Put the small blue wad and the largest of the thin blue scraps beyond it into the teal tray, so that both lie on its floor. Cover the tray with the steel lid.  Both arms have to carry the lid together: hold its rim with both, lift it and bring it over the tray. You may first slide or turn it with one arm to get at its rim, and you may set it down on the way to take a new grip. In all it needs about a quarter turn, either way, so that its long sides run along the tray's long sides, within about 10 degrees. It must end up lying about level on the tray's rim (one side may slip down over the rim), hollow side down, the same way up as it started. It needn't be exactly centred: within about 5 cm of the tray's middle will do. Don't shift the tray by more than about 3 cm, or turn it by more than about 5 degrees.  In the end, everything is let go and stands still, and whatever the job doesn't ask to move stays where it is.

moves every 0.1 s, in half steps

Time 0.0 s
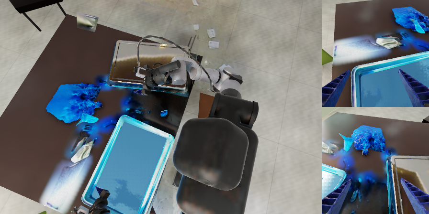C573 R464726352417555504504500600104e583701343 L414730206434558547556497583103e515716158

R501510493498502496460
R502518484499506492460
R502534464496508482460
R501546452494512476462
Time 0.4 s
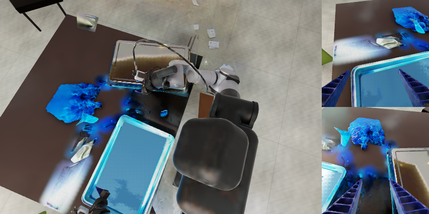C573 R465732348423564508511501599051e579703343 L414730206434558547556497583103e515716158

R497530464496506486475
R499530463496506486490
R505546461495512478500
R501538456496508482500
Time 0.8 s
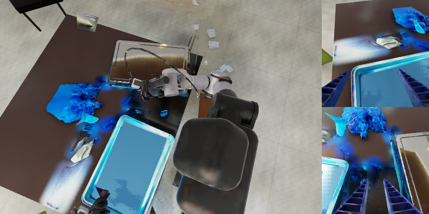C573 R466740341433573511519502598034e570707341 L414730206434558547556497583103e515716158

R500540461496510480500
R502550455494512476500
R500540461496508482500
R503540462496510480500
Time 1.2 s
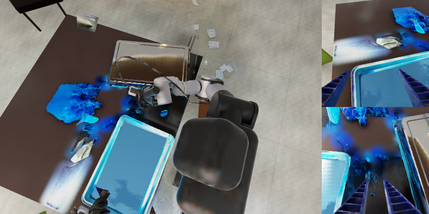C573 R466749333446583514527502596034e560710338 L414730206434558547556497583103e515716158

R505550456494514476500
R500540461496510480500
R502544469496508482500e461496495
R501552471497508484500e466494497
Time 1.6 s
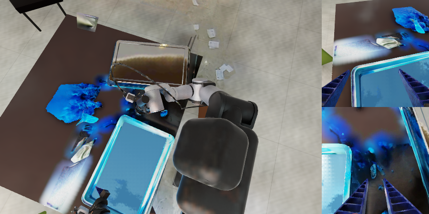C573 R467759325459590515536501593034e551711334 L414730206434558547556497583103e515716158

R503546477498506486500
R500538485497504493500
R499536494
R503536497501502497500
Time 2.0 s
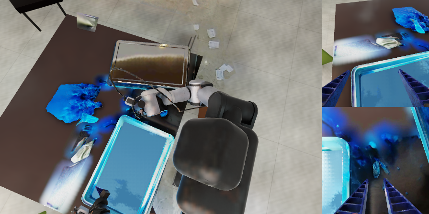C573 R467767323464592515538500592034e549712332 L414730206434558547556497583103e515716158

R505530496e499496507
R502522495e498492510
R500514500499498498500
R499512498
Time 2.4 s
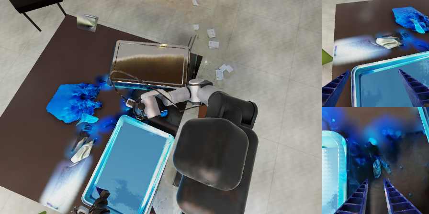C573 R468771322465593514538500592034e549711333 L414730206434558547556497583103e515716158

R498512501
R500514500
R502516499
R502514499
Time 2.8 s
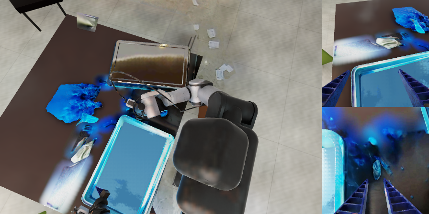C573 R467773322465593514538500592034e549712333 L414730206434558547556497583103e515716158

R500508500
R502504499
hold
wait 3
R497506499
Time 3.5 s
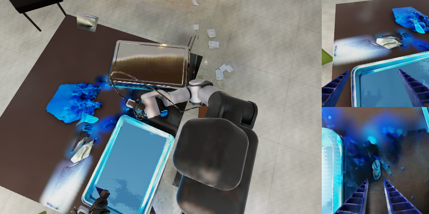C573 R468774322465593514538500592034e549712332 L414730206434558547556497583103e515716158

R497510499
R500510500
R500510500
R501512502
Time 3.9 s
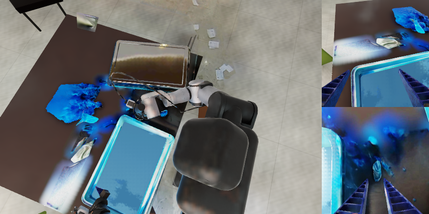C573 R467776322465593514538500593034e549712332 L414730206434558547556497583103e515716158

R501516502
R501516502
R500512500
R500512500
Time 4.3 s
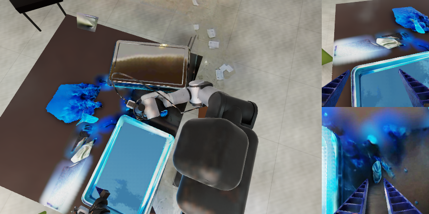C573 R467778323465593514538500593034e550713331 L414730206434558547556497583103e515716158

R500512500
R501514502
R501516502
R501512502
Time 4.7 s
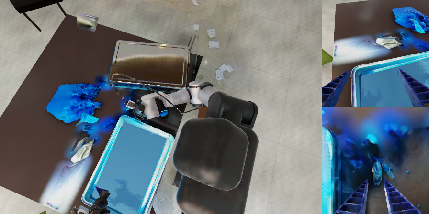C573 R467781323465593514538500593034e550713331 L414730206434558547556497583103e515716158

R500510500
R498512501
R498514501
R500510500
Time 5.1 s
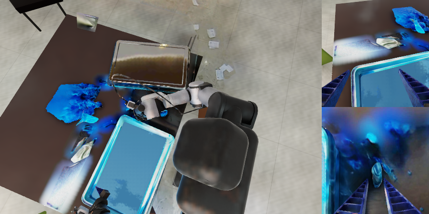C573 R466783323465593514538500593034e550713330 L414730206434558547556497583103e515716158

R500510500
R498514501
R499514503
R500500500
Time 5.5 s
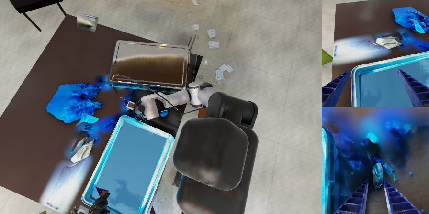C573 R466784323465593514538500593034e550713330 L414730206434558547556497583103e515716158

R500500500
hold
R499496498
hold
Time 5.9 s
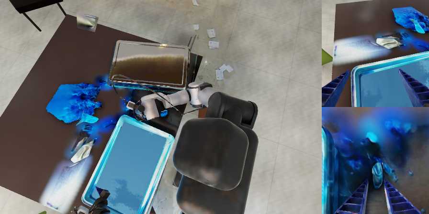C573 R466784323465593514538500593034e549713330 L414730206434558547556497583103e515716158

hold
R498498501500500500466
R498498501500500500466
R498498501501500502481
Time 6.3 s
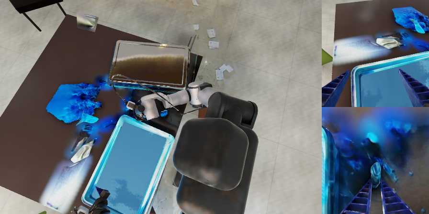C573 R466783323465593514538500593020e549713330 L414730206434558547556497583103e515716158

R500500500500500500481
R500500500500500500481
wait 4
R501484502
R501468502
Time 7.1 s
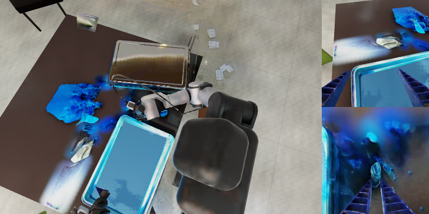C573 R467783323466593514538500593020e550713330 L414730206434558547556497583103e515716158

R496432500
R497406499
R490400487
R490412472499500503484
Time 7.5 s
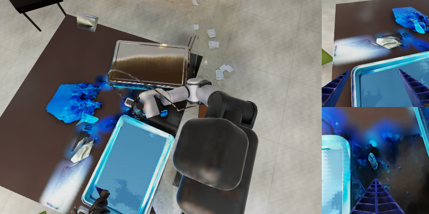C573 R467767322466593515538499592000e547710333 L414730206434558547556497583103e515716158

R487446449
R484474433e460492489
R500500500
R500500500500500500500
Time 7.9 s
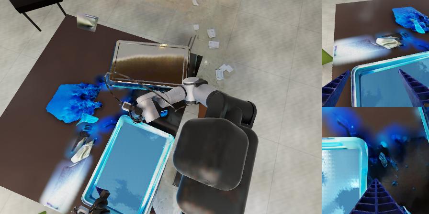C573 R465760314464593513536501593000e541708333 L414730206434558547556497583103e515716158

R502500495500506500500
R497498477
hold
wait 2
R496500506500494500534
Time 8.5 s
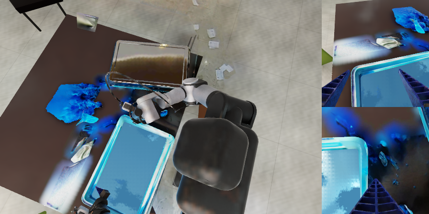C573 R465760313465593514538501593005e541708333 L414730206434558547556497583103e515716158

R492500512500490500534
R487500525502480499524
R479498533502468499506e498462546
R478502540502468499500e499458548
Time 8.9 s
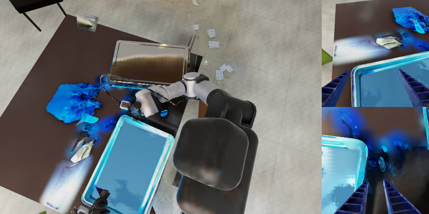C573 R462760318463593507520500598033e542704339 L414730206434558547556497583103e515716158

R479508542502468499500
R488526527501478497500
R493534518502492499500
R498534505500494500500
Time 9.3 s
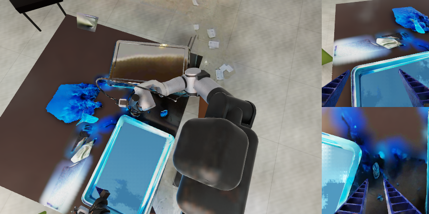C573 R459763323462593503507499600033e542701342 L414730206434558547556497583103e515716158

R502530504
R502524504
R502522499
R501518497
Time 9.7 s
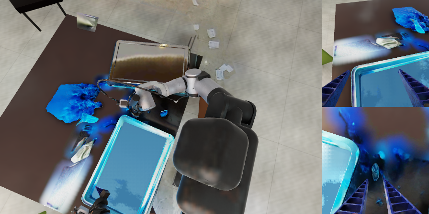C573 R459768324462592502505500600033e543702341 L414730206434558547556497583103e515716158

R504518498
R502516499
R502518499
R502514499
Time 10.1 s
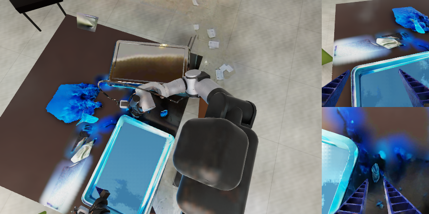C573 R459771324462592502505500600033e543703341 L414730206434558547556497583103e515716158

R504508498
R502504499
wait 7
R499506498
R499512498
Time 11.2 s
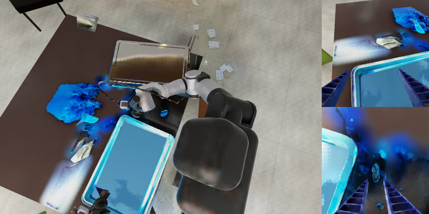C573 R459773323462593502505500600033e543704340 L414730206434558547556497583103e515716158

R500510500
R501510502
R498510501
R499514498
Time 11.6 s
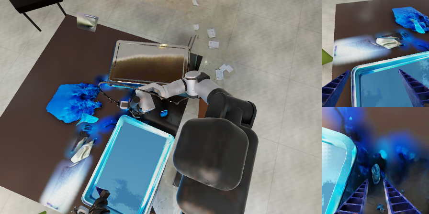C573 R459774324462593502505500600033e543704340 L414730206434558547556497583103e515716158

R500514500
R500510500
R498510501
R497512499
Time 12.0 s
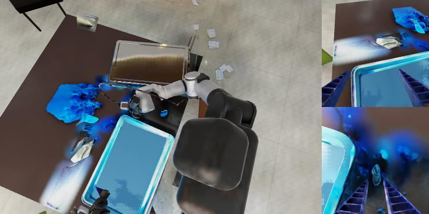C573 R458777323462593502505500600033e543705339 L414730206434558547556497583103e515716158

R498514501
R498512501
R500510500
R500510500
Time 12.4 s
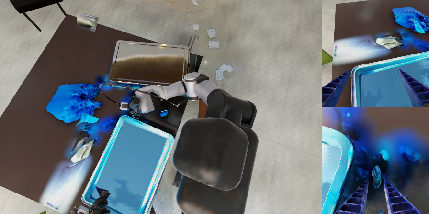C573 R458779323462593502505500600033e543705338 L414730206434558547556497583103e515716158

R498512501
R498514501
R500508500
R500508500
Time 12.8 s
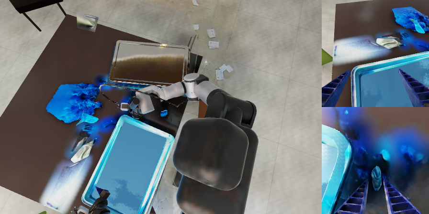C573 R458781323462593502505500600033e543706337 L414730206434558547556497583103e515716158

R498512501
R498514501
R501512502
R500512500
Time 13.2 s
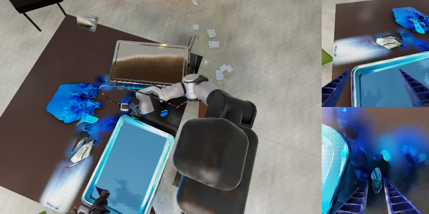C573 R457784323462593502505500600033e542706337 L414730206434558547556497583103e515716158

R500508500
R500500500
R500500500
hold
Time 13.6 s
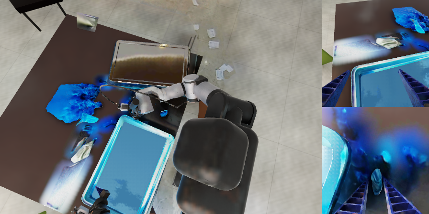C573 R457784323462593502505500600033e542707336 L414730206434558547556497583103e515716158

hold
hold
hold
R504502500500498500466
R506504499500498500466
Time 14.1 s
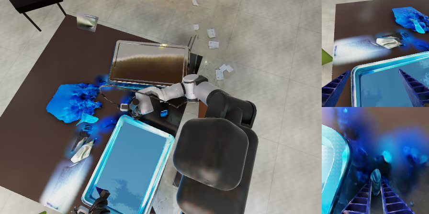C573 R457784323462593502504500600020e542706336 L414730206434558547556497583103e515716158

R505504502500500500480
R505504502499500498480
R505502502499500498480
R505502502
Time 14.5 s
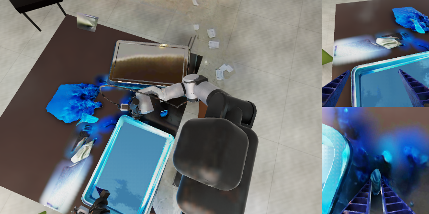C573 R457784323462593501504500600020e542706337 L414730206434558547556497583103e515716158

R505504502
R505504502
R505502502
R503502503
R503504503
R505504502
R505486502
R503470503
R496432502
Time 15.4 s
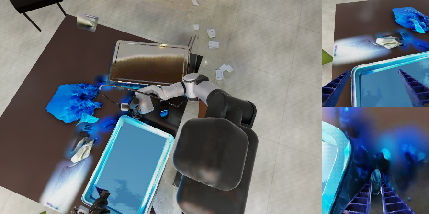C573 R458782323464593502504500600020e542706337 L414730206434558547556497583103e515716158

R494402501
R490398487
R492408473
R497444449
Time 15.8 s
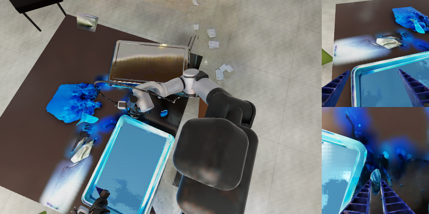C573 R458763319464593502505500600020e540702340 L414730206434558547556497583103e515716158

R496472436
R501488428
R498490431
R499494428
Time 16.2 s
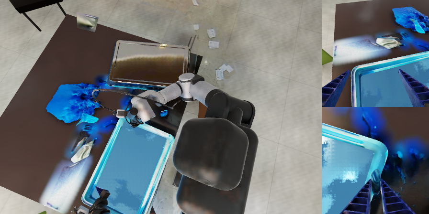C573 R458760305463593502505500600020e535703336 L414730206434558547556497583103e515716158

R500496426
R500496450
R501498452e477496488
R500498441e470494480
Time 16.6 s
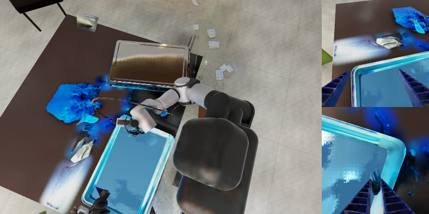C573 R459760296463593502506500600020e531705331 L414730206434558547556497583103e515716158

R500496424
R500496450
R500510454
R498522446
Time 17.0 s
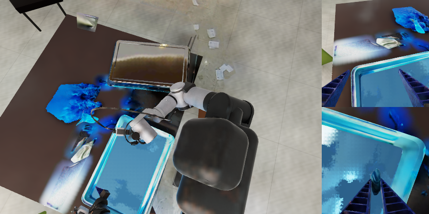C573 R459762282463593502505500600020e527706325 L414730206434558547556497583103e515716158

R502520449e480496478
R500536476e489494496
R498548494
R501550497
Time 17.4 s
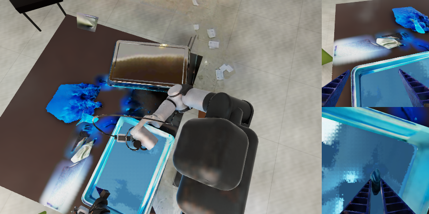C573 R459769276463593502504500600020e525706322 L414730206434558547556497583103e515716158

R500534496
R501528497
R500526500
R502524499
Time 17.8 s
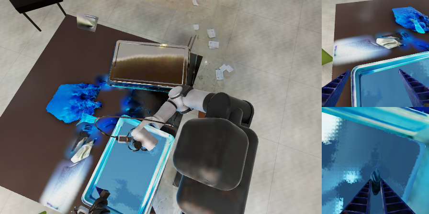C573 R459775276463593502504500600020e526708320 L414730206434558547556497583103e515716158

R500518500
R500514500
R500514500
R499510498
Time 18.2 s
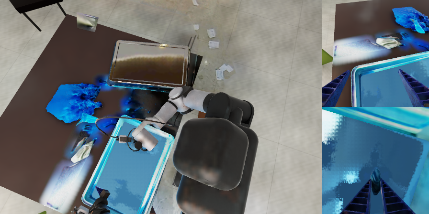C573 R459778276463593502504500600020e527709320 L414730206434558547556497583103e515716158

R500510500
R498512501
R500510500e495494504
Re493494505
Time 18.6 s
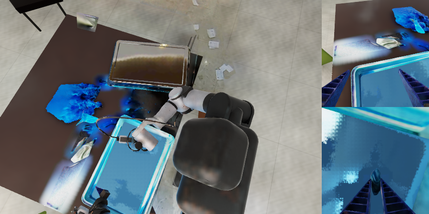C573 R459780276463593502504500600020e527708320 L414730206434558547556497583103e515716158

hold
hold
hold
R500500500500500500540
R500500500500500500540
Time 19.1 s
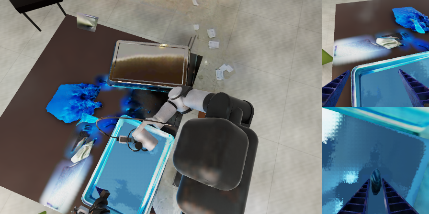C573 R459780276463593502504500600037e526708320 L414730206434558547556497583103e515716158

R500488500500500500540
R500478500500500500525
R497442499501500502510
R496412500
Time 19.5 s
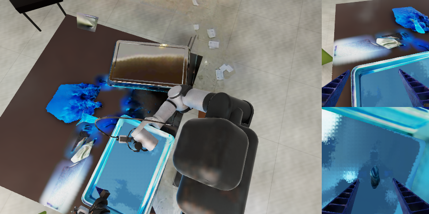C573 R460773276464593503504499600071e526706322 L414730206434558547556497583103e515716158

R504406509499498503500
R519416524498494501500
R534450538498490501500
R539476544500488500500e529474566
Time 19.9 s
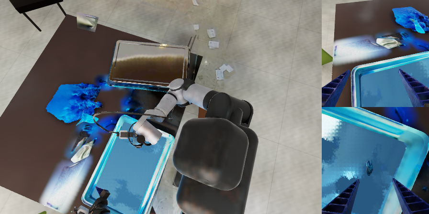C573 R465760282464593500499499600071e527702330 L414730206434558547556497583103e515716158

R549492548501488497500e534470568
R548492549500486500500
R551498547499486498500
R549498548499488498500
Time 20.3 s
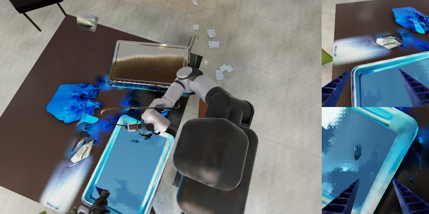C573 R476759293466594497489499599071e536697343 L414730206434558547556497583103e515716158

R532496529499492498500
R533498531499492498500
R542498541500488500500
R551500552501490497500
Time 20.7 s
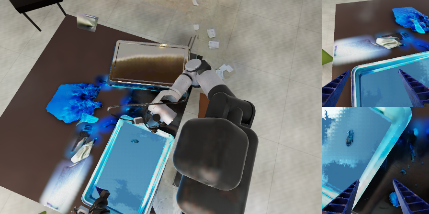C573 R485760301469595495482499598071e546692351 L414730206434558547556497583103e515716158

R535496531499492498500
R532496534500492500500
R542498541500488500500
R551500552501488497500
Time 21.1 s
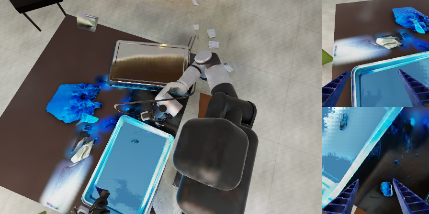C573 R492760308470595494475499597071e555686356 L414730206434558547556497583103e515716158

R533498531499492498500
R532500534499492498500
R542502541499488498500
R548506549502490499500
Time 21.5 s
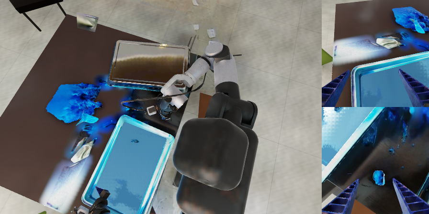C573 R502761318473596491467500594071e566676361 L414730206434558547556497583103e515716158

R526502526
R516516513501498497500
R510526509500496500500
R514530511
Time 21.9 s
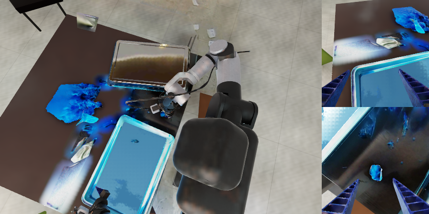C573 R505764321474596490464500593071e570673362 L414730206434558547556497583103e515716158

R512524512500498500500
R508514508
R504512505
R501514502
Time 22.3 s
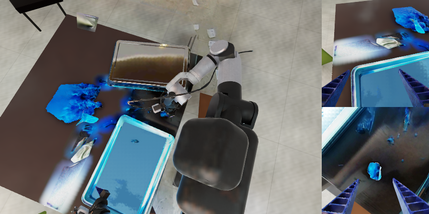C573 R507768322474596490464500593071e572673361 L414730206434558547556497583103e515716158

R500514500
R499512498
R497512499
R499514498
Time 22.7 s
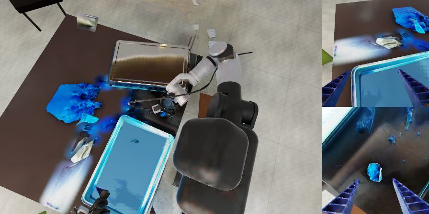C573 R507771322474596490464500593071e571675361 L414730206434558547556497583103e515716158

R500508500
hold
hold
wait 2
R499514498
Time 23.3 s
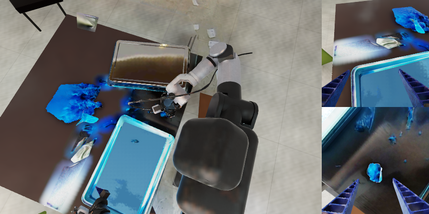C573 R507772322474596490464499593071e572676361 L414730206434558547556497583103e515716158

R498530496
R502536495
R500530496
R501524497
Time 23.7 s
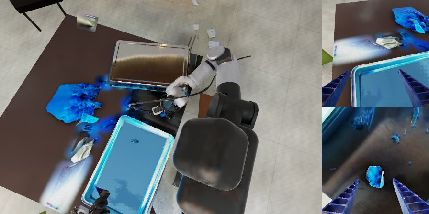C573 R506778322474596490464499593071e571681359 L414730206434558547556497583103e515716158

R501520497
R499516498
R499510498
R499510498
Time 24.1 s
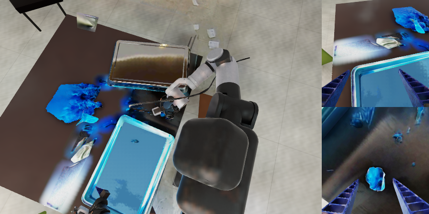C573 R506781322474596490464500593071e571683358 L414730206434558547556497583103e515716158

R499512498
R499514498
R499512498
R499506498
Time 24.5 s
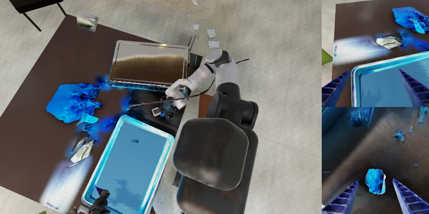C573 R506783321474596490464500593071e571684358 L414730206434558547556497583103e515716158

hold
hold
hold
R499500498500500500460
R499500498500500500460
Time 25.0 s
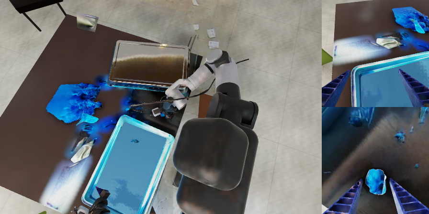C573 R506783321474596490464500593049e571684357 L414730206434558547556497583103e515716158

R500500500500500500460
R500500500500500500461
R500500500500500500461
R500500500500500500461
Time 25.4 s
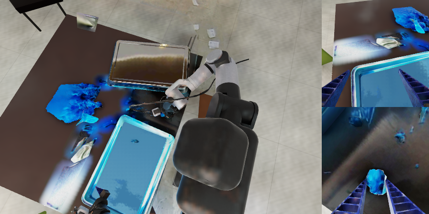C573 R506783321474596490464500593039e571684358 L414730206434558547556497583103e515716158

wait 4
R501484502
R501468502
R496430500
R495402498
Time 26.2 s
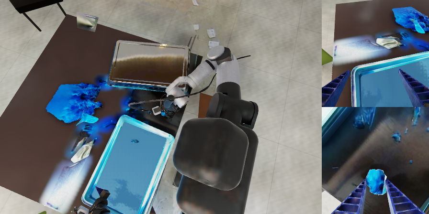C573 R507774321475596490464500593039e571679360 L414730206434558547556497583103e515716158

R485402487
R481414471
R474446450
R469474439
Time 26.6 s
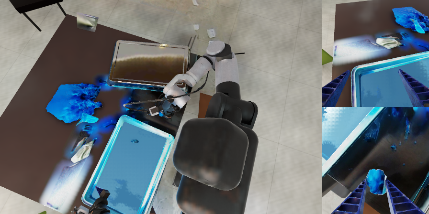C573 R503760315474596491464500593039e566676361 L414730206434558547556497583103e515716158

R473488433
R472492436e444564472
R471496434e441564465
R470498430
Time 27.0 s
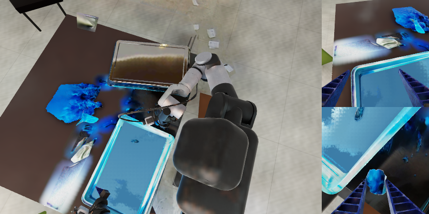C573 R497759301474596490464500593039e555688355 L414730206434558547556497583103e515716158

R479498457
R481498456
R476500445
R470500432
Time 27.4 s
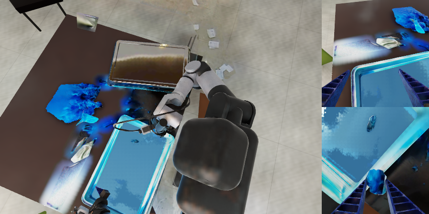C573 R493759289474596490464500593039e544695348 L414730206434558547556497583103e515716158

R480500459
R479500457e447500473
R474500446e434498463
R471498434
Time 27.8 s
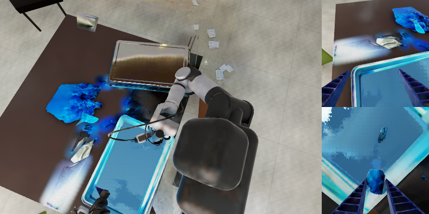C573 R488759278474596490464500593039e533697340 L414730206434558547556497583103e515716158

R482500458
R481510460
R476522449e454498459
R480520454e457490466
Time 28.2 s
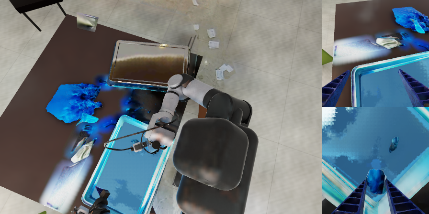C573 R483761268474596490464500593039e525699332 L414730206434558547556497583103e515716158

R489536481
R496550491
R502552495
R500534496
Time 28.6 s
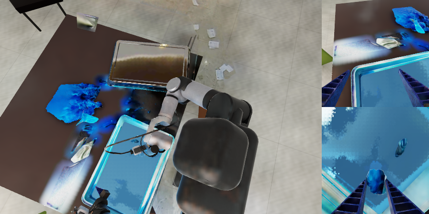C573 R482770266473596490464500593039e524700330 L414730206434558547556497583103e515716158

R502528499
R500526500
R503524501
R502518499
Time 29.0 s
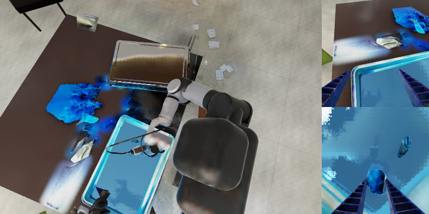C573 R482774266473596490464500593039e525702329 L414730206434558547556497583103e515716158

R502516499
R502514499
R502512499
R502512499
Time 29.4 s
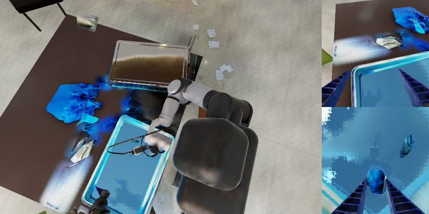C573 R482777266474596490464500593039e526703329 L414730206434558547556497583103e515716158

R500512500
R500508500
hold
hold
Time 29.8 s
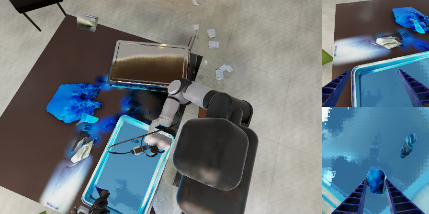C573 R482779266474596490464500593039e526703328 L414730206434558547556497583103e515716158

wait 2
R501500497500500500540
R502500499500500500540
R500492500501500497540
R501482502502500499539
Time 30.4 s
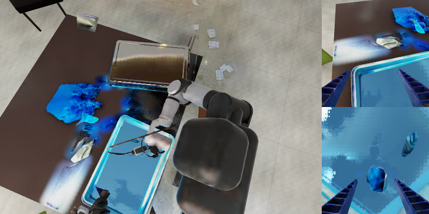C573 R483778266475596491463500593085e526703328 L414730206434558547556497583103e515716158

R496454500501500502524
R498432501498500501511
R496420517499504503500
R501420532502510504500
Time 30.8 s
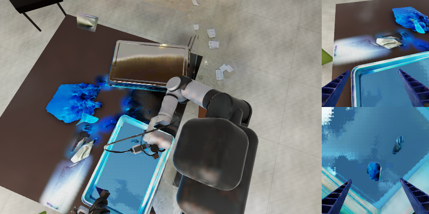C573 R483767267475596491465500594102e524700330 L414730206434558547556497583103e515716158

R508444549502516506500
R511468561501518506500
R515484559502516504500e523472549
R514490557502518506500e524470546
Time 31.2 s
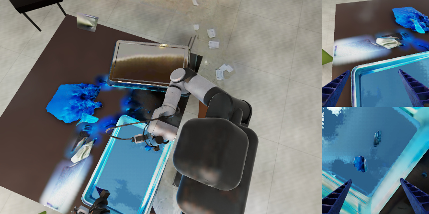C573 R485759280470595497479497598102e529694340 L414730206434558547556497583103e515716158

R515494563502518506500
R520498570502520504500
R512498547502514504500
R513498545502514504500
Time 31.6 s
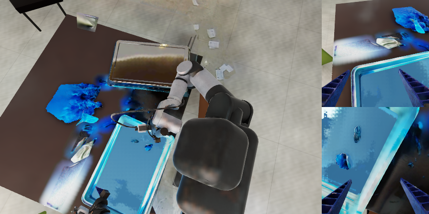C573 R488759291468595502490495599102e535691347 L414730206434558547556497583103e515716158

R515496559502520504500e538472536
R516498572502522506500e545468539
R512498547502512504500
R516498546501514502500
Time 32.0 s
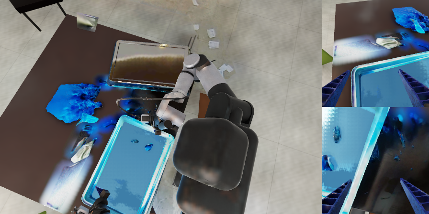C573 R491759304466594508504493600102e544686354 L414730206434558547556497583103e515716158

R515496559502520504500
R518498571504522505500
R511498545502514504500
R511498545502514504500
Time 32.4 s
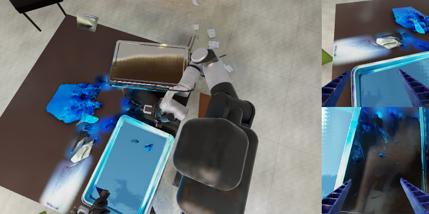C573 R494759316465592514517492598102e553681358 L414730206434558547556497583103e515716158

R513496560502518506500
R519498573502520506500
R512498547502514504500
R512498547503516503500
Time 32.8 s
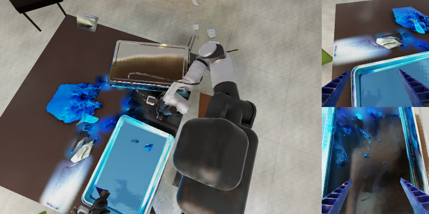C573 R497759328464591520529491595102e561675361 L414730206434558547556497583103e515716158

R514498562502520504500
R518498575502522506500
R512498552503514503500e530482504
R513498549503514503500e527486501
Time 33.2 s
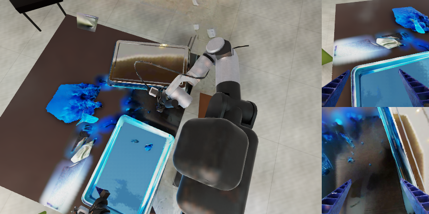C573 R500759340464590526541491591102e567669363 L414730206434558547556497583103e515716158

R514498562502520504500
R518498575504522505500
R512498552503516503500
R513500551503514503500
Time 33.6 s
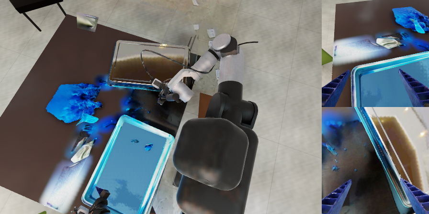C573 R503759351466588532553490584102e572663363 L414730206434558547556497583103e515716158

R516498561502520506500
R522498575503522503500
R513498549502514504500
R517500549502516504500
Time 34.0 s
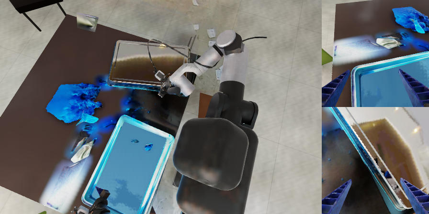C573 R507759363467587537563491577102e575658363 L414730206434558547556497583103e515716158

R526502559502520504500
R531500572506522504500
R518498547503514503500
R522500545502514504500
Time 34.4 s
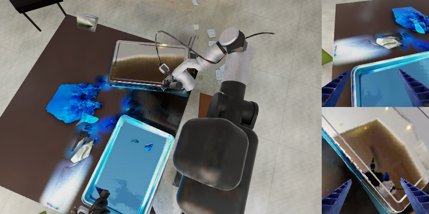C573 R512760373470586542572491569102e577654363 L414730206434558547556497583103e515716158

R529502557502518506500
R540504568503522503500
R526502545503516501500
R526500545503514503500
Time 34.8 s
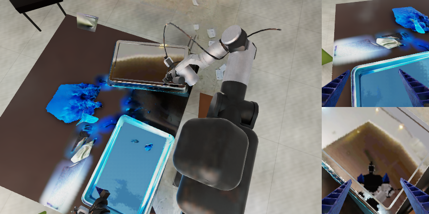C573 R518760385474584547581493558102e578650363 L414730206434558547556497583103e515716158

R532502554502518506500
R540504568503522503500
R528502544503516501500
R528502544503516503500
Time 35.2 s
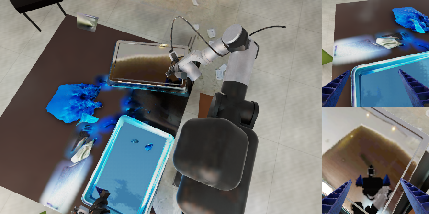C573 R524761395478583552588495547102e579648362 L414730206434558547556497583103e515716158

R533504555502518504500
R542502567503520503500
R529500546503516503500
R528502544503516503500
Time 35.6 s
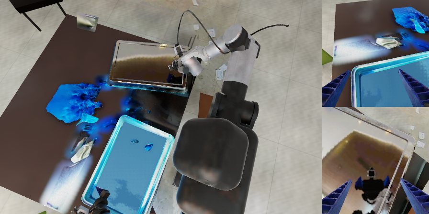C573 R531762406482581556593496535102e580648362 L414730206434558547556497583103e515716158

R532504554502520504500
R541504565503522503500
R526502545503514503500e510514498
R527504543502514504500e510516498
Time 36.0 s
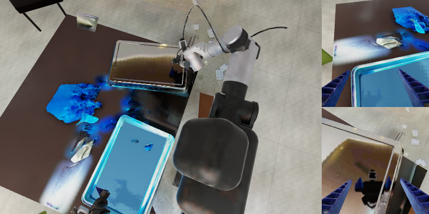C573 R537763416488580559597498524102e581650362 L414730206434558547556497583103e515716158

R530504554502520506500
R538500566504522505500
R522500545503516503500
R523500547503516503500
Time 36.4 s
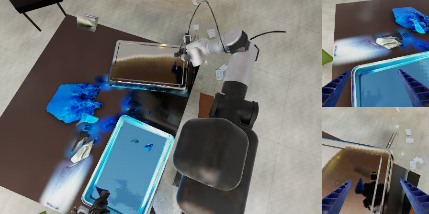C573 R543764427493579561599500510102e582653362 L414730206434558547556497583103e515716158

R529504553502518506500
R540500566504522505500
R526500545502516504500
R522502545502516504500
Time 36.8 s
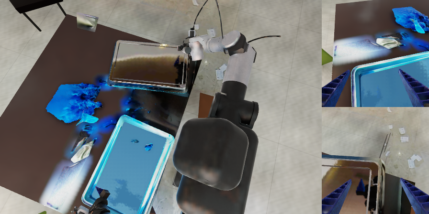C573 R550764437499578563600503498102e581658362 L414730206434558547556497583103e515716158

R528506555502520506500
R533504560504522505500
R523500542503514503500
R516506532503512503500
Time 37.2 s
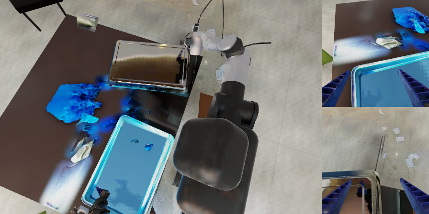C573 R556766447505577564599505486102e579665362 L414730206434558547556497583103e515716158

R515512530502514504500
R513514525502514504500
R512508523503512503500
R509508516501508502500
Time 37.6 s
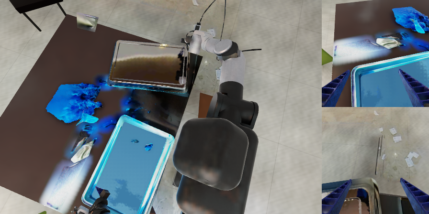C573 R559769451509576564597507478102e576672361 L414730206434558547556497583103e515716158

R505504511501506502500
R501504508501506502500
R500510504501506502500
R500510504501506502500
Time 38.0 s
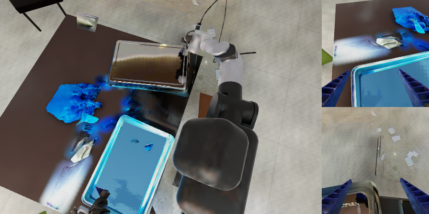C573 R559770453511576564596508474102e574675361 L414730206434558547556497583103e515716158

R502510506501506502500
R502510506
R499506503
hold
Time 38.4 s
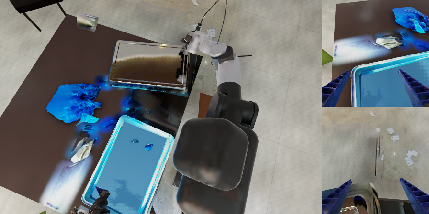C573 R560772454512576564596509472102e572678360 L414730206434558547556497583103e515716158

hold
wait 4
R500510500
R500522500
R501538497
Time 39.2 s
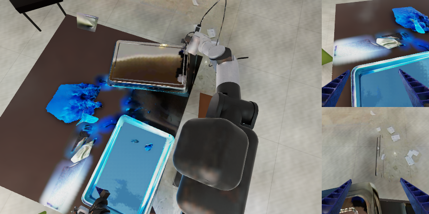C573 R559775454511576564596509473102e570680359 L414730206434558547556497583103e515716158

R501544497
R503532492
R503516492
R505506481495500498500
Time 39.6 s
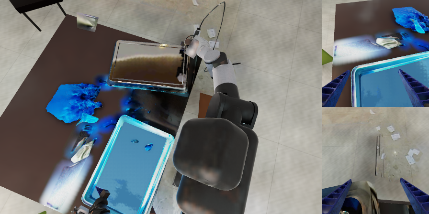C573 R560781452512576564595509471103e567685357 L414730206434558547556497583103e515716158

R505504465490500498500
R506498463489498496500
R508502457487496495500
R508506448482496495500
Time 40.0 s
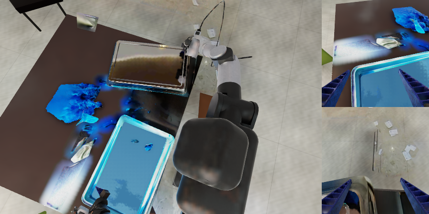C573 R561779446513580558596505472103e573679360 L414730206434558547556497583103e515716158

R510506443479498496500
R509508435478500499500
R507506431478504501500
R508506429482508504500
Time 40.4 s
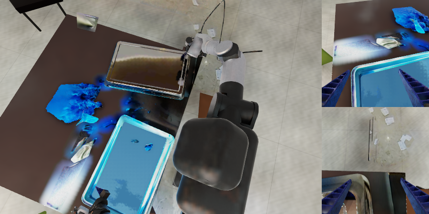C573 R563779435514587548595501470103e578672361 L414730206434558547556497583103e515716158

R506506434486508504500
R504508455491504500500
R500508461496504500500
R501504462
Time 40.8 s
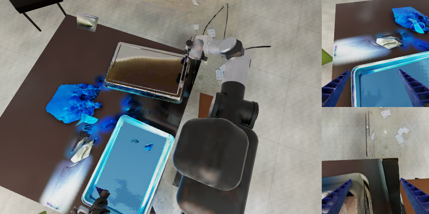C573 R563779426515589542593502464103e581667361 L414730206434558547556497583103e515716158

R503506462496502500500
R503506466
R503506472497502499500
R502508480
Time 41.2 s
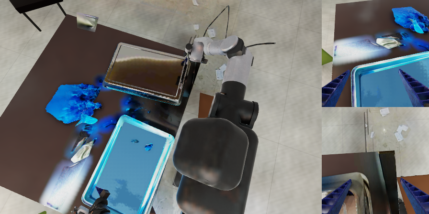C573 R563779422515590542593502462103e582664361 L414730206434558547556497583103e515716158

R503508481
R504506479497502499500
R504506474
R504506474
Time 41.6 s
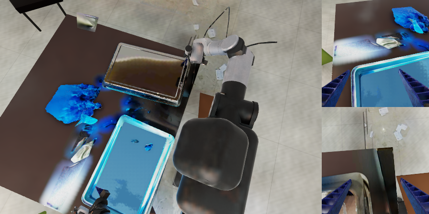C573 R563779420516590541592502461103e582663361 L414730206434558547556497583103e515716158

R504506479497502499500
R504508485
R504506489
R502506490
R502506490
R502506490
R502506490
R502506490
R502506490
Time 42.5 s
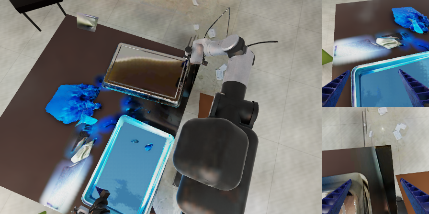C573 R564779418516590541592501460103e583663361 L414730206434558547556497583103e515716158

R502506490
R502504495
R500504496
R500504496
R501492497
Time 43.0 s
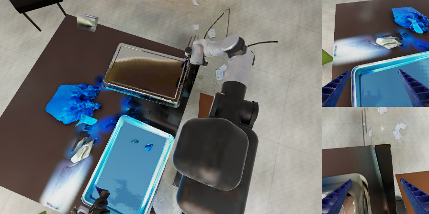C573 R564779417517590540592501460103e583662361 L414730206434558547556497583103e515716158

R502482499
R487466501502494499500
R471454504504490500500
R448460496506484499500
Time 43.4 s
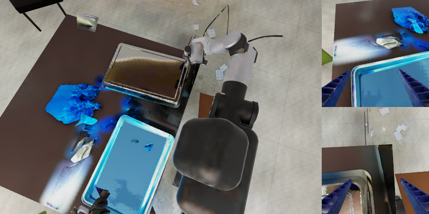C573 R560773417515589542594500465103e582657362 L414730206434558547556497583103e515716158

R439470490507478497500
R437476486504480500500
R438480488505480502500
R433486486506478499500
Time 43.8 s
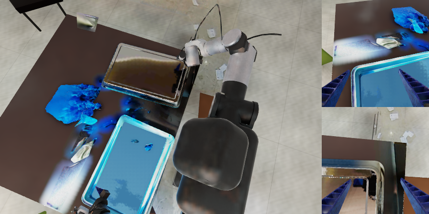C573 R549769413510587547598500479103e581655362 L414730206434558547556497583103e515716158

R424488481506478499500
R443490490505484502500
R445490489505484502500
R437488486508480499500
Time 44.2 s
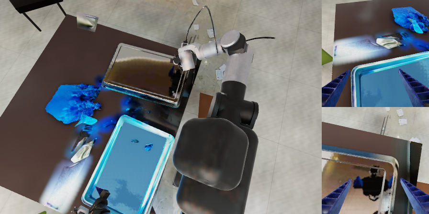C573 R537768410504585552600500493103e579658363 L414730206434558547556497583103e515716158

R423488479506478499500
R447490488504484500500
R450492489504484500500
R440490487506480499500
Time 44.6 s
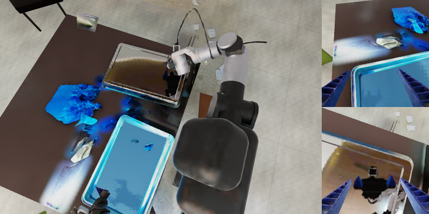C573 R525766406497584555600499507103e576663363 L414730206434558547556497583103e515716158

R426488480506478499500
R450490489506484499500e490526498
R450492489504484500500e490526498
R440490487506482499500
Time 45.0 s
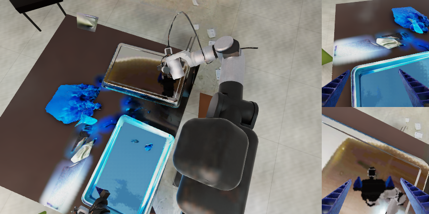C573 R513765403491582557598497520103e573668362 L414730206434558547556497583103e515716158

R426486484507478501500
R450490489504484500500
R452492490504486500500
R440492487508480499500
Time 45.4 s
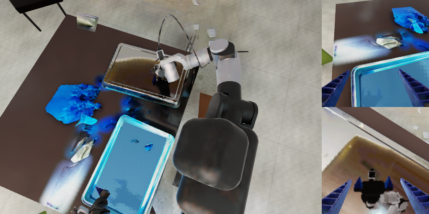C573 R501764399483580558594496534103e569672362 L414730206434558547556497583103e515716158

R429490483508478499500
R453492492504486500500
R451494493504486500500
R441496491508482499500
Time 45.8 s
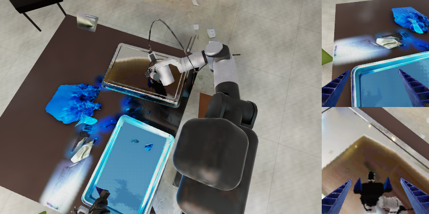C573 R489763396475578558588493546103e564676361 L414730206434558547556497583103e515716158

R429496483506478499500
R454496494506486499500
R451496493506486499500e478524490
R440500487506480499500
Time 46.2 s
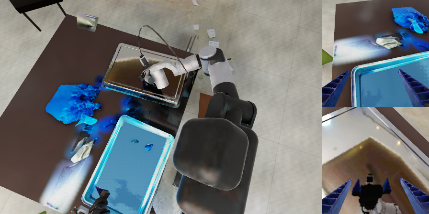C573 R478763392468576557581490558103e558681359 L414730206434558547556497583103e515716158

R428498485507480501500
R453496497506488499500
R452498490504486500500
R441498489506480499500
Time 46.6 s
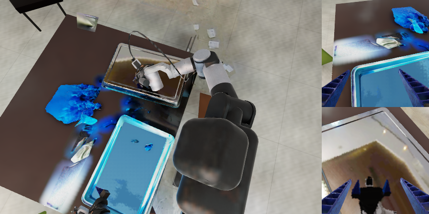C573 R466764388461574555572487568103e551684357 L414730206434558547556497583103e515716158

R429500483506478499500
R452498495506486499500
R454498494506486499500
R441500491506482499500
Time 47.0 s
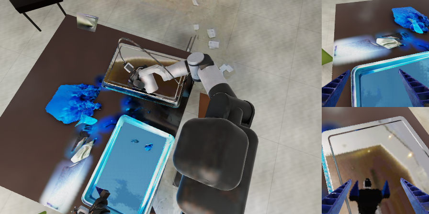C573 R454764385455572552562484577103e544686354 L414730206434558547556497583103e515716158

R430498485506480499500
R454496494506486499500
R454498494504486500500
R441500491506482499500
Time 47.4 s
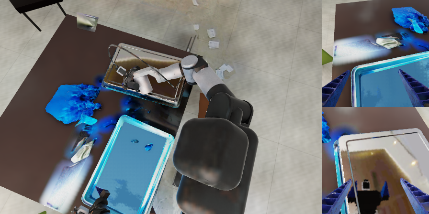C573 R442765381448571548551481584103e537687350 L414730206434558547556497583103e515716158

R433498486506480499500
R454498494506486499500
R463500501504490500500e476508480
R464502498504490498500
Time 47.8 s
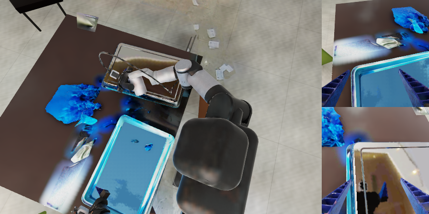C573 R433765378444570544541477588103e531688346 L414730206434558547556497583103e515716158

R466498497503492501500
R472496501504492500500
R481500502504494498500
R484498503503496501500
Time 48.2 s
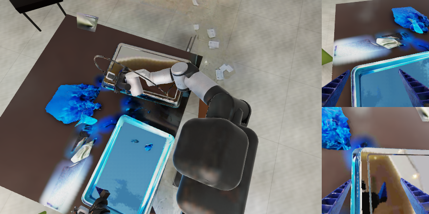C573 R427766376441569541535476590103e526689343 L414730206434558547556497583103e515716158

R492498506
R493500505502498499500
R491498504
R488498503501496502500
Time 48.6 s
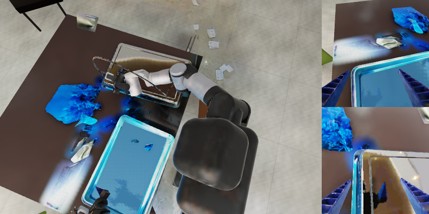C573 R425766376440569540533475591103e525688341 L414730206434558547556497583103e515716158

R488500503503496501500
R491500504502498499500
R493498503
R500496509
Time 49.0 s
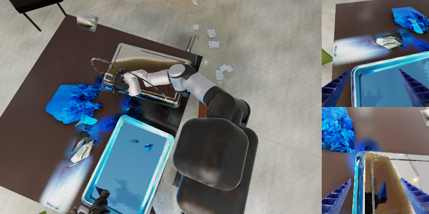C573 R423766375439569540531475592103e523688340 L414730206434558547556497583103e515716158

R501498508
R501498506
R501498506
R501498506
R501498506
R500498504
R500498504
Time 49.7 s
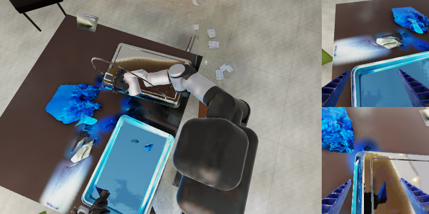C573 R423766376440569540531474592103e523688340 L414730206434558547556497583103e515716158

hold
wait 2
R501512502
R501524502
R502544504
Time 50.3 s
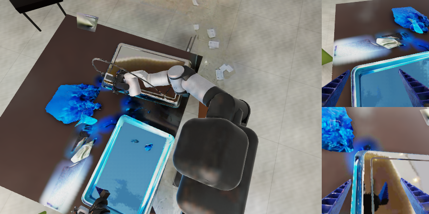C573 R423769376439569540531474592103e522690338 L414730206434558547556497583103e515716158

R503556507
R516540526
R524518544500504500500
R533506555501508497500
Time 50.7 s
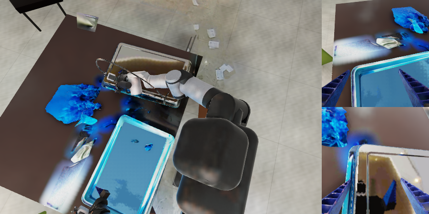C573 R424775380439568540531475592103e520692334 L414730206434558547556497583103e515716158

R542506556500510496500
R554506564500512496500
R558508564500512496500
R554510555500512496500
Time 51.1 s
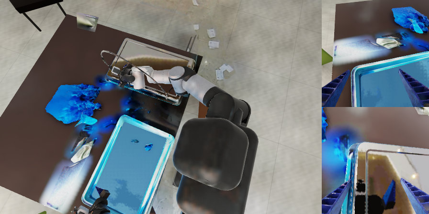C573 R432775392442569544537475589104e524691339 L414730206434558547556497583103e515716158

R549510548500510496500
R539510533500506496500
R538510532500506496500
R536510528498506496500
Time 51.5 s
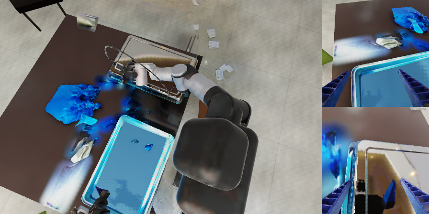C573 R437775398444569545540475588104e527690342 L414730206434558547556497583103e515716158

R540510531500508496500
R536510528501506497500
R526510515
R523510514500504496500
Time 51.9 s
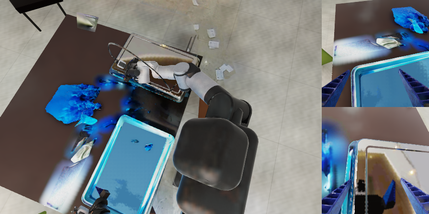C573 R440775401445569547543475587104e529690344 L414730206434558547556497583103e515716158

R523510514500504496500
R527510517500506496500
R530510520500506496500
R528510518500504496500
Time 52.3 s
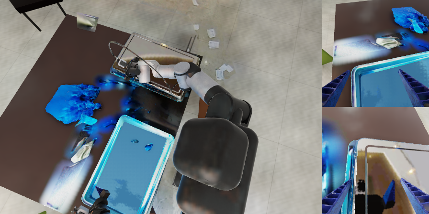C573 R442774403446569547544475586104e530690344 L414730206434558547556497583103e515716158

R527510517
R526512515
R523512512
R518512505
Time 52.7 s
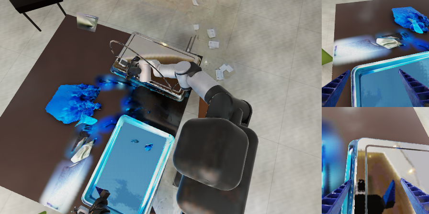C573 R443774404446569548544475586104e531689345 L414730206434558547556497583103e515716158

R518512505
R518512505
R518512505
R518512505
R518512505
R518512505
R516498502
R515486500
R519464498499506498500
R522448495497508499500
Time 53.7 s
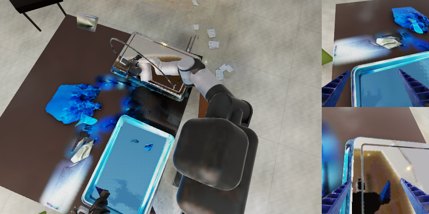C573 R447769405450571550547474584104e536687349 L414730206434558547556497583103e515716158

R539462500494510502500
R559484509493516503500
R565498513493516499500
R558496512494516501500
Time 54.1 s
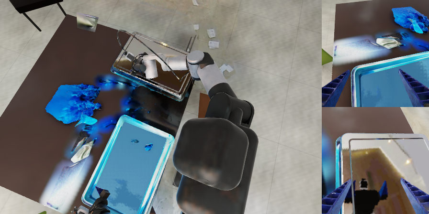C573 R458765407454572552557479580104e545683356 L414730206434558547556497583103e515716158

R562498517494518501500
R571502522494518501500
R547502512494512502500
R547502512496512500500
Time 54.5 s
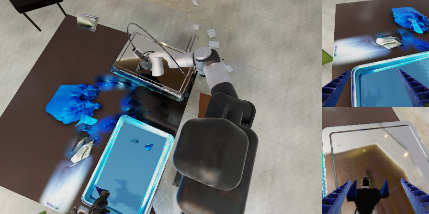C573 R469765411459574554565482574104e552681358 L414730206434558547556497583103e515716158

R557500515494516501500
R571500523494520501500e545492509
R547502512494512501500e532500503
R546502510494512502500
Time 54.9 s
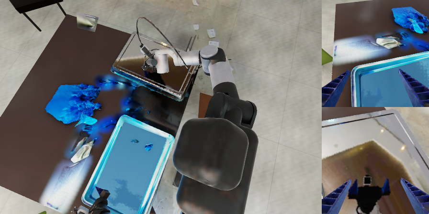C573 R481766414465576555573486566104e560679360 L414730206434558547556497583103e515716158

R560498517494516502500
R573500523494518501500
R545500513496512500500
R544500511496512500500
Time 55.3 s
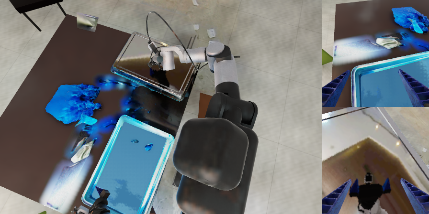C573 R493765418471578555580488558104e566676361 L414730206434558547556497583103e515716158

R557500516493518503500
R571500523494520501500
R545500513496512500500
R545500513496510502500
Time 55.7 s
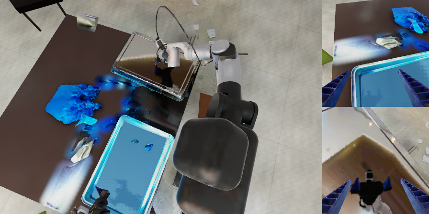C573 R504766421477580556586491550104e570673362 L414730206434558547556497583103e515716158

R558500518494514502500
R573502523494518501500
R546500515496512502500
R548502516497510499500
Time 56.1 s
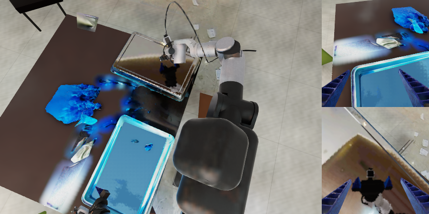C573 R516766425481582554591494541104e575668362 L414730206434558547556497583103e515716158

R558504518494514501500
R573502527496516500500
R549500518498510501500e520496496
R548502516496512502500e520498496
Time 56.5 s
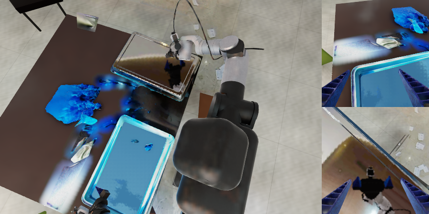C573 R526766429485583554594495534104e579666362 L414730206434558547556497583103e515716158

R560504517494516502500
R575502526496516500500
R549500518497510499500
R549500518497510499500
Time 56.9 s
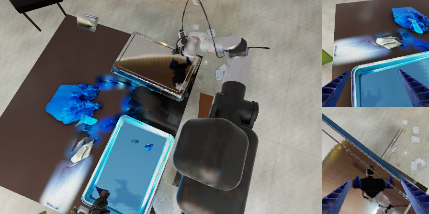C573 R539767432490585551597497524104e582664361 L414730206434558547556497583103e515716158

R556502519496514502500
R575502526496518500500
R549500518496510500500
R550498520498510501500
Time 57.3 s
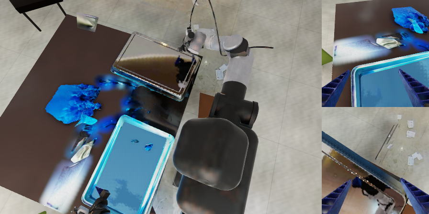C573 R550768436494587549599498516104e583664361 L414730206434558547556497583103e515716158

R559502520496514502500
R574504524496518500500
R548502516496512502500
R548508516496512502500
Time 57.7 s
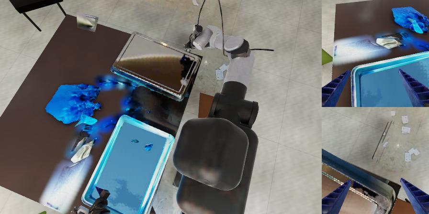C573 R562768440497588547600499507104e584666360 L414730206434558547556497583103e515716158

R558516518496514500500
R550514515497514499500
R524526511499508503500
R511544506499504503500
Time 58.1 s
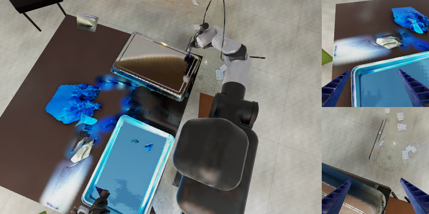C573 R570773443500589546600500501104e583673359 L414730206434558547556497583103e515716158

R506550489
R498540479498502501500
R493524459496496500500
R491514440493496499500
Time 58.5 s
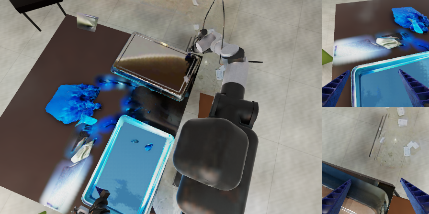C573 R569779438500589545600500499104e584676358 L414730206434558547556497583103e515716158

R493504433492492497500
R492510423488490498500
R498512416487490499500e533462495
R503510416487490499500e530464494
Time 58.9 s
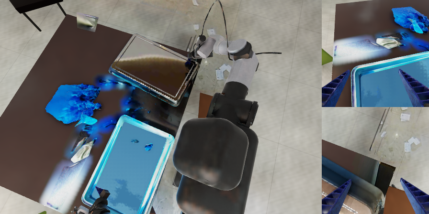C573 R568779425498592540600500504103e590666358 L414730206434558547556497583103e515716158

R500508419488490498500
R498506420488490498500
R498506420491490500500
R498506431496492500500
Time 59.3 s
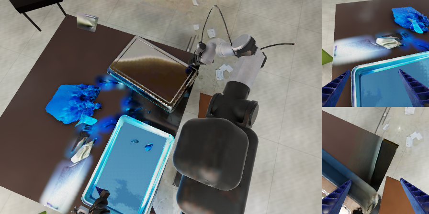C573 R568779412496593536599500510103e592658358 L414730206434558547556497583103e515716158

R498506446497492499500
R497506453496494500500
R494502461
R494502466498496501500
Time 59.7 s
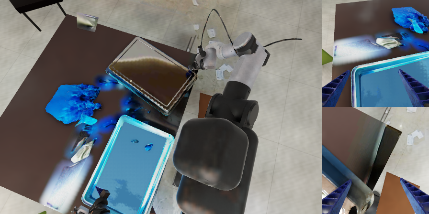C573 R568780404496594535599500513102e593654358 L414730206434558547556497583103e515716158

R495502469
R497504473
R498502479497498499500
R498502479
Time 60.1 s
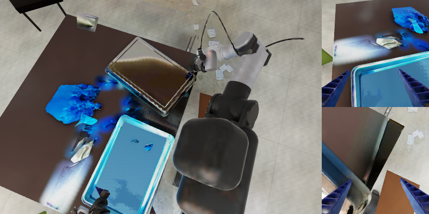C573 R567780401495594534599499515102e594654358 L414730206434558547556497583103e515716158

R498502479498498501500
R497504477
R496504480498498501500
R495504485
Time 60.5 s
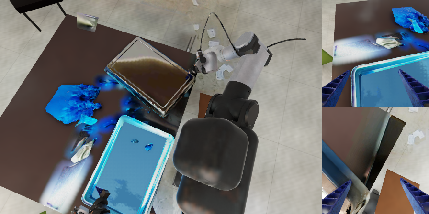C573 R567780399495594535599499516102e594653357 L414730206434558547556497583103e515716158

R498502490
R499502492
R499502492
R499502494
R499502494
R499502494
R499502494
R500488496
R502476499
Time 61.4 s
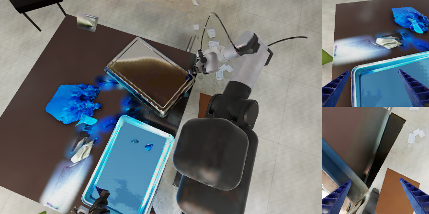C573 R567778398495594533599500516102e593650358 L414730206434558547556497583103e515716158

R490456507502496499500
R481444506504494498500
R454460500504490500500
R440484491506486498500
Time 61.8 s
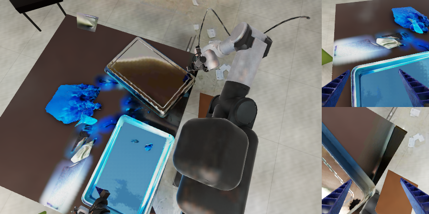C573 R561770398493593536598499521102e586641359 L414730206434558547556497583103e515716158

R435488496506488499500
R430490494505488502500
R430494494507488501500
R424496492507488501500
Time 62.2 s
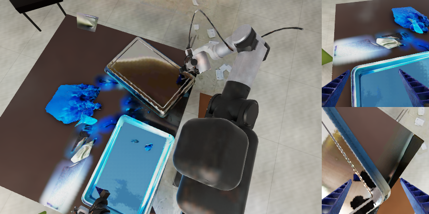C573 R548768397490591540595497530102e588646359 L414730206434558547556497583103e515716158

R446496495505492502500
R446496497505492502500
R439496496506490499500
R422494492507488501500
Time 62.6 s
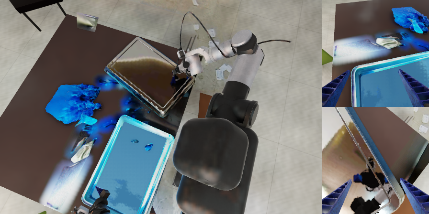C573 R535768396487589543593496536102e589655360 L414730206434558547556497583103e515716158

R446494497505492502500
R448496496504492500500
R440496498508488499500
R424494496507488501500
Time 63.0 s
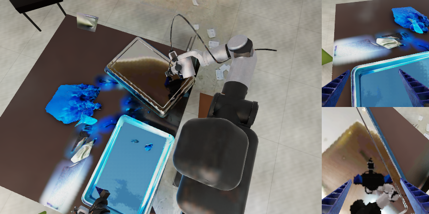C573 R523767395483588545590495543102e586664360 L414730206434558547556497583103e515716158

R452496499504492500500
R450494500507492501500
R441496500508490499500
R426496495507488501500
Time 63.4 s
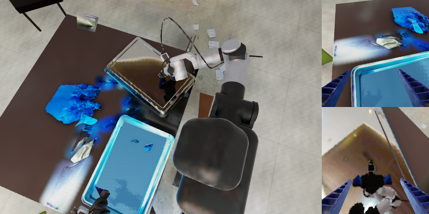C573 R511766394480586548586493550102e581671360 L414730206434558547556497583103e515716158

R452494501505494502500
R454496498504494500500
R441498500508490499500
R426498495509488500500e457546491
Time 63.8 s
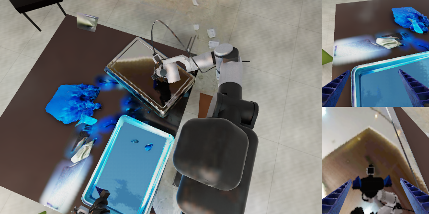C573 R499766393476583550582491556102e574678360 L414730206434558547556497583103e515716158

R454498500506494499500
R454498500504494500500
R442498501506490499500
R428498494506488499500
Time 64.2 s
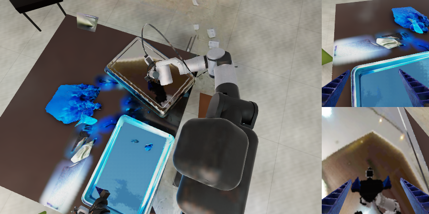C573 R487765392472581551578488561102e566684358 L414730206434558547556497583103e515716158

R454498500506494499500
R454498500506494499500
R444500501508490499500
R429498496507488501500
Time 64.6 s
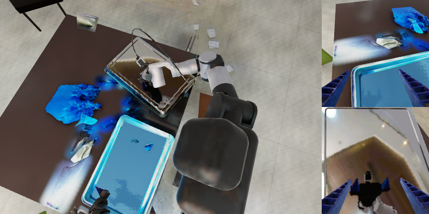C573 R475765391468579553573485566102e557688356 L414730206434558547556497583103e515716158

R454500500504494500500
R452500501506494499500
R439500500508490499500
R428498494507488501500
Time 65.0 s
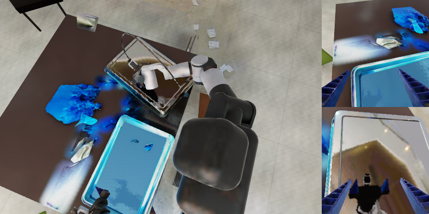C573 R463765390464577553568482571102e548690352 L414730206434558547556497583103e515716158

R454498500504494500500
R454500500506494499500
R441498500508490499500
R428498494506488499500
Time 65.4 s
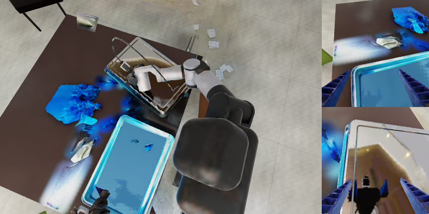C573 R451766388460575554563479575102e539692348 L414730206434558547556497583103e515716158

R455498502504494500500e464508477
R455502502506494499500e462508473
R442506501506492499500
R440504498507490501500
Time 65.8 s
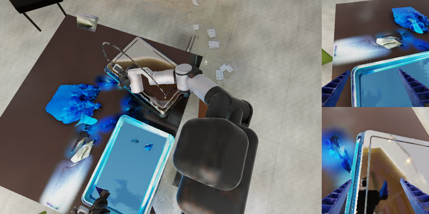C573 R439766387456572554557476578102e529693342 L414730206434558547556497583103e515716158

R462520503506494499500
R476540504504496498500
R493546509
R513542520
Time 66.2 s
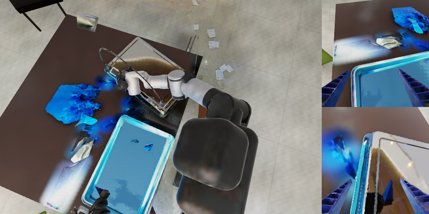C573 R433773387454571553555475580102e522693335 L414730206434558547556497583103e515716158

R533528536
R541514543501504497500
R550506550501506497500
R557504550498508496500
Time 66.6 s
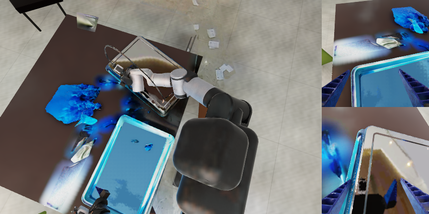C573 R440776394455571554556476579104e526694338 L414730206434558547556497583103e515716158

R567506554498510494500
R569506553499510494500
R570508550499508494500
R573510547499508492500
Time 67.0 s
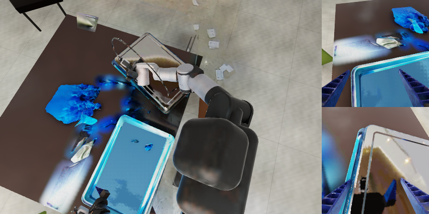C573 R451775403458573555559476577104e533693344 L414730206434558547556497583103e515716158

R572510545499508492500
R567510538499508494500
R555510531499508494500
R547508523499506494500
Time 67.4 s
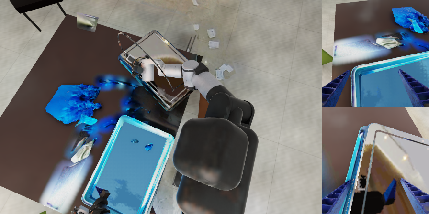C573 R459775409461574555561475575104e538693347 L414730206434558547556497583103e515716158

R542508521500504496500
R543508523500506496500
R536508517498506496500
R532508514498504496500
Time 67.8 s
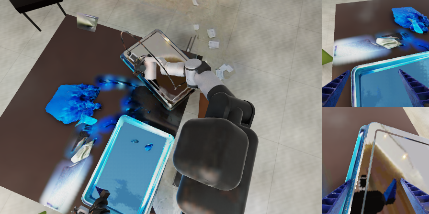C573 R463775412463574555562476574104e542692349 L414730206434558547556497583103e515716158

R530508513500504496500
R528508514500504496500
R528508514500504496500
R532508514500504496500
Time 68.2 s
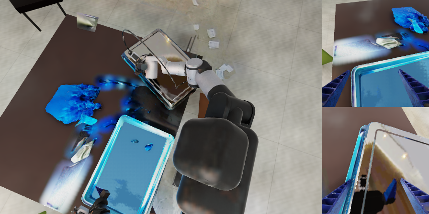C573 R465775413463575556563476574104e543692350 L414730206434558547556497583103e515716158

R530508513500504496500
R524508509500504496500
R520508506
R520508506
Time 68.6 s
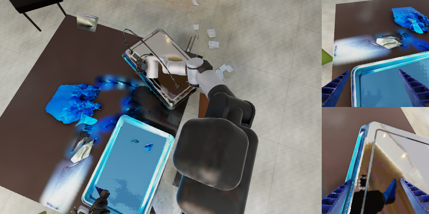C573 R466775413463575556563476574104e544692350 L414730206434558547556497583103e515716158

R518508507
R518508507
R518508507
R518508507
R518508507
R517498504500502496488 L504500505501500497500
R513488501500502496488 L508500509
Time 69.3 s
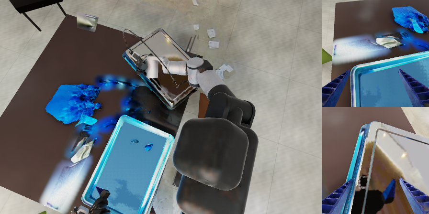C573 R467775413464575556563476574099e544691351 L415731206434559547556497583103e515716158

R510468498499502498493 L517496523503502492500
R505452491496502502500 L525496533506504489500
R516450482489500509500 L533492545507504486500
R533456477482500514500 L539494550507504482500
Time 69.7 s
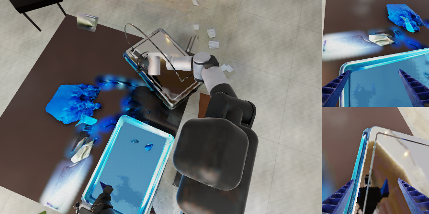C573 R470767410462577551564482575093e553686356 L421730213441563550556487582103e513716159

R557472482480504515500 L538492553508506483500
R562480477478504519500 L537494549506506484500
R555490485484504513500 L528494538505504487500
R554488489487508515500 L528494538506504489500
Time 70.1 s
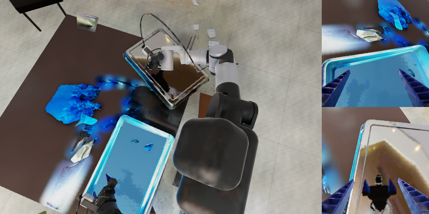C573 R481763406454579542568501573093e570679360 L427729222450567555556477579103e509717162

R558488479484510518500 L532496543507504486500
R563490485487508515500 L531494541505504487500
R560490483487510516500 L530494539505504487500
R567488484486514519500e574470485 L534494542507504486500e482490493
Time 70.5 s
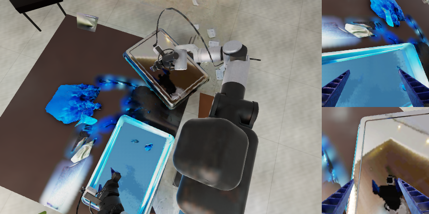C573 R493760402447576537572518567093e584671359 L434729230458569559555468577103e506717164

R564490483487510516500e568476481 L530494539507504486500e481488486
R563488484487512516500 L529496537505504487500
R564486483488516518500 L531496541504504485500
R563490485489514516500 L530496539505504487500
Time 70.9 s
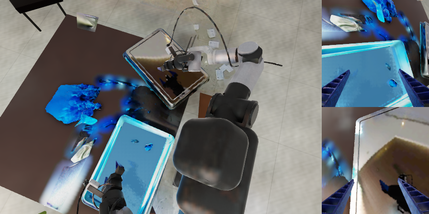C573 R506758398440572535575534557093e598667354 L440728238467571562553459574103e502715164

R563490484489514516500 L530494539505504487500e483488490
R565486485491516519500 L533496540506504484500e480484485
R564490483490516517500 L529498536505504487500
R563492485490516517500 L529498537505504487500
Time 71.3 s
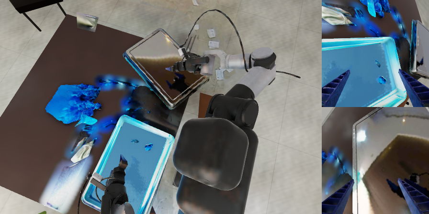C573 R519756394435566537575548546093e611665345 L446727246476571566550451571103e499714164

R564492483491516519500 L534496542507504486500
R565498485491516515500 L532496538507504486500e483490496
R563498485491516515500 L531496537504504485500e482486493
R566498482491518519500 L529498537504502485500
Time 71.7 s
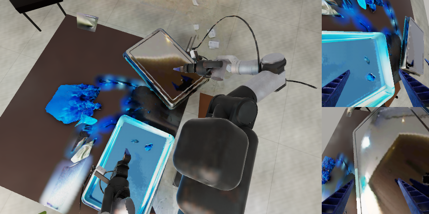C573 R531754390430559541572561535093e619663337 L453726254485570570546442568103e496713166

R566504482490516517500 L529496537505502487500
R570508485491516515500 L531498537505504487500
R572508484492518517500 L532496538507504486500e485494506
R573510481492518517500 L531496537506504484500e486492504
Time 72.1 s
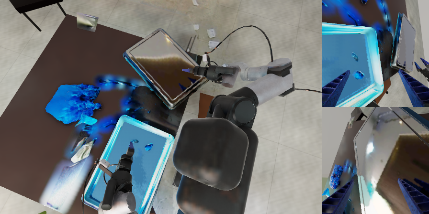C573 R544754386428552546566572522093e624661330 L459725262494568573541435564103e494713169

R573508481493516514500 L530498535504504485500
R573508483494516516500 L530496539505504487500
R573510483492518517500 L532496538505504487500
R574510481491518515500 L532496538506502484500
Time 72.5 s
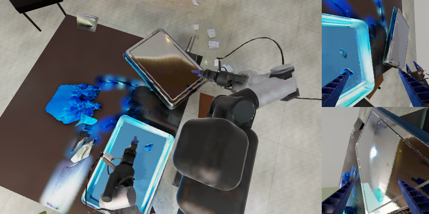C573 R558755383427544552557582510093e627662324 L466725269502565576535429561103e493714174

R574508481494516516500 L532498538506502484500
R576510480494516516500 L530496539507504486500e494500516
R545508489495510509500 L519496522503504492500e491496504
R544512490495510509500 L519500522502502490500
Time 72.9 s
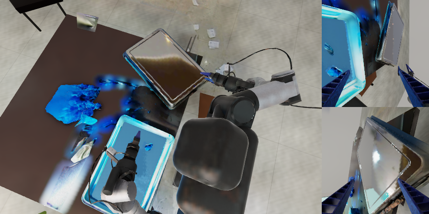C573 R570756379428539557549587502093e628665319 L471724276509562578530424557103e493715177

R555514485495516518500 L529498536504502485500
R564522481493518514500 L532496538505504487500
R549538487492516517500 L532494538507504486500
R542554491492518521500 L535494541508504483500
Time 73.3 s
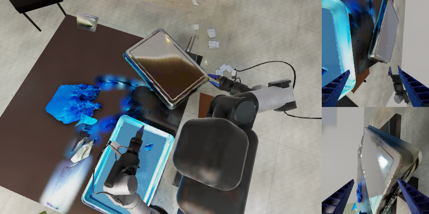C573 R580761377431532565535593491093e628674314 L477723283517557580523419553103e493716182

R529550492493516514500 L527498532505502487500
R515546495493512509500 L519498522502502490500
R507544501494510511500 L512498519501502493500e492496501
R504546500496510511500 L512498517502500495500e489494496
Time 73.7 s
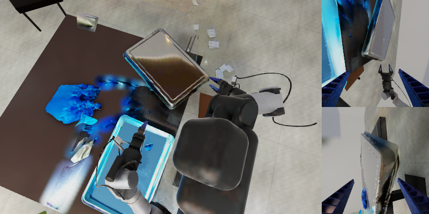C573 R583770376434529569525596484093e624687311 L481722288522554581518416551103e493717185

R503538501497508508500 L509500511502500495500
R502530499498504505500 L508500509
R503522501499504503500 L506500508
R503520501496504502500 L505500507
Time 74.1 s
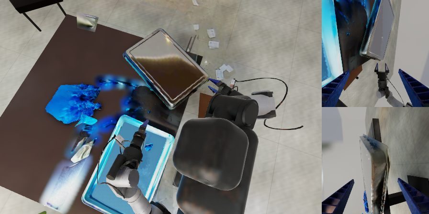C573 R584776376436527572520596482093e619694310 L482723290523553582516415551103e493716185

R500516500 L504498505501500497500e491494493
R501514502499502503500 L504498505e490492491
R502514499
R502516499499502503500 L502500504
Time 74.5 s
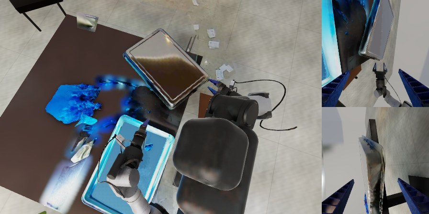C573 R584778376436526572518596481093e617698310 L483722291523552582515415550103e492716184

R500514500 L502500504
R500510500498502501500
hold
hold
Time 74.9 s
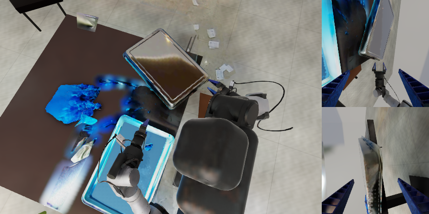C573 R584779376437526573517596480093e615700310 L483722291523553582515415550103e492716184

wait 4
R491502510
R484502522
R473500534
R471500534
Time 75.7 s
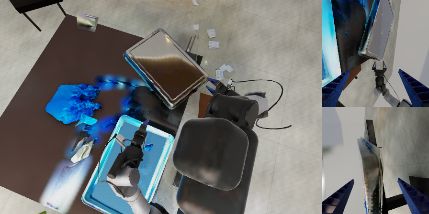C573 R581781380437527573517596479093e614700312 L483722291523552582515415550103e492716184

R476500530
R480498524
R487498516
R489498514
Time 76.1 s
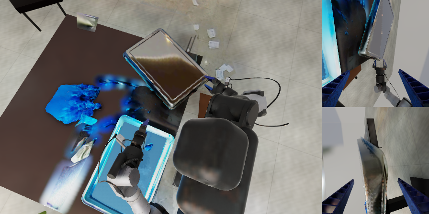C573 R578781384437527573517596479093e613701314 L483722291523552582515415550103e492716184

R489498516
R489498516
R493500514
R493500514
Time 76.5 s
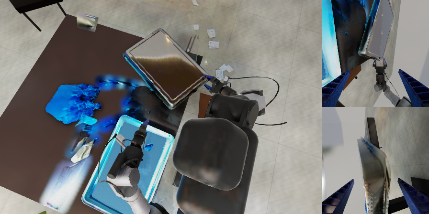C573 R576781386437527573517596479093e612701315 L483722291523552582515415550103e492716184

R491498515502502499500
R494498511
R495496504
hold
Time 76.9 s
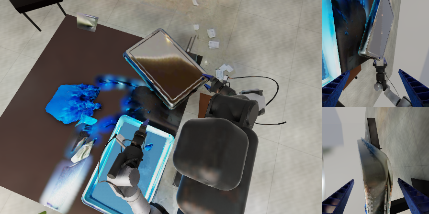C573 R575781387438527573517596479093e612701316 L483722291523552582515415550103e492716184

hold
hold
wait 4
R500500500500500500460
R500500500500500500460
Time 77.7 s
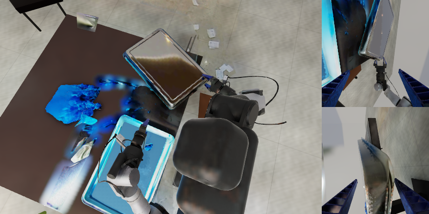C573 R575781387438526574517596480069e612701316 L483722291523552582515415550103e492716184

R500500500500500500460
R500500500500500500460
R500502500500500500460
R500502500500500500460
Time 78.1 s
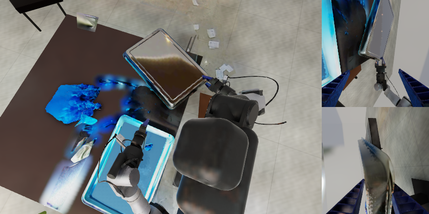C573 R575781388438526574517597480050e612701316 L483722291523552582515415550103e492716184

R500502500500500500460
hold
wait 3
R501494493 L503500503501502497500
R501488487 L504502505
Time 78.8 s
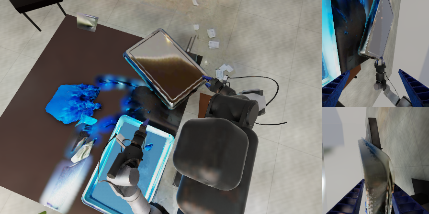C573 R575780387438526574516597480050e613700315 L484722291524552582515415550103e492716185

R505472476497500499490 L508504509501502497500
R505460467 L514506511503502497500
R506448458497500499490 L517508514502502495500
R502442455 L518510516501500493500e500500500
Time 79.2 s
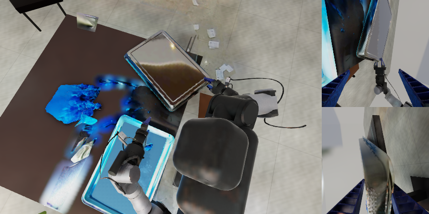C573 R576773379439529573518596477048e622690311 L486723294527550582512413548103e493717186

R502456471 L512508512e495496493
R501456471497500499490 L512508508501502497500
R501446462 L516508513502502495500
R502456469 L514506511
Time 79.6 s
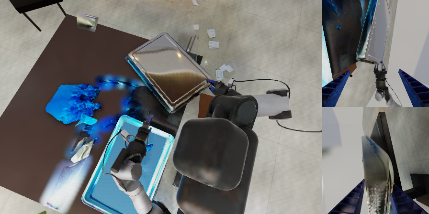C573 R577764372439531573519595475046e628678306 L489725297529548583510412547103e493717186

R500458470498502501490 L514508511500502496500
R499446463497502499490 L515508515502502495500e496498500
R502456471 L513506510e491496495
R501456471 L512508508
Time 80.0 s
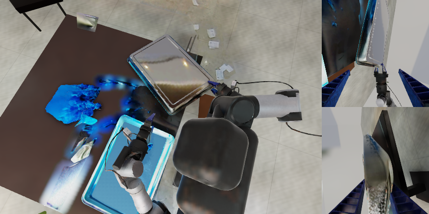C573 R577758366440533573519594473045e631670302 L491726299531546583508412546103e493717186

R497444464498500501490 L515508513500502496500
R501456471 L512506512
R499456472497500499490 L512506512503502497500
R497444464 L517506514503502497500e496498500
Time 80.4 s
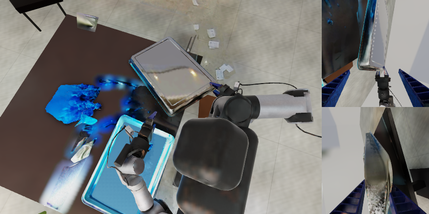C573 R577748359441535573519594471042e633659298 L494727303533544583506411545103e494717188

R499456472 L515508509e491494495
R497458473498502501490 L510508509500502496500
R495454469 L512508512502502495500
R500456470 L514506511
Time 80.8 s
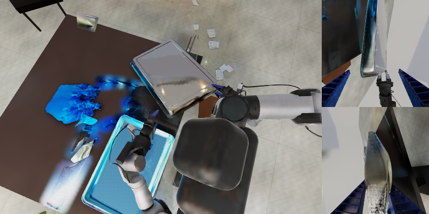C573 R577739353442536573519593469040e633649294 L497729305535543583504410544103e493717189

R498462475498500501490 L513506510500500496500
R496468480 L510506509502500495500e492494497
R495474485 L509506507e487492495
R496478486 L507508506
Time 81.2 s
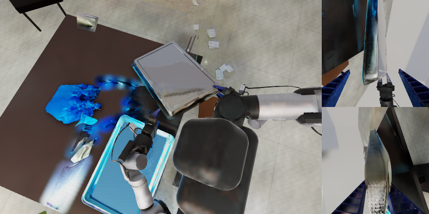C573 R577734349442537572519593468039e632643293 L499730307536541584502410543103e493717189

R498482490500500500490 L506504504499502498500
R497484493 L507504506
R497486493 L508504508501502497500
R497486493 L509504507
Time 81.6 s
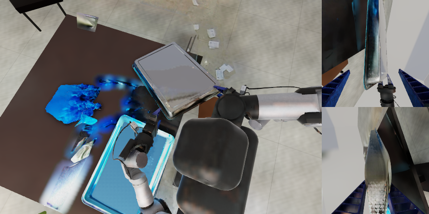C573 R578732347442538572519592467039e632640292 L500730308537540584501410543103e493717190

R495486493 L507502506501500497500e489494494
R497490497 L507502506e486492493
R496492500 L503506503
R496494500 L503504501
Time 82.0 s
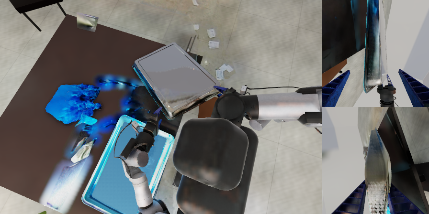C573 R577732347442538572519592467038e632639292 L501731309538540584500410543103e491716190

R496494500
R496494500
R496494500
R496494500
R497496499
hold
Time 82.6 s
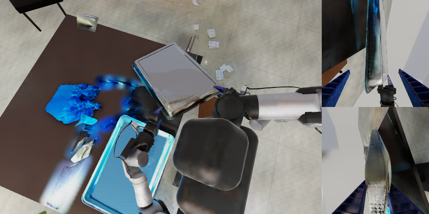C573 R577731346442538572519593467038e631639292 L501731309538540584500410543103e491716190

hold
hold
L506504513501502497481
L509510526501502497481
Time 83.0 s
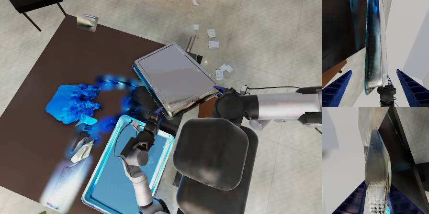C573 R577731346442537572519593467038e631639292 L502731311539539584500409542091e491716192

L516518546500502500490
L519522553
L515516535e483488527
L510514528498502501500e478484520
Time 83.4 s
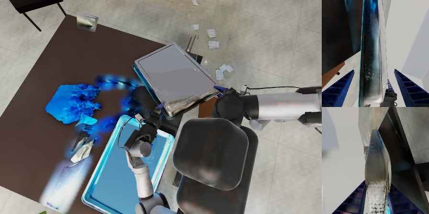C573 R577731346442537572519593467038e631639292 L505735320539539583500409542085e491715199

L510514528
L513510529
L508510523
L505508515500502500500e481484512
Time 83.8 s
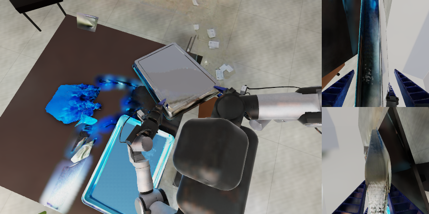C573 R577731346442537572519593467038e631639292 L508736325540539583500409542085e490714203

L504506514e474480509
L500508511
L502506510
L503504512
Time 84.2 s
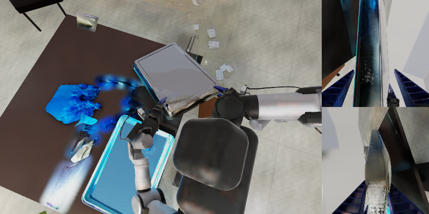C573 R577731346442537572519593468038e631639292 L508738327541539583501409542085e487711205

L505502511e485486511
L505502511e480482509
L500506504498502501500
L498504501
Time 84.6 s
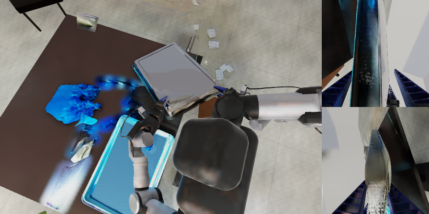C573 R577731346442537572519593468038e631639292 L509738329541539582501409543085e485709207

hold
hold
hold
L500498500500500500460
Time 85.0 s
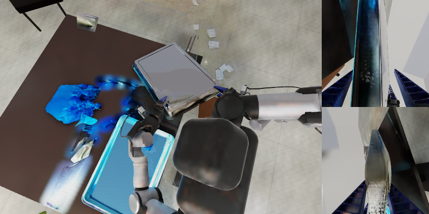C573 R577731346442537572519593468038e631639292 L509738329541539582501410543078e485709207

L500498500500500500460
L500498500500500500460
L501496502502500499460
L501494502502500499460
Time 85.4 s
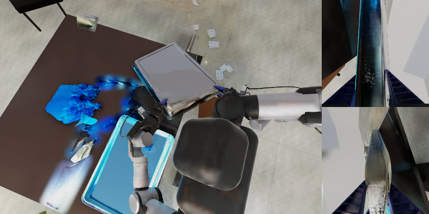C573 R577731347442537572519593468038e631639292 L509739329541540582502410543049e485709207

L501496502502500499460
L501496502502500499460
L501496502
L501494502
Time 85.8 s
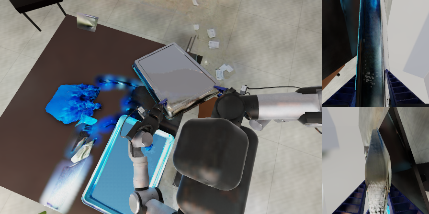C573 R577731346442537572519593468038e631639292 L509739329541539582501410543049e485709207

L501494502
L501494502
L501494502
L501494502
L501494502
L503496501
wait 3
R501500502 L506498498
R503498501498498501490 L508496492
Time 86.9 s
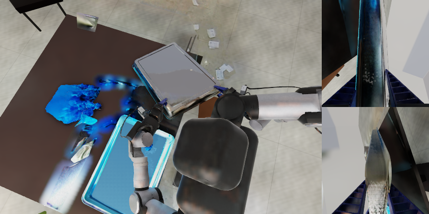C573 R577731347442537572519593467038e631639292 L509738329541539583501409542048e485709206

R503496503498494501490 L514496483498500496490
R506494504499492498490 L522498475498500494490
R508494508501490497490 L529498466498500494490e487498466
R508492509502488499490 L535500461498500494490e487498460
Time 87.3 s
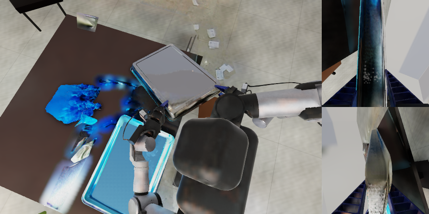C573 R578730347437538568521592468038e631637296 L511736325540537584495409542046e484710201

R509490511502488499490 L539500459498502494490
R508488514502488499490 L541502458497502493490
R505488515502488499490 L541502458497502493490
R503486516502488499490 L543502457497502493490
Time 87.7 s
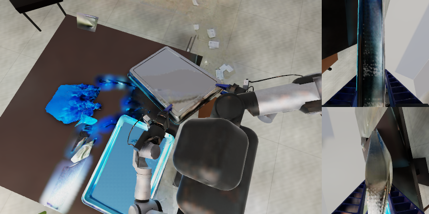C573 R579728348432539562526592470039e630635302 L517733318540534585489410541046e485711193

R501486517502488499490 L545502458497502493490
R500486520503488501490 L548502460497502493490
R497484519503486501490 L548502460497502493490
R495484519504486500490 L548502460499502492490
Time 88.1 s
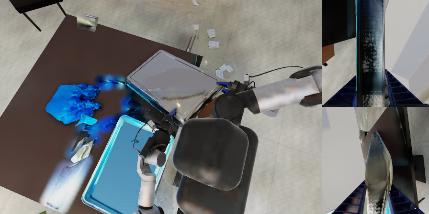C573 R580727350427540555529591472039e629633308 L522731313540532586484410541046e488713187

R492482521504486500490 L550502461498502490490
R489482520503486503490 L549500463498500490490
R491486515503492503490 L536504473498502494490
R489486514503492503490 L535504476498504494490
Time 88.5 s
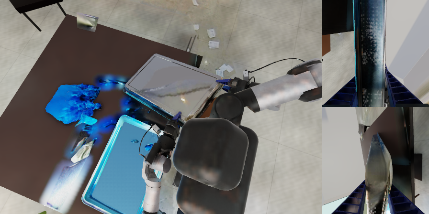C573 R579726353423541549533591476038e627632313 L528729308540528587477411539046e493716181

R485484515503490503490 L535504476499502494490
R485484515503490503490 L538504477499502494490
R490486511502494504490 L530506483
R489486509502494504490 L528506484497504497490
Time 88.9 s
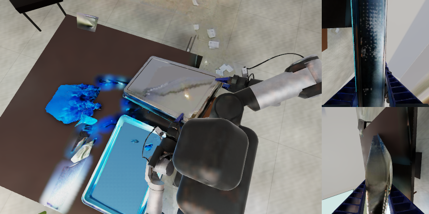C573 R578725355421541545535591478038e626632316 L532728305540526588474411538046e496717178

R487486510503494503490 L528506484498504496490
R487488510503494503490 L530506483
R488488507502496504490 L528506484498504496490e519508489
R488488507502496504490e501500497 L526506484e519506489
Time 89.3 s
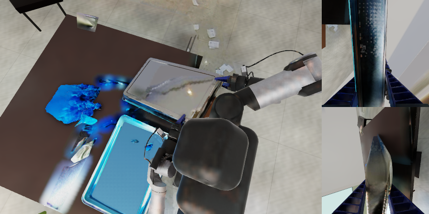C573 R577724355419541542536591480038e625631317 L534728304540524589472411537046e498718176

R488488507502496504490e502500495 L525506487497504497490
R486486508504496505490 L527506486497504497490
R488488507504496505490 L523508488
R489490505 L519508489
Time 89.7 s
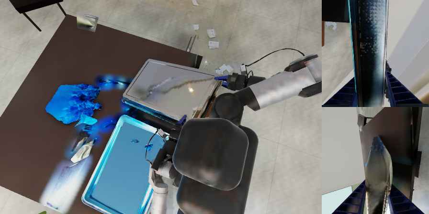C573 R577724356419541541537591481038e625631317 L535727303540523589470412536046e500718175

R491490504 L518510490
R491488504 L518510490
R491490504 L518510490
R491490504 L516510491
R491490504 L516510491
R491490504 L516510491
R491490504 L514510492497506499540
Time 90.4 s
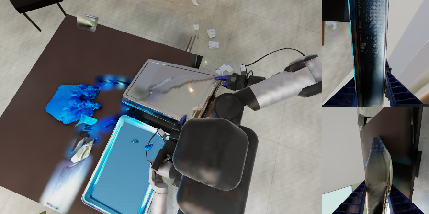C573 R577724356418541541537591482038e625631317 L536727303541523588470412537049e500718175

R491490504 L510510493497506499540
R493490503500500504490 L497510499498504501539
R494490502 L489510500499502503519
R494492502 L472516497497502503505
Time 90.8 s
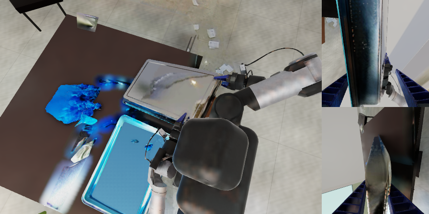C573 R576723356418541540536591482037e625631317 L537727302543523587471412537091e498718176

R496492502498502505490 L459520496
R501486497 L439530505495498504500
R508482494 L430534511493498505500
R508484494 L443530510494496507500
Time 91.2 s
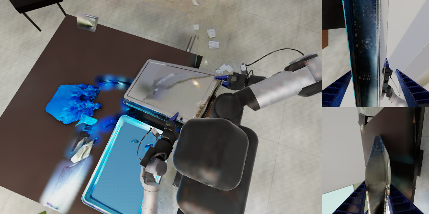C573 R577722356418540540535592480037e625630317 L526730304543525587472412539091e491714177

R516480491498500501490 L448532516493494509500e493498514
R523474488 L443536525491492510500
R527472486498502501490e502482471 L438536529491490510500
R529470485e504482463 L444540531490490511500
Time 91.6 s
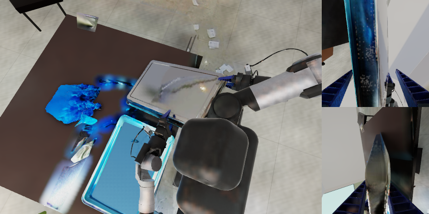C573 R581718352418541539535591478037e625627314 L515735309536532588476412542091e489714182

R533468486498502501490 L445544535486488513500
R533466486 L445544535487488515500
R520478491 L467530519493494509500
R518480492498502501490e502490471 L469534520492496508500
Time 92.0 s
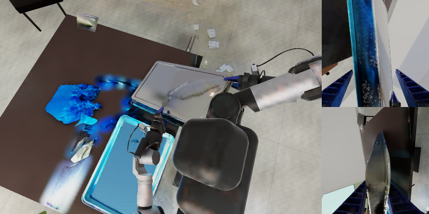C573 R586713350418542538535591477036e624624311 L506741315528539588480413545091e488713188

R522474486e504488463 L460546533490494511500
R528472490 L456548534488492512500
R520476491498502501490 L464550538489494509500
R515480494 L468550547492496508500
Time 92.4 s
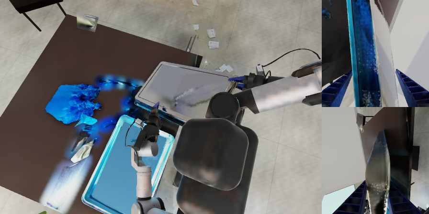C573 R590710347418543538536590475036e624623306 L499749324521546586483415549091e487713197

R511486495e505500472 L475540533494498507500
R506492498e507504466 L481538532
R503494503 L484538539
R500494504 L488532527
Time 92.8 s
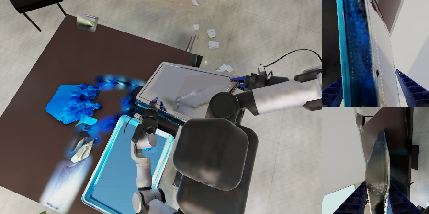C573 R591709347418543538536590475036e625623302 L496754332520547586484415550091e488711207

R499494503 L484532518
R499494503e506506478 L485530520e492482532
R501494502e506506473 L482526519e489480531
R499494503 L484524509
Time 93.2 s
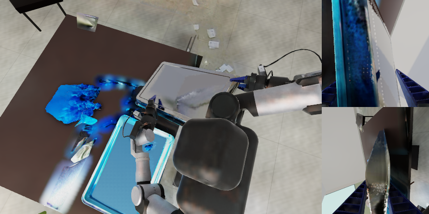C573 R592709347418543538536590475036e626624300 L494758337520547586484415550091e487709213

R499494503 L488520507
R499494503 L487520506
R499494503 L487518506
R498494501e505506481 L491516504e493488514
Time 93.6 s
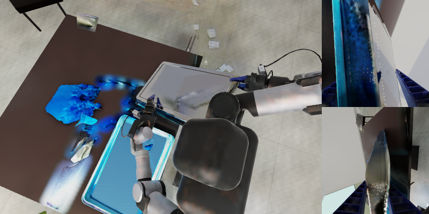C573 R592709347419543538536590475036e626624300 L493760339520547586485415550091e489708216

R498496501e505508476 L491514504e490486513
L491518500
L490518502
L494514501
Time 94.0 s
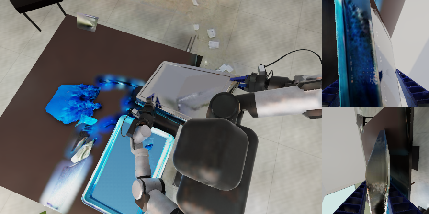C573 R592708347418543539535590475036e626625297 L491761340520547586484415550091e488706219

L497510497
L498508496
L498508496
L498508496
L498508496
L498508496
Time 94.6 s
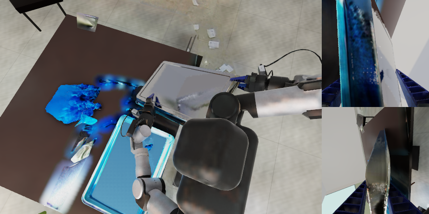C573 R592708347418543539535590475036e626625297 L491761340520548586484415551091e488706219

L498506496
L498506496
L498504496
L498504496
L498506496
L498506496
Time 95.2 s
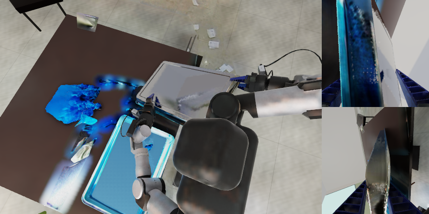C573 R592708347418543539535590475036e626625297 L491761340520548586484415551091e488706219

L498506496
L498506496
L498506496
L498506496
L499504498
L499504498
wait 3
L500500500500500500460
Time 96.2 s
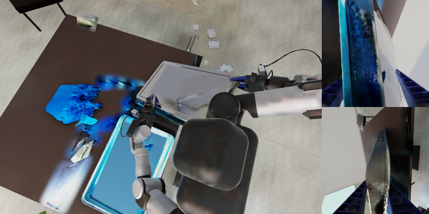C573 R591708347418543539535590475036e626625297 L491762340520548585485415551084e488706219

L498498501498502501460
L499494503499502503460
L497494503498504505460
L499496503498504505460e483482507
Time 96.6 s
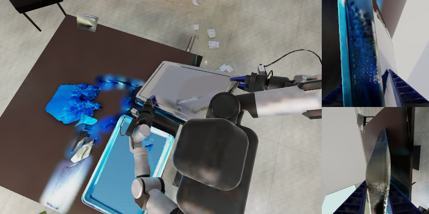C573 R591708347418542539535590475036e626625297 L491761341520549585486416552062e488705220

L499496503498504505460e483482507
hold
hold
hold
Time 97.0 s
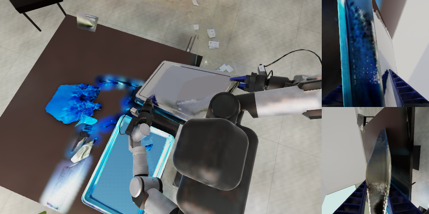C573 R591708347418542539535590475036e626625297 L490760341520550584488416552062e486704221

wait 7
R501504502501502502490 L501498497503498497490
R502506504 L498494496506496493490
R498516512498502505490 L492484492514494487490
R498522516497504508490 L483472490521490482490
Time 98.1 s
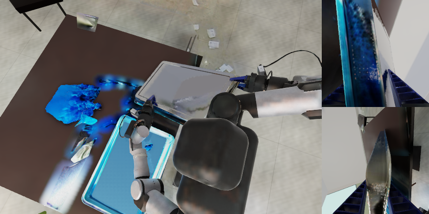C573 R592710348418541539533591475036e628628297 L490759340521543588485413547056e488707218

R495530519495504509490e518542501 L477464488527486477460
R494534522495504509490 L476456489531484476460
R491536526495504509490 L475452487533486475460e534530479
R489538524493504509490 L476446489534488479460e532522488
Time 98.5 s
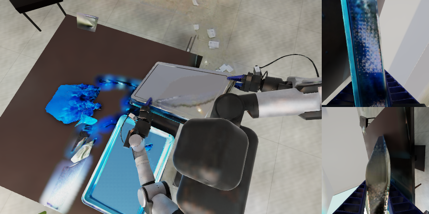C573 R591717353416537541527592472036e631637299 L486751336519521596471408525038e494713212

R493524514496502506490e508530508 L481468495520490485462e515510495
R491524515496502506490 L482464495522492486463
R493516509495502504490e504520505 L486470497518494490464e510504502
R494506502e502508504 L487486501507494491465e497500499
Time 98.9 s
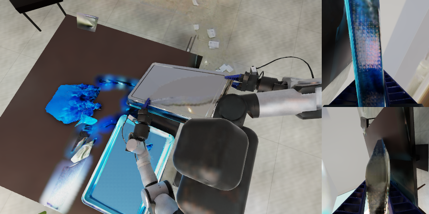C573 R590721356416535541524592469036e632642301 L484746335517507598465407513034e497715212

Re500500500 L493494503500498496466e491496500
Re500500500 L493494503501498497466e491496500
R493516509495500504490 L485474496516494491466
R486524517494500507490 L480454485528492490490
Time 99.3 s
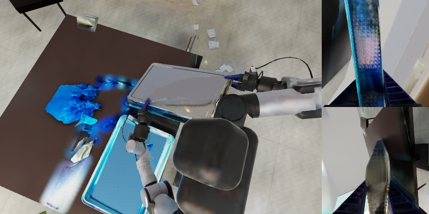C573 R589723357416535541523592468037e632644302 L484743334516501599464407507032e497715212

R486516513496500506490e502522510 L482468488518492490468e509506496
R485514511495500504490 L482466488518492490469
R478504510495496504490 L482454473519490494470
R470492506498492505490 L476448460517484495471
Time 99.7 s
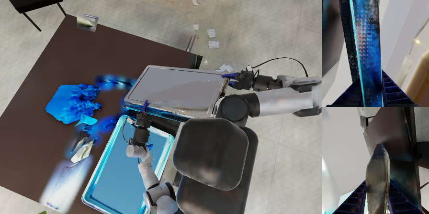C573 R586725360414534539521592466037e632647305 L482737329511488599462408493028e499718207

R466478502501490506490 L476444454514482498472
R462468499502488506490 L474442450513482499474e511516425
R461462495502488506490 L475442448511482500475e509510426
R462462497502488506490e499486498 L477444447508484499476
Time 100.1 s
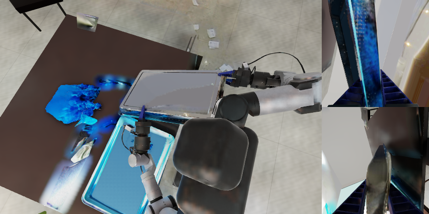C573 R580719360411531533521593469037e631644307 L478728319500482598465408483025e503721193

R456464499502486506490e497490503 L476442445511482500490
R451466504502484506490 L477440442511480500490
R468480501499490503490 L484458463507488497490
R462484503499488503490 L484460459507486497490
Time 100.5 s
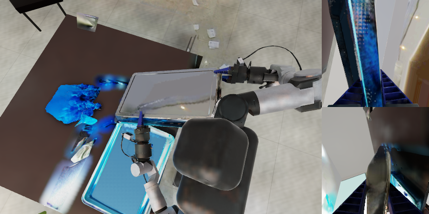C573 R573714361408529526521594473037e631642309 L476722310491480598468408478025e508723183

R447480508499480503490 L482456444508482499490
R455482507499484503490 L483460457508486499490
R454484505498484501490 L487464455507486497490
R440482507497478499490 L488462442506482498490
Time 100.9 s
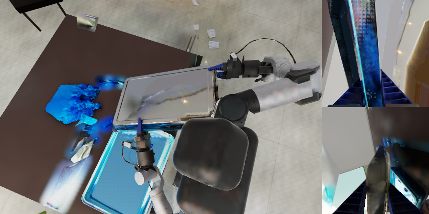C573 R563710363405528513525594476037e628641317 L474718299479478595472408473025e517723174

R448484505498482501490 L488464453506486498490
R450486505499482503490e489506529 L491464458506486499490
R439484505498478501490e484506539 L491466449506482499490
R447484503499482503490 L491468458506486499490
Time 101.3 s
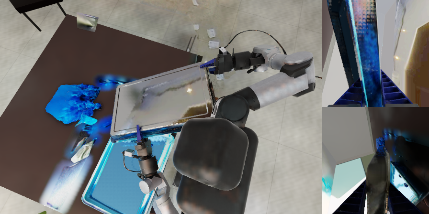C573 R552707365404528501527594479037e625640325 L472714290469477592476408469025e526722168

R448484501498482501490 L493468459506488499490
R436482499498478501490 L494466452506484499490
R447484499501484502490 L494470461506488499490
R449486498500484500490 L496470465504488500490
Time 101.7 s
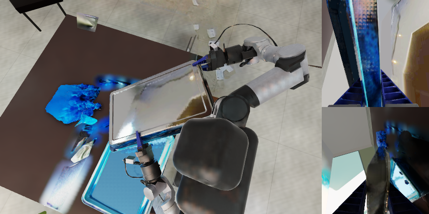C573 R542705366405528490530594482037e620640333 L472711282461476589479408466025e535720165

R436482498498480501490 L495468459505484502490
R445484498499482503490 L496470465505488502490
R447488493498484501490 L496474465504488500490
R436486489498480501490 L496474456504484500490
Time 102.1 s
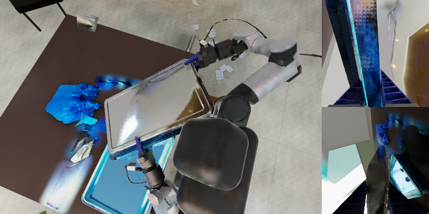C573 R530702366407529478532594486037e614640340 L471708274452476584484408464025e544718163

R447488488501484502490 L494476466504488500490
R449490483499486503490 L494480466504490500490e530488494
R436494478498482501490 L491482454504486500490
R447494479498484501490 L492484462504488500490
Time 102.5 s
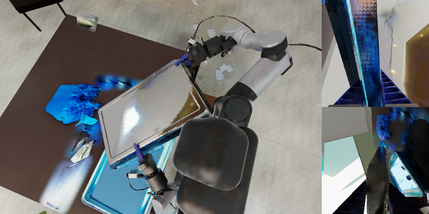C573 R519701364409529469533594489037e607640347 L470707267445475580487408463025e552714162

R449494479498486501490e473510523 L493484464504488500490
R438496473498482501490e464510529 L492486456504486500490
R449494474498486501490 L492486462505488502490
R451496473498486501490 L493486464505488502490
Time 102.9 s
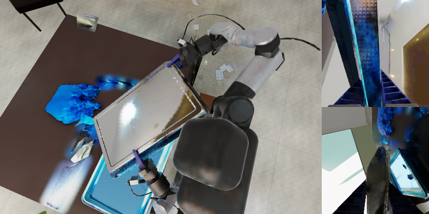C573 R509701361412529461534594492037e601641352 L469706260439474575491408461025e560711163

R440498467498482501490 L490488456504486500490e528482499
R450498471498486501490 L491488465504490500490e518486496
R454498470498486501490 L494488466504490500490
R443500464498482501490 L492490458503486501490
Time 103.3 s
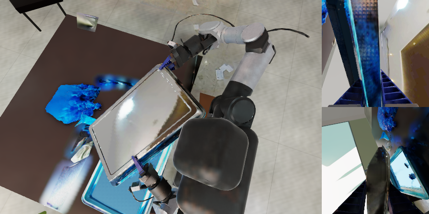C573 R498701357416528453534594496037e591640357 L468706252432474569495408460025e565708164

R454496470498486501490 L493488464503490501490
R462498462497486499490 L496490460503490501490
R451502452498484501490 L497492449503486501490
R461500460498488501490 L496490460503488501490
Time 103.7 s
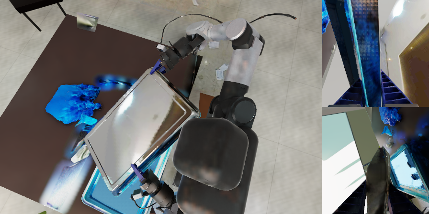C573 R488701351420528447534594499037e577637360 L467706244427474563498408460024e571704166

R472502456497488499490 L499492457503490501490
R463504440497486499490 L500492441503488501490
R469504448497488499490 L500492450503490501490
R472502451498490501490 L502490454501490502490
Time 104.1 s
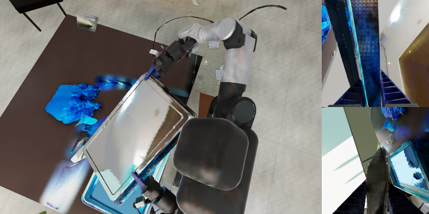C573 R482702344423528442534594501037e570636361 L468707236423474559500408460024e575700166

R463504440498488501490 L501490443502488504490
R471502447498490501490 L499490452502490504490
R473504448497490499490 L502494454501490502490
R465506439497488499490 L502494445501488502490
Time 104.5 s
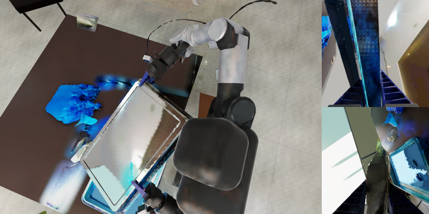C573 R474703334427528438533594503037e561635361 L469707225419474553505408461024e579696168

R471502447497488499490 L500494454503490501490
R474504450497488499490 L501494456503490501490
R467504438497488499490 L503494446501488502490
R473502448498490501490 L501492456501490502490
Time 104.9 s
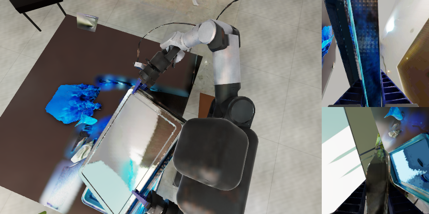C573 R467704325431528433533594505037e552635360 L469707216416474547508408462024e582693169

R475504448496490502490 L501494458502490504490e513492520
R468504437497488499490 L501494447502488504490e514492522
R479502452497490499490e468504492 L500494461503492501490e507490501
R494500472497494499490 L500492480
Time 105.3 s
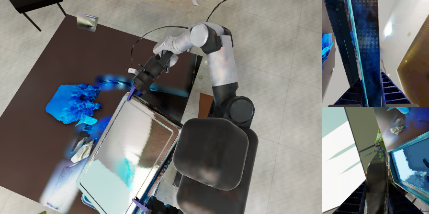C573 R461705317434527430532595506037e545636359 L470708209413473542510408463024e584691171

R502500484e493502499 L500492491e499496494
R484500463497492499490 L500492474503494501490
R485498465498492501490e475502493 L500492476503494501490e504494498
R483498461498492501490 L501492471502494504490
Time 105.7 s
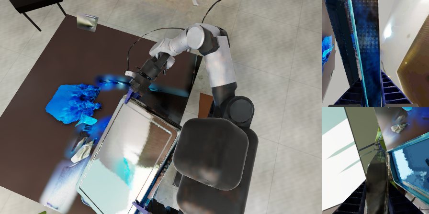C573 R458706314436527428532595507037e541637358 L470708205412474539511408463024e585690171

R484502459497492499490 L502492469501494502490
R487500466497494499490 L500492476
R490500472498494501490 L500490480501496502490
R488498468498494501490 L499490478502494504490
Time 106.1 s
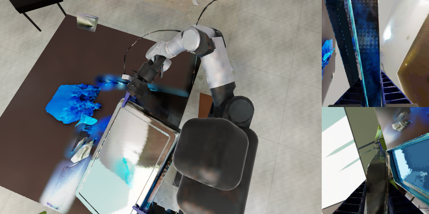C573 R455706309438527427531595508037e538638356 L470708201411474536512407464024e585689171

R488498468498494501490 L501492478502494504490
R497498477497494499490e487502495 L500492485e499498494
R499500478497494499490 L499492487
R498500479 L499492487
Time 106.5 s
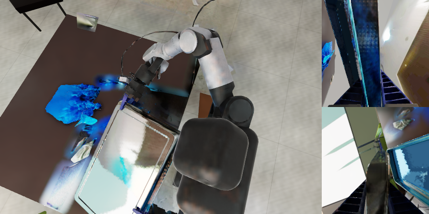C573 R453707306439526425531595508037e535638355 L471709199410473535514407465024e585689171

R497498477 L499492487
R498496479 L499490487503498501490
R498498479497496499490 L499490487
R497498477497494499490 L499490487503496501490
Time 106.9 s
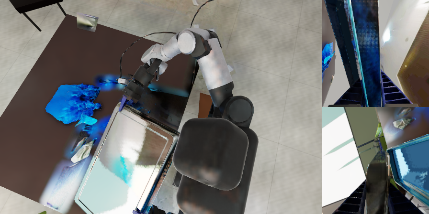C573 R452707305439527425531595508037e534638355 L471709197410474534514407465024e585688170

R498496479 L499490487
R502496484 L499490492
R503496486 L499490494
R503496488 L498490494
R503496488 L498490494
R503496488 L498490494
R505496487 L498490494
R505496487 L498490494
R506496489 L498490496
R504500489 L498494496
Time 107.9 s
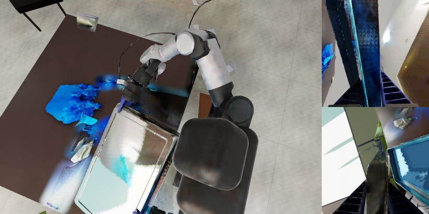C573 R451707303440527424531595509037e532639354 L471709196409474533514407465024e586688171

R504506489 L498498496
R504518489 L497508499500502504490
R504526489499496498490 L497514499
R503536492 L498522501499504503490
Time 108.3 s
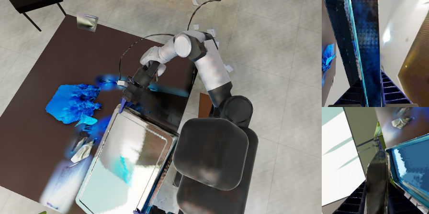C573 R451712303441527424532594509037e530642354 L471713196410474534514407465024e584691171

R501540493501496497490 L497526503496504502490
R504544494 L497528503e488524507
R503542492 L497530503496504502490e486524508
R504544494499496498490 L499532503496504500490
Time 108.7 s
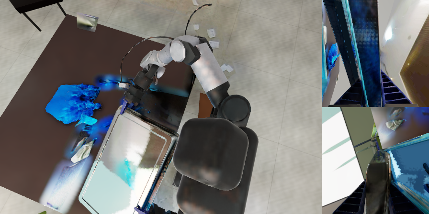C573 R451721304442529424533594511038e527648353 L471720198411474537513406468024e582695171

R504544494501496497490 L499534503494504496490
R504544494503494497490 L502542504489504490490
R507544495503494497490 L502550504485502485490
R509548496505494496490 L504554505482502479490e511488506
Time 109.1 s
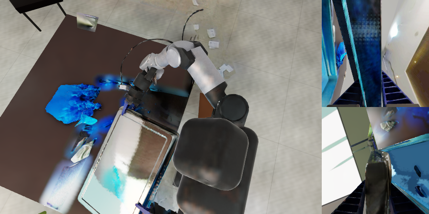C573 R451730305443532424534593514040e524655351 L471726201411482542507403475028e581695170

R512554497505496496490 L506554504481502476474e515482504
R512554497505494496460 L504550498480498478472
R512554497507494495460 L506552498480498478470
R511554500507496495460 L506554499480500478469
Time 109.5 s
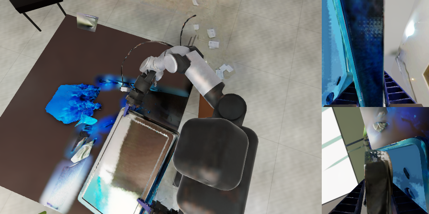C573 R452741306445536424534592519046e521661349 L473736203411501545493401489034e583691169

R513558501507496495460 L506554499481500478467
R513558501507496495460 L507554497481498476466
R513556499507496495460 L507552495479496476465
R512534497504498494460e507524501 L503532492487496486464
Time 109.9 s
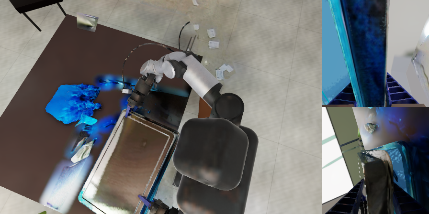C573 R453751308447541426536590525053e520668347 L474744205412518544481402502038e584688166

R510530498502498495460e510520502 L503528492490496487463
R507530497503498497460 L505536491488496483463
R510534493503498497460 L507544491486496482462
R509520492501498497460 L507536486490496487460
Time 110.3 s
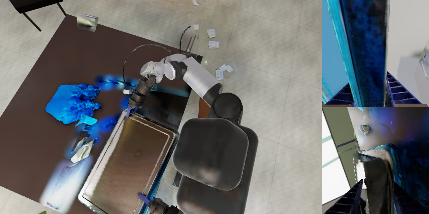C573 R453756309447544427537589527056e521672347 L474747206414526543475403508043e584687165

R509518492500496496460 L507532486493496488460
R509518490500496496460 L507532486493496488460
R509518490 L507532486491494489460
R509514490e509516500 L507532486493494488460
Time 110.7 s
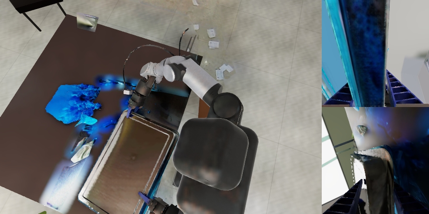C573 R453759309448546428538588529058e521674346 L474749207415531542471405512047e584686163

R510514489e511514504 L506530484493496488460
R509508490 L506526484494496492460
R507508491499498498490 L504526485494496492460e502500504
R507510491 L505528487493494490460
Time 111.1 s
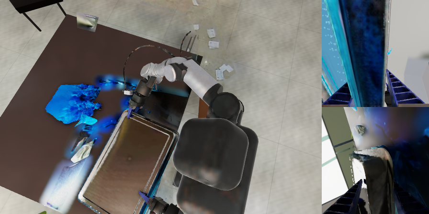C573 R454761310448546428537588530058e522676346 L474751207416534541469406514050e583686163

R508508488 L504524485494494492460
R508504488 L504518485497494493460
R510502487 L504518483498496494460
R509502485 L504518483498496494490
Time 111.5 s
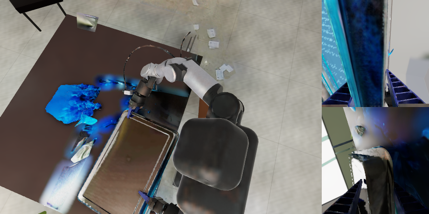C573 R454762310448547428537588530059e522677346 L474752207416536540468407516052e583686163

R509502485 L504518483498496494490
R507502486 L504518483498496494490
R507502486 L504518483498496494490
R507502486 L504518485498496494490
R507500486 L504518485498494494490
R507500486 L504516483498494494490
R507500486 L504516485499496494490
R507500486 L504516485499496494490
R507500486 L504518485499496494490
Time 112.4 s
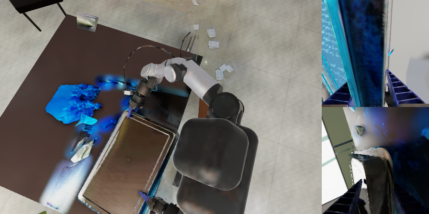C573 R454762310448547428537588530059e522677346 L474752207416536540467407516052e583686162

R507500486 L504518483498496494490
R507500486 L504516483498494494490
R507500486498498496527 L504516485497494493540
R507498486498498496527 L503516486495496489540
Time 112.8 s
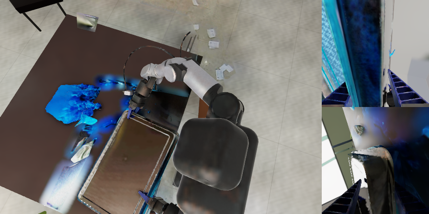C573 R454762309449547428538588530062e522677346 L475753207416538539466407517058e583686162

R506494489497498499522 L499510487495496483533
R504492500499500498505 L491498493494496481513
R507488506 L490494498494498481500
R511486510 L491494500491498480500
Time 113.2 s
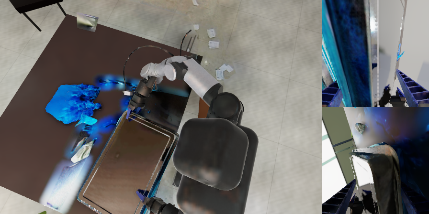C573 R455760309449546427538588530085e523674347 L475755205423553536452415523092e574681147

R521482524 L500494496493502483500
R527478532e526482526 L508492494497504488500
R530474539e529480527 L521498484498506490500
R528470538 L531498480498508494500
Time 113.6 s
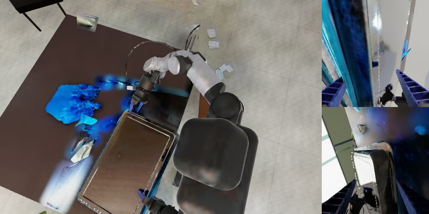C573 R460755316449547427538588530085e527670352 L478754205429559539448420529093e567675137

R531464537 L535498474498508496500
R531458537 L536498471498508496500
R526454530 L538498468499510498500
R521458524 L536496467501508502500
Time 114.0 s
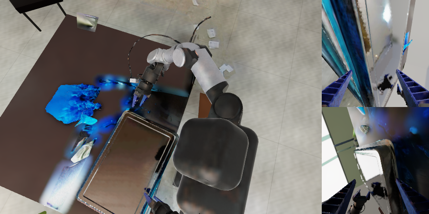C573 R465746324449547428538588530085e532663356 L486751203434559546452419533093e571666138

R515468515 L527502466500504500500
R512482508 L524506465498502501500
R511490504 L521504469502502504500
R508494503 L519506468501500502500
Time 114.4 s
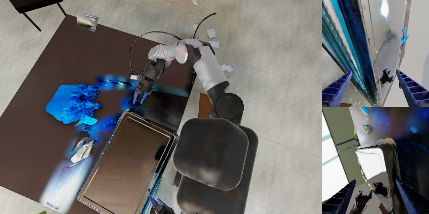C573 R466742326449546427538588530085e534659357 L492750200434555551456417533093e577663143

R508496503 L513506470498500501500
R507496501 L510504474500500500500
R507496501 L507504477
R504498498 L507506477497498499500
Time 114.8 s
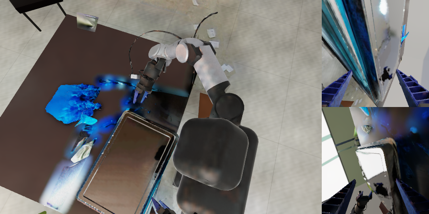C573 R467741327449546427538588530085e534658358 L494750198435554554459416534093e579661145

R504502498 L507504477500498500500
R504502498 L507504475500498500500
R504502498 L505506476
R504502498 L500506480
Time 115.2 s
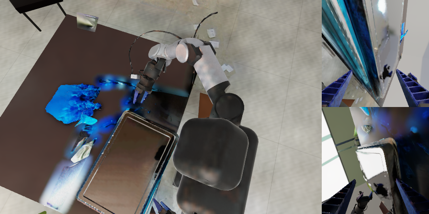C573 R467741326449546427538588530085e534658358 L496750197435552556460415534093e580661146

R504502498 L497506484
R504502498 L497506484
R504502498 L497506484
R504502498 L497506484
L497504484
L497504484
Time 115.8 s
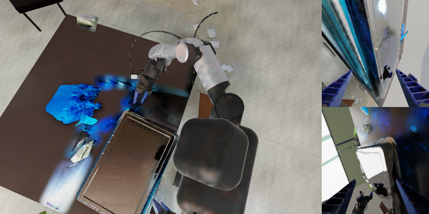C573 R467741326450547427538588529085e534658358 L496750196435553555460415534093e580661146

L498504490
L496504491
L496504491
L497504493
L497504493
L497502493
L499502492
L499502492
L497502493
L497502493
L497502493
L497502493
L497502493
L497502493
L497502493
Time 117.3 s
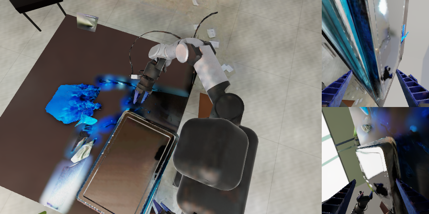C573 R467741326450547427538587529085e534658358 L496750196435553554459415534093e580661146

L498502496
hold
hold
hold
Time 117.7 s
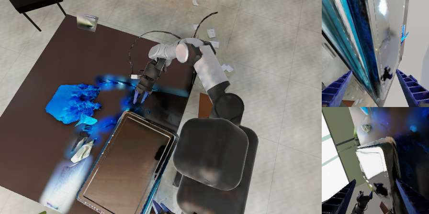C573 R467741326450547427538587529085e534658358 L496750195435553554459415534093e580661146

hold
hold
hold
hold
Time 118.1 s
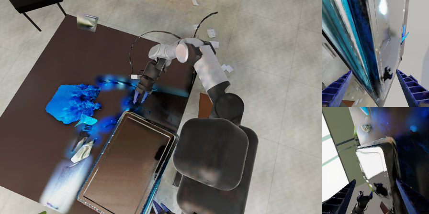C573 R467741326450547427538587529085e534658358 L496750195435553554459415534093e580661146

hold
hold
hold
hold
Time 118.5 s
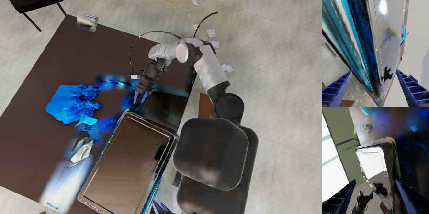C573 R467741326450547427538587529085e534658358 L496750195435553554459416534093e580661146

done
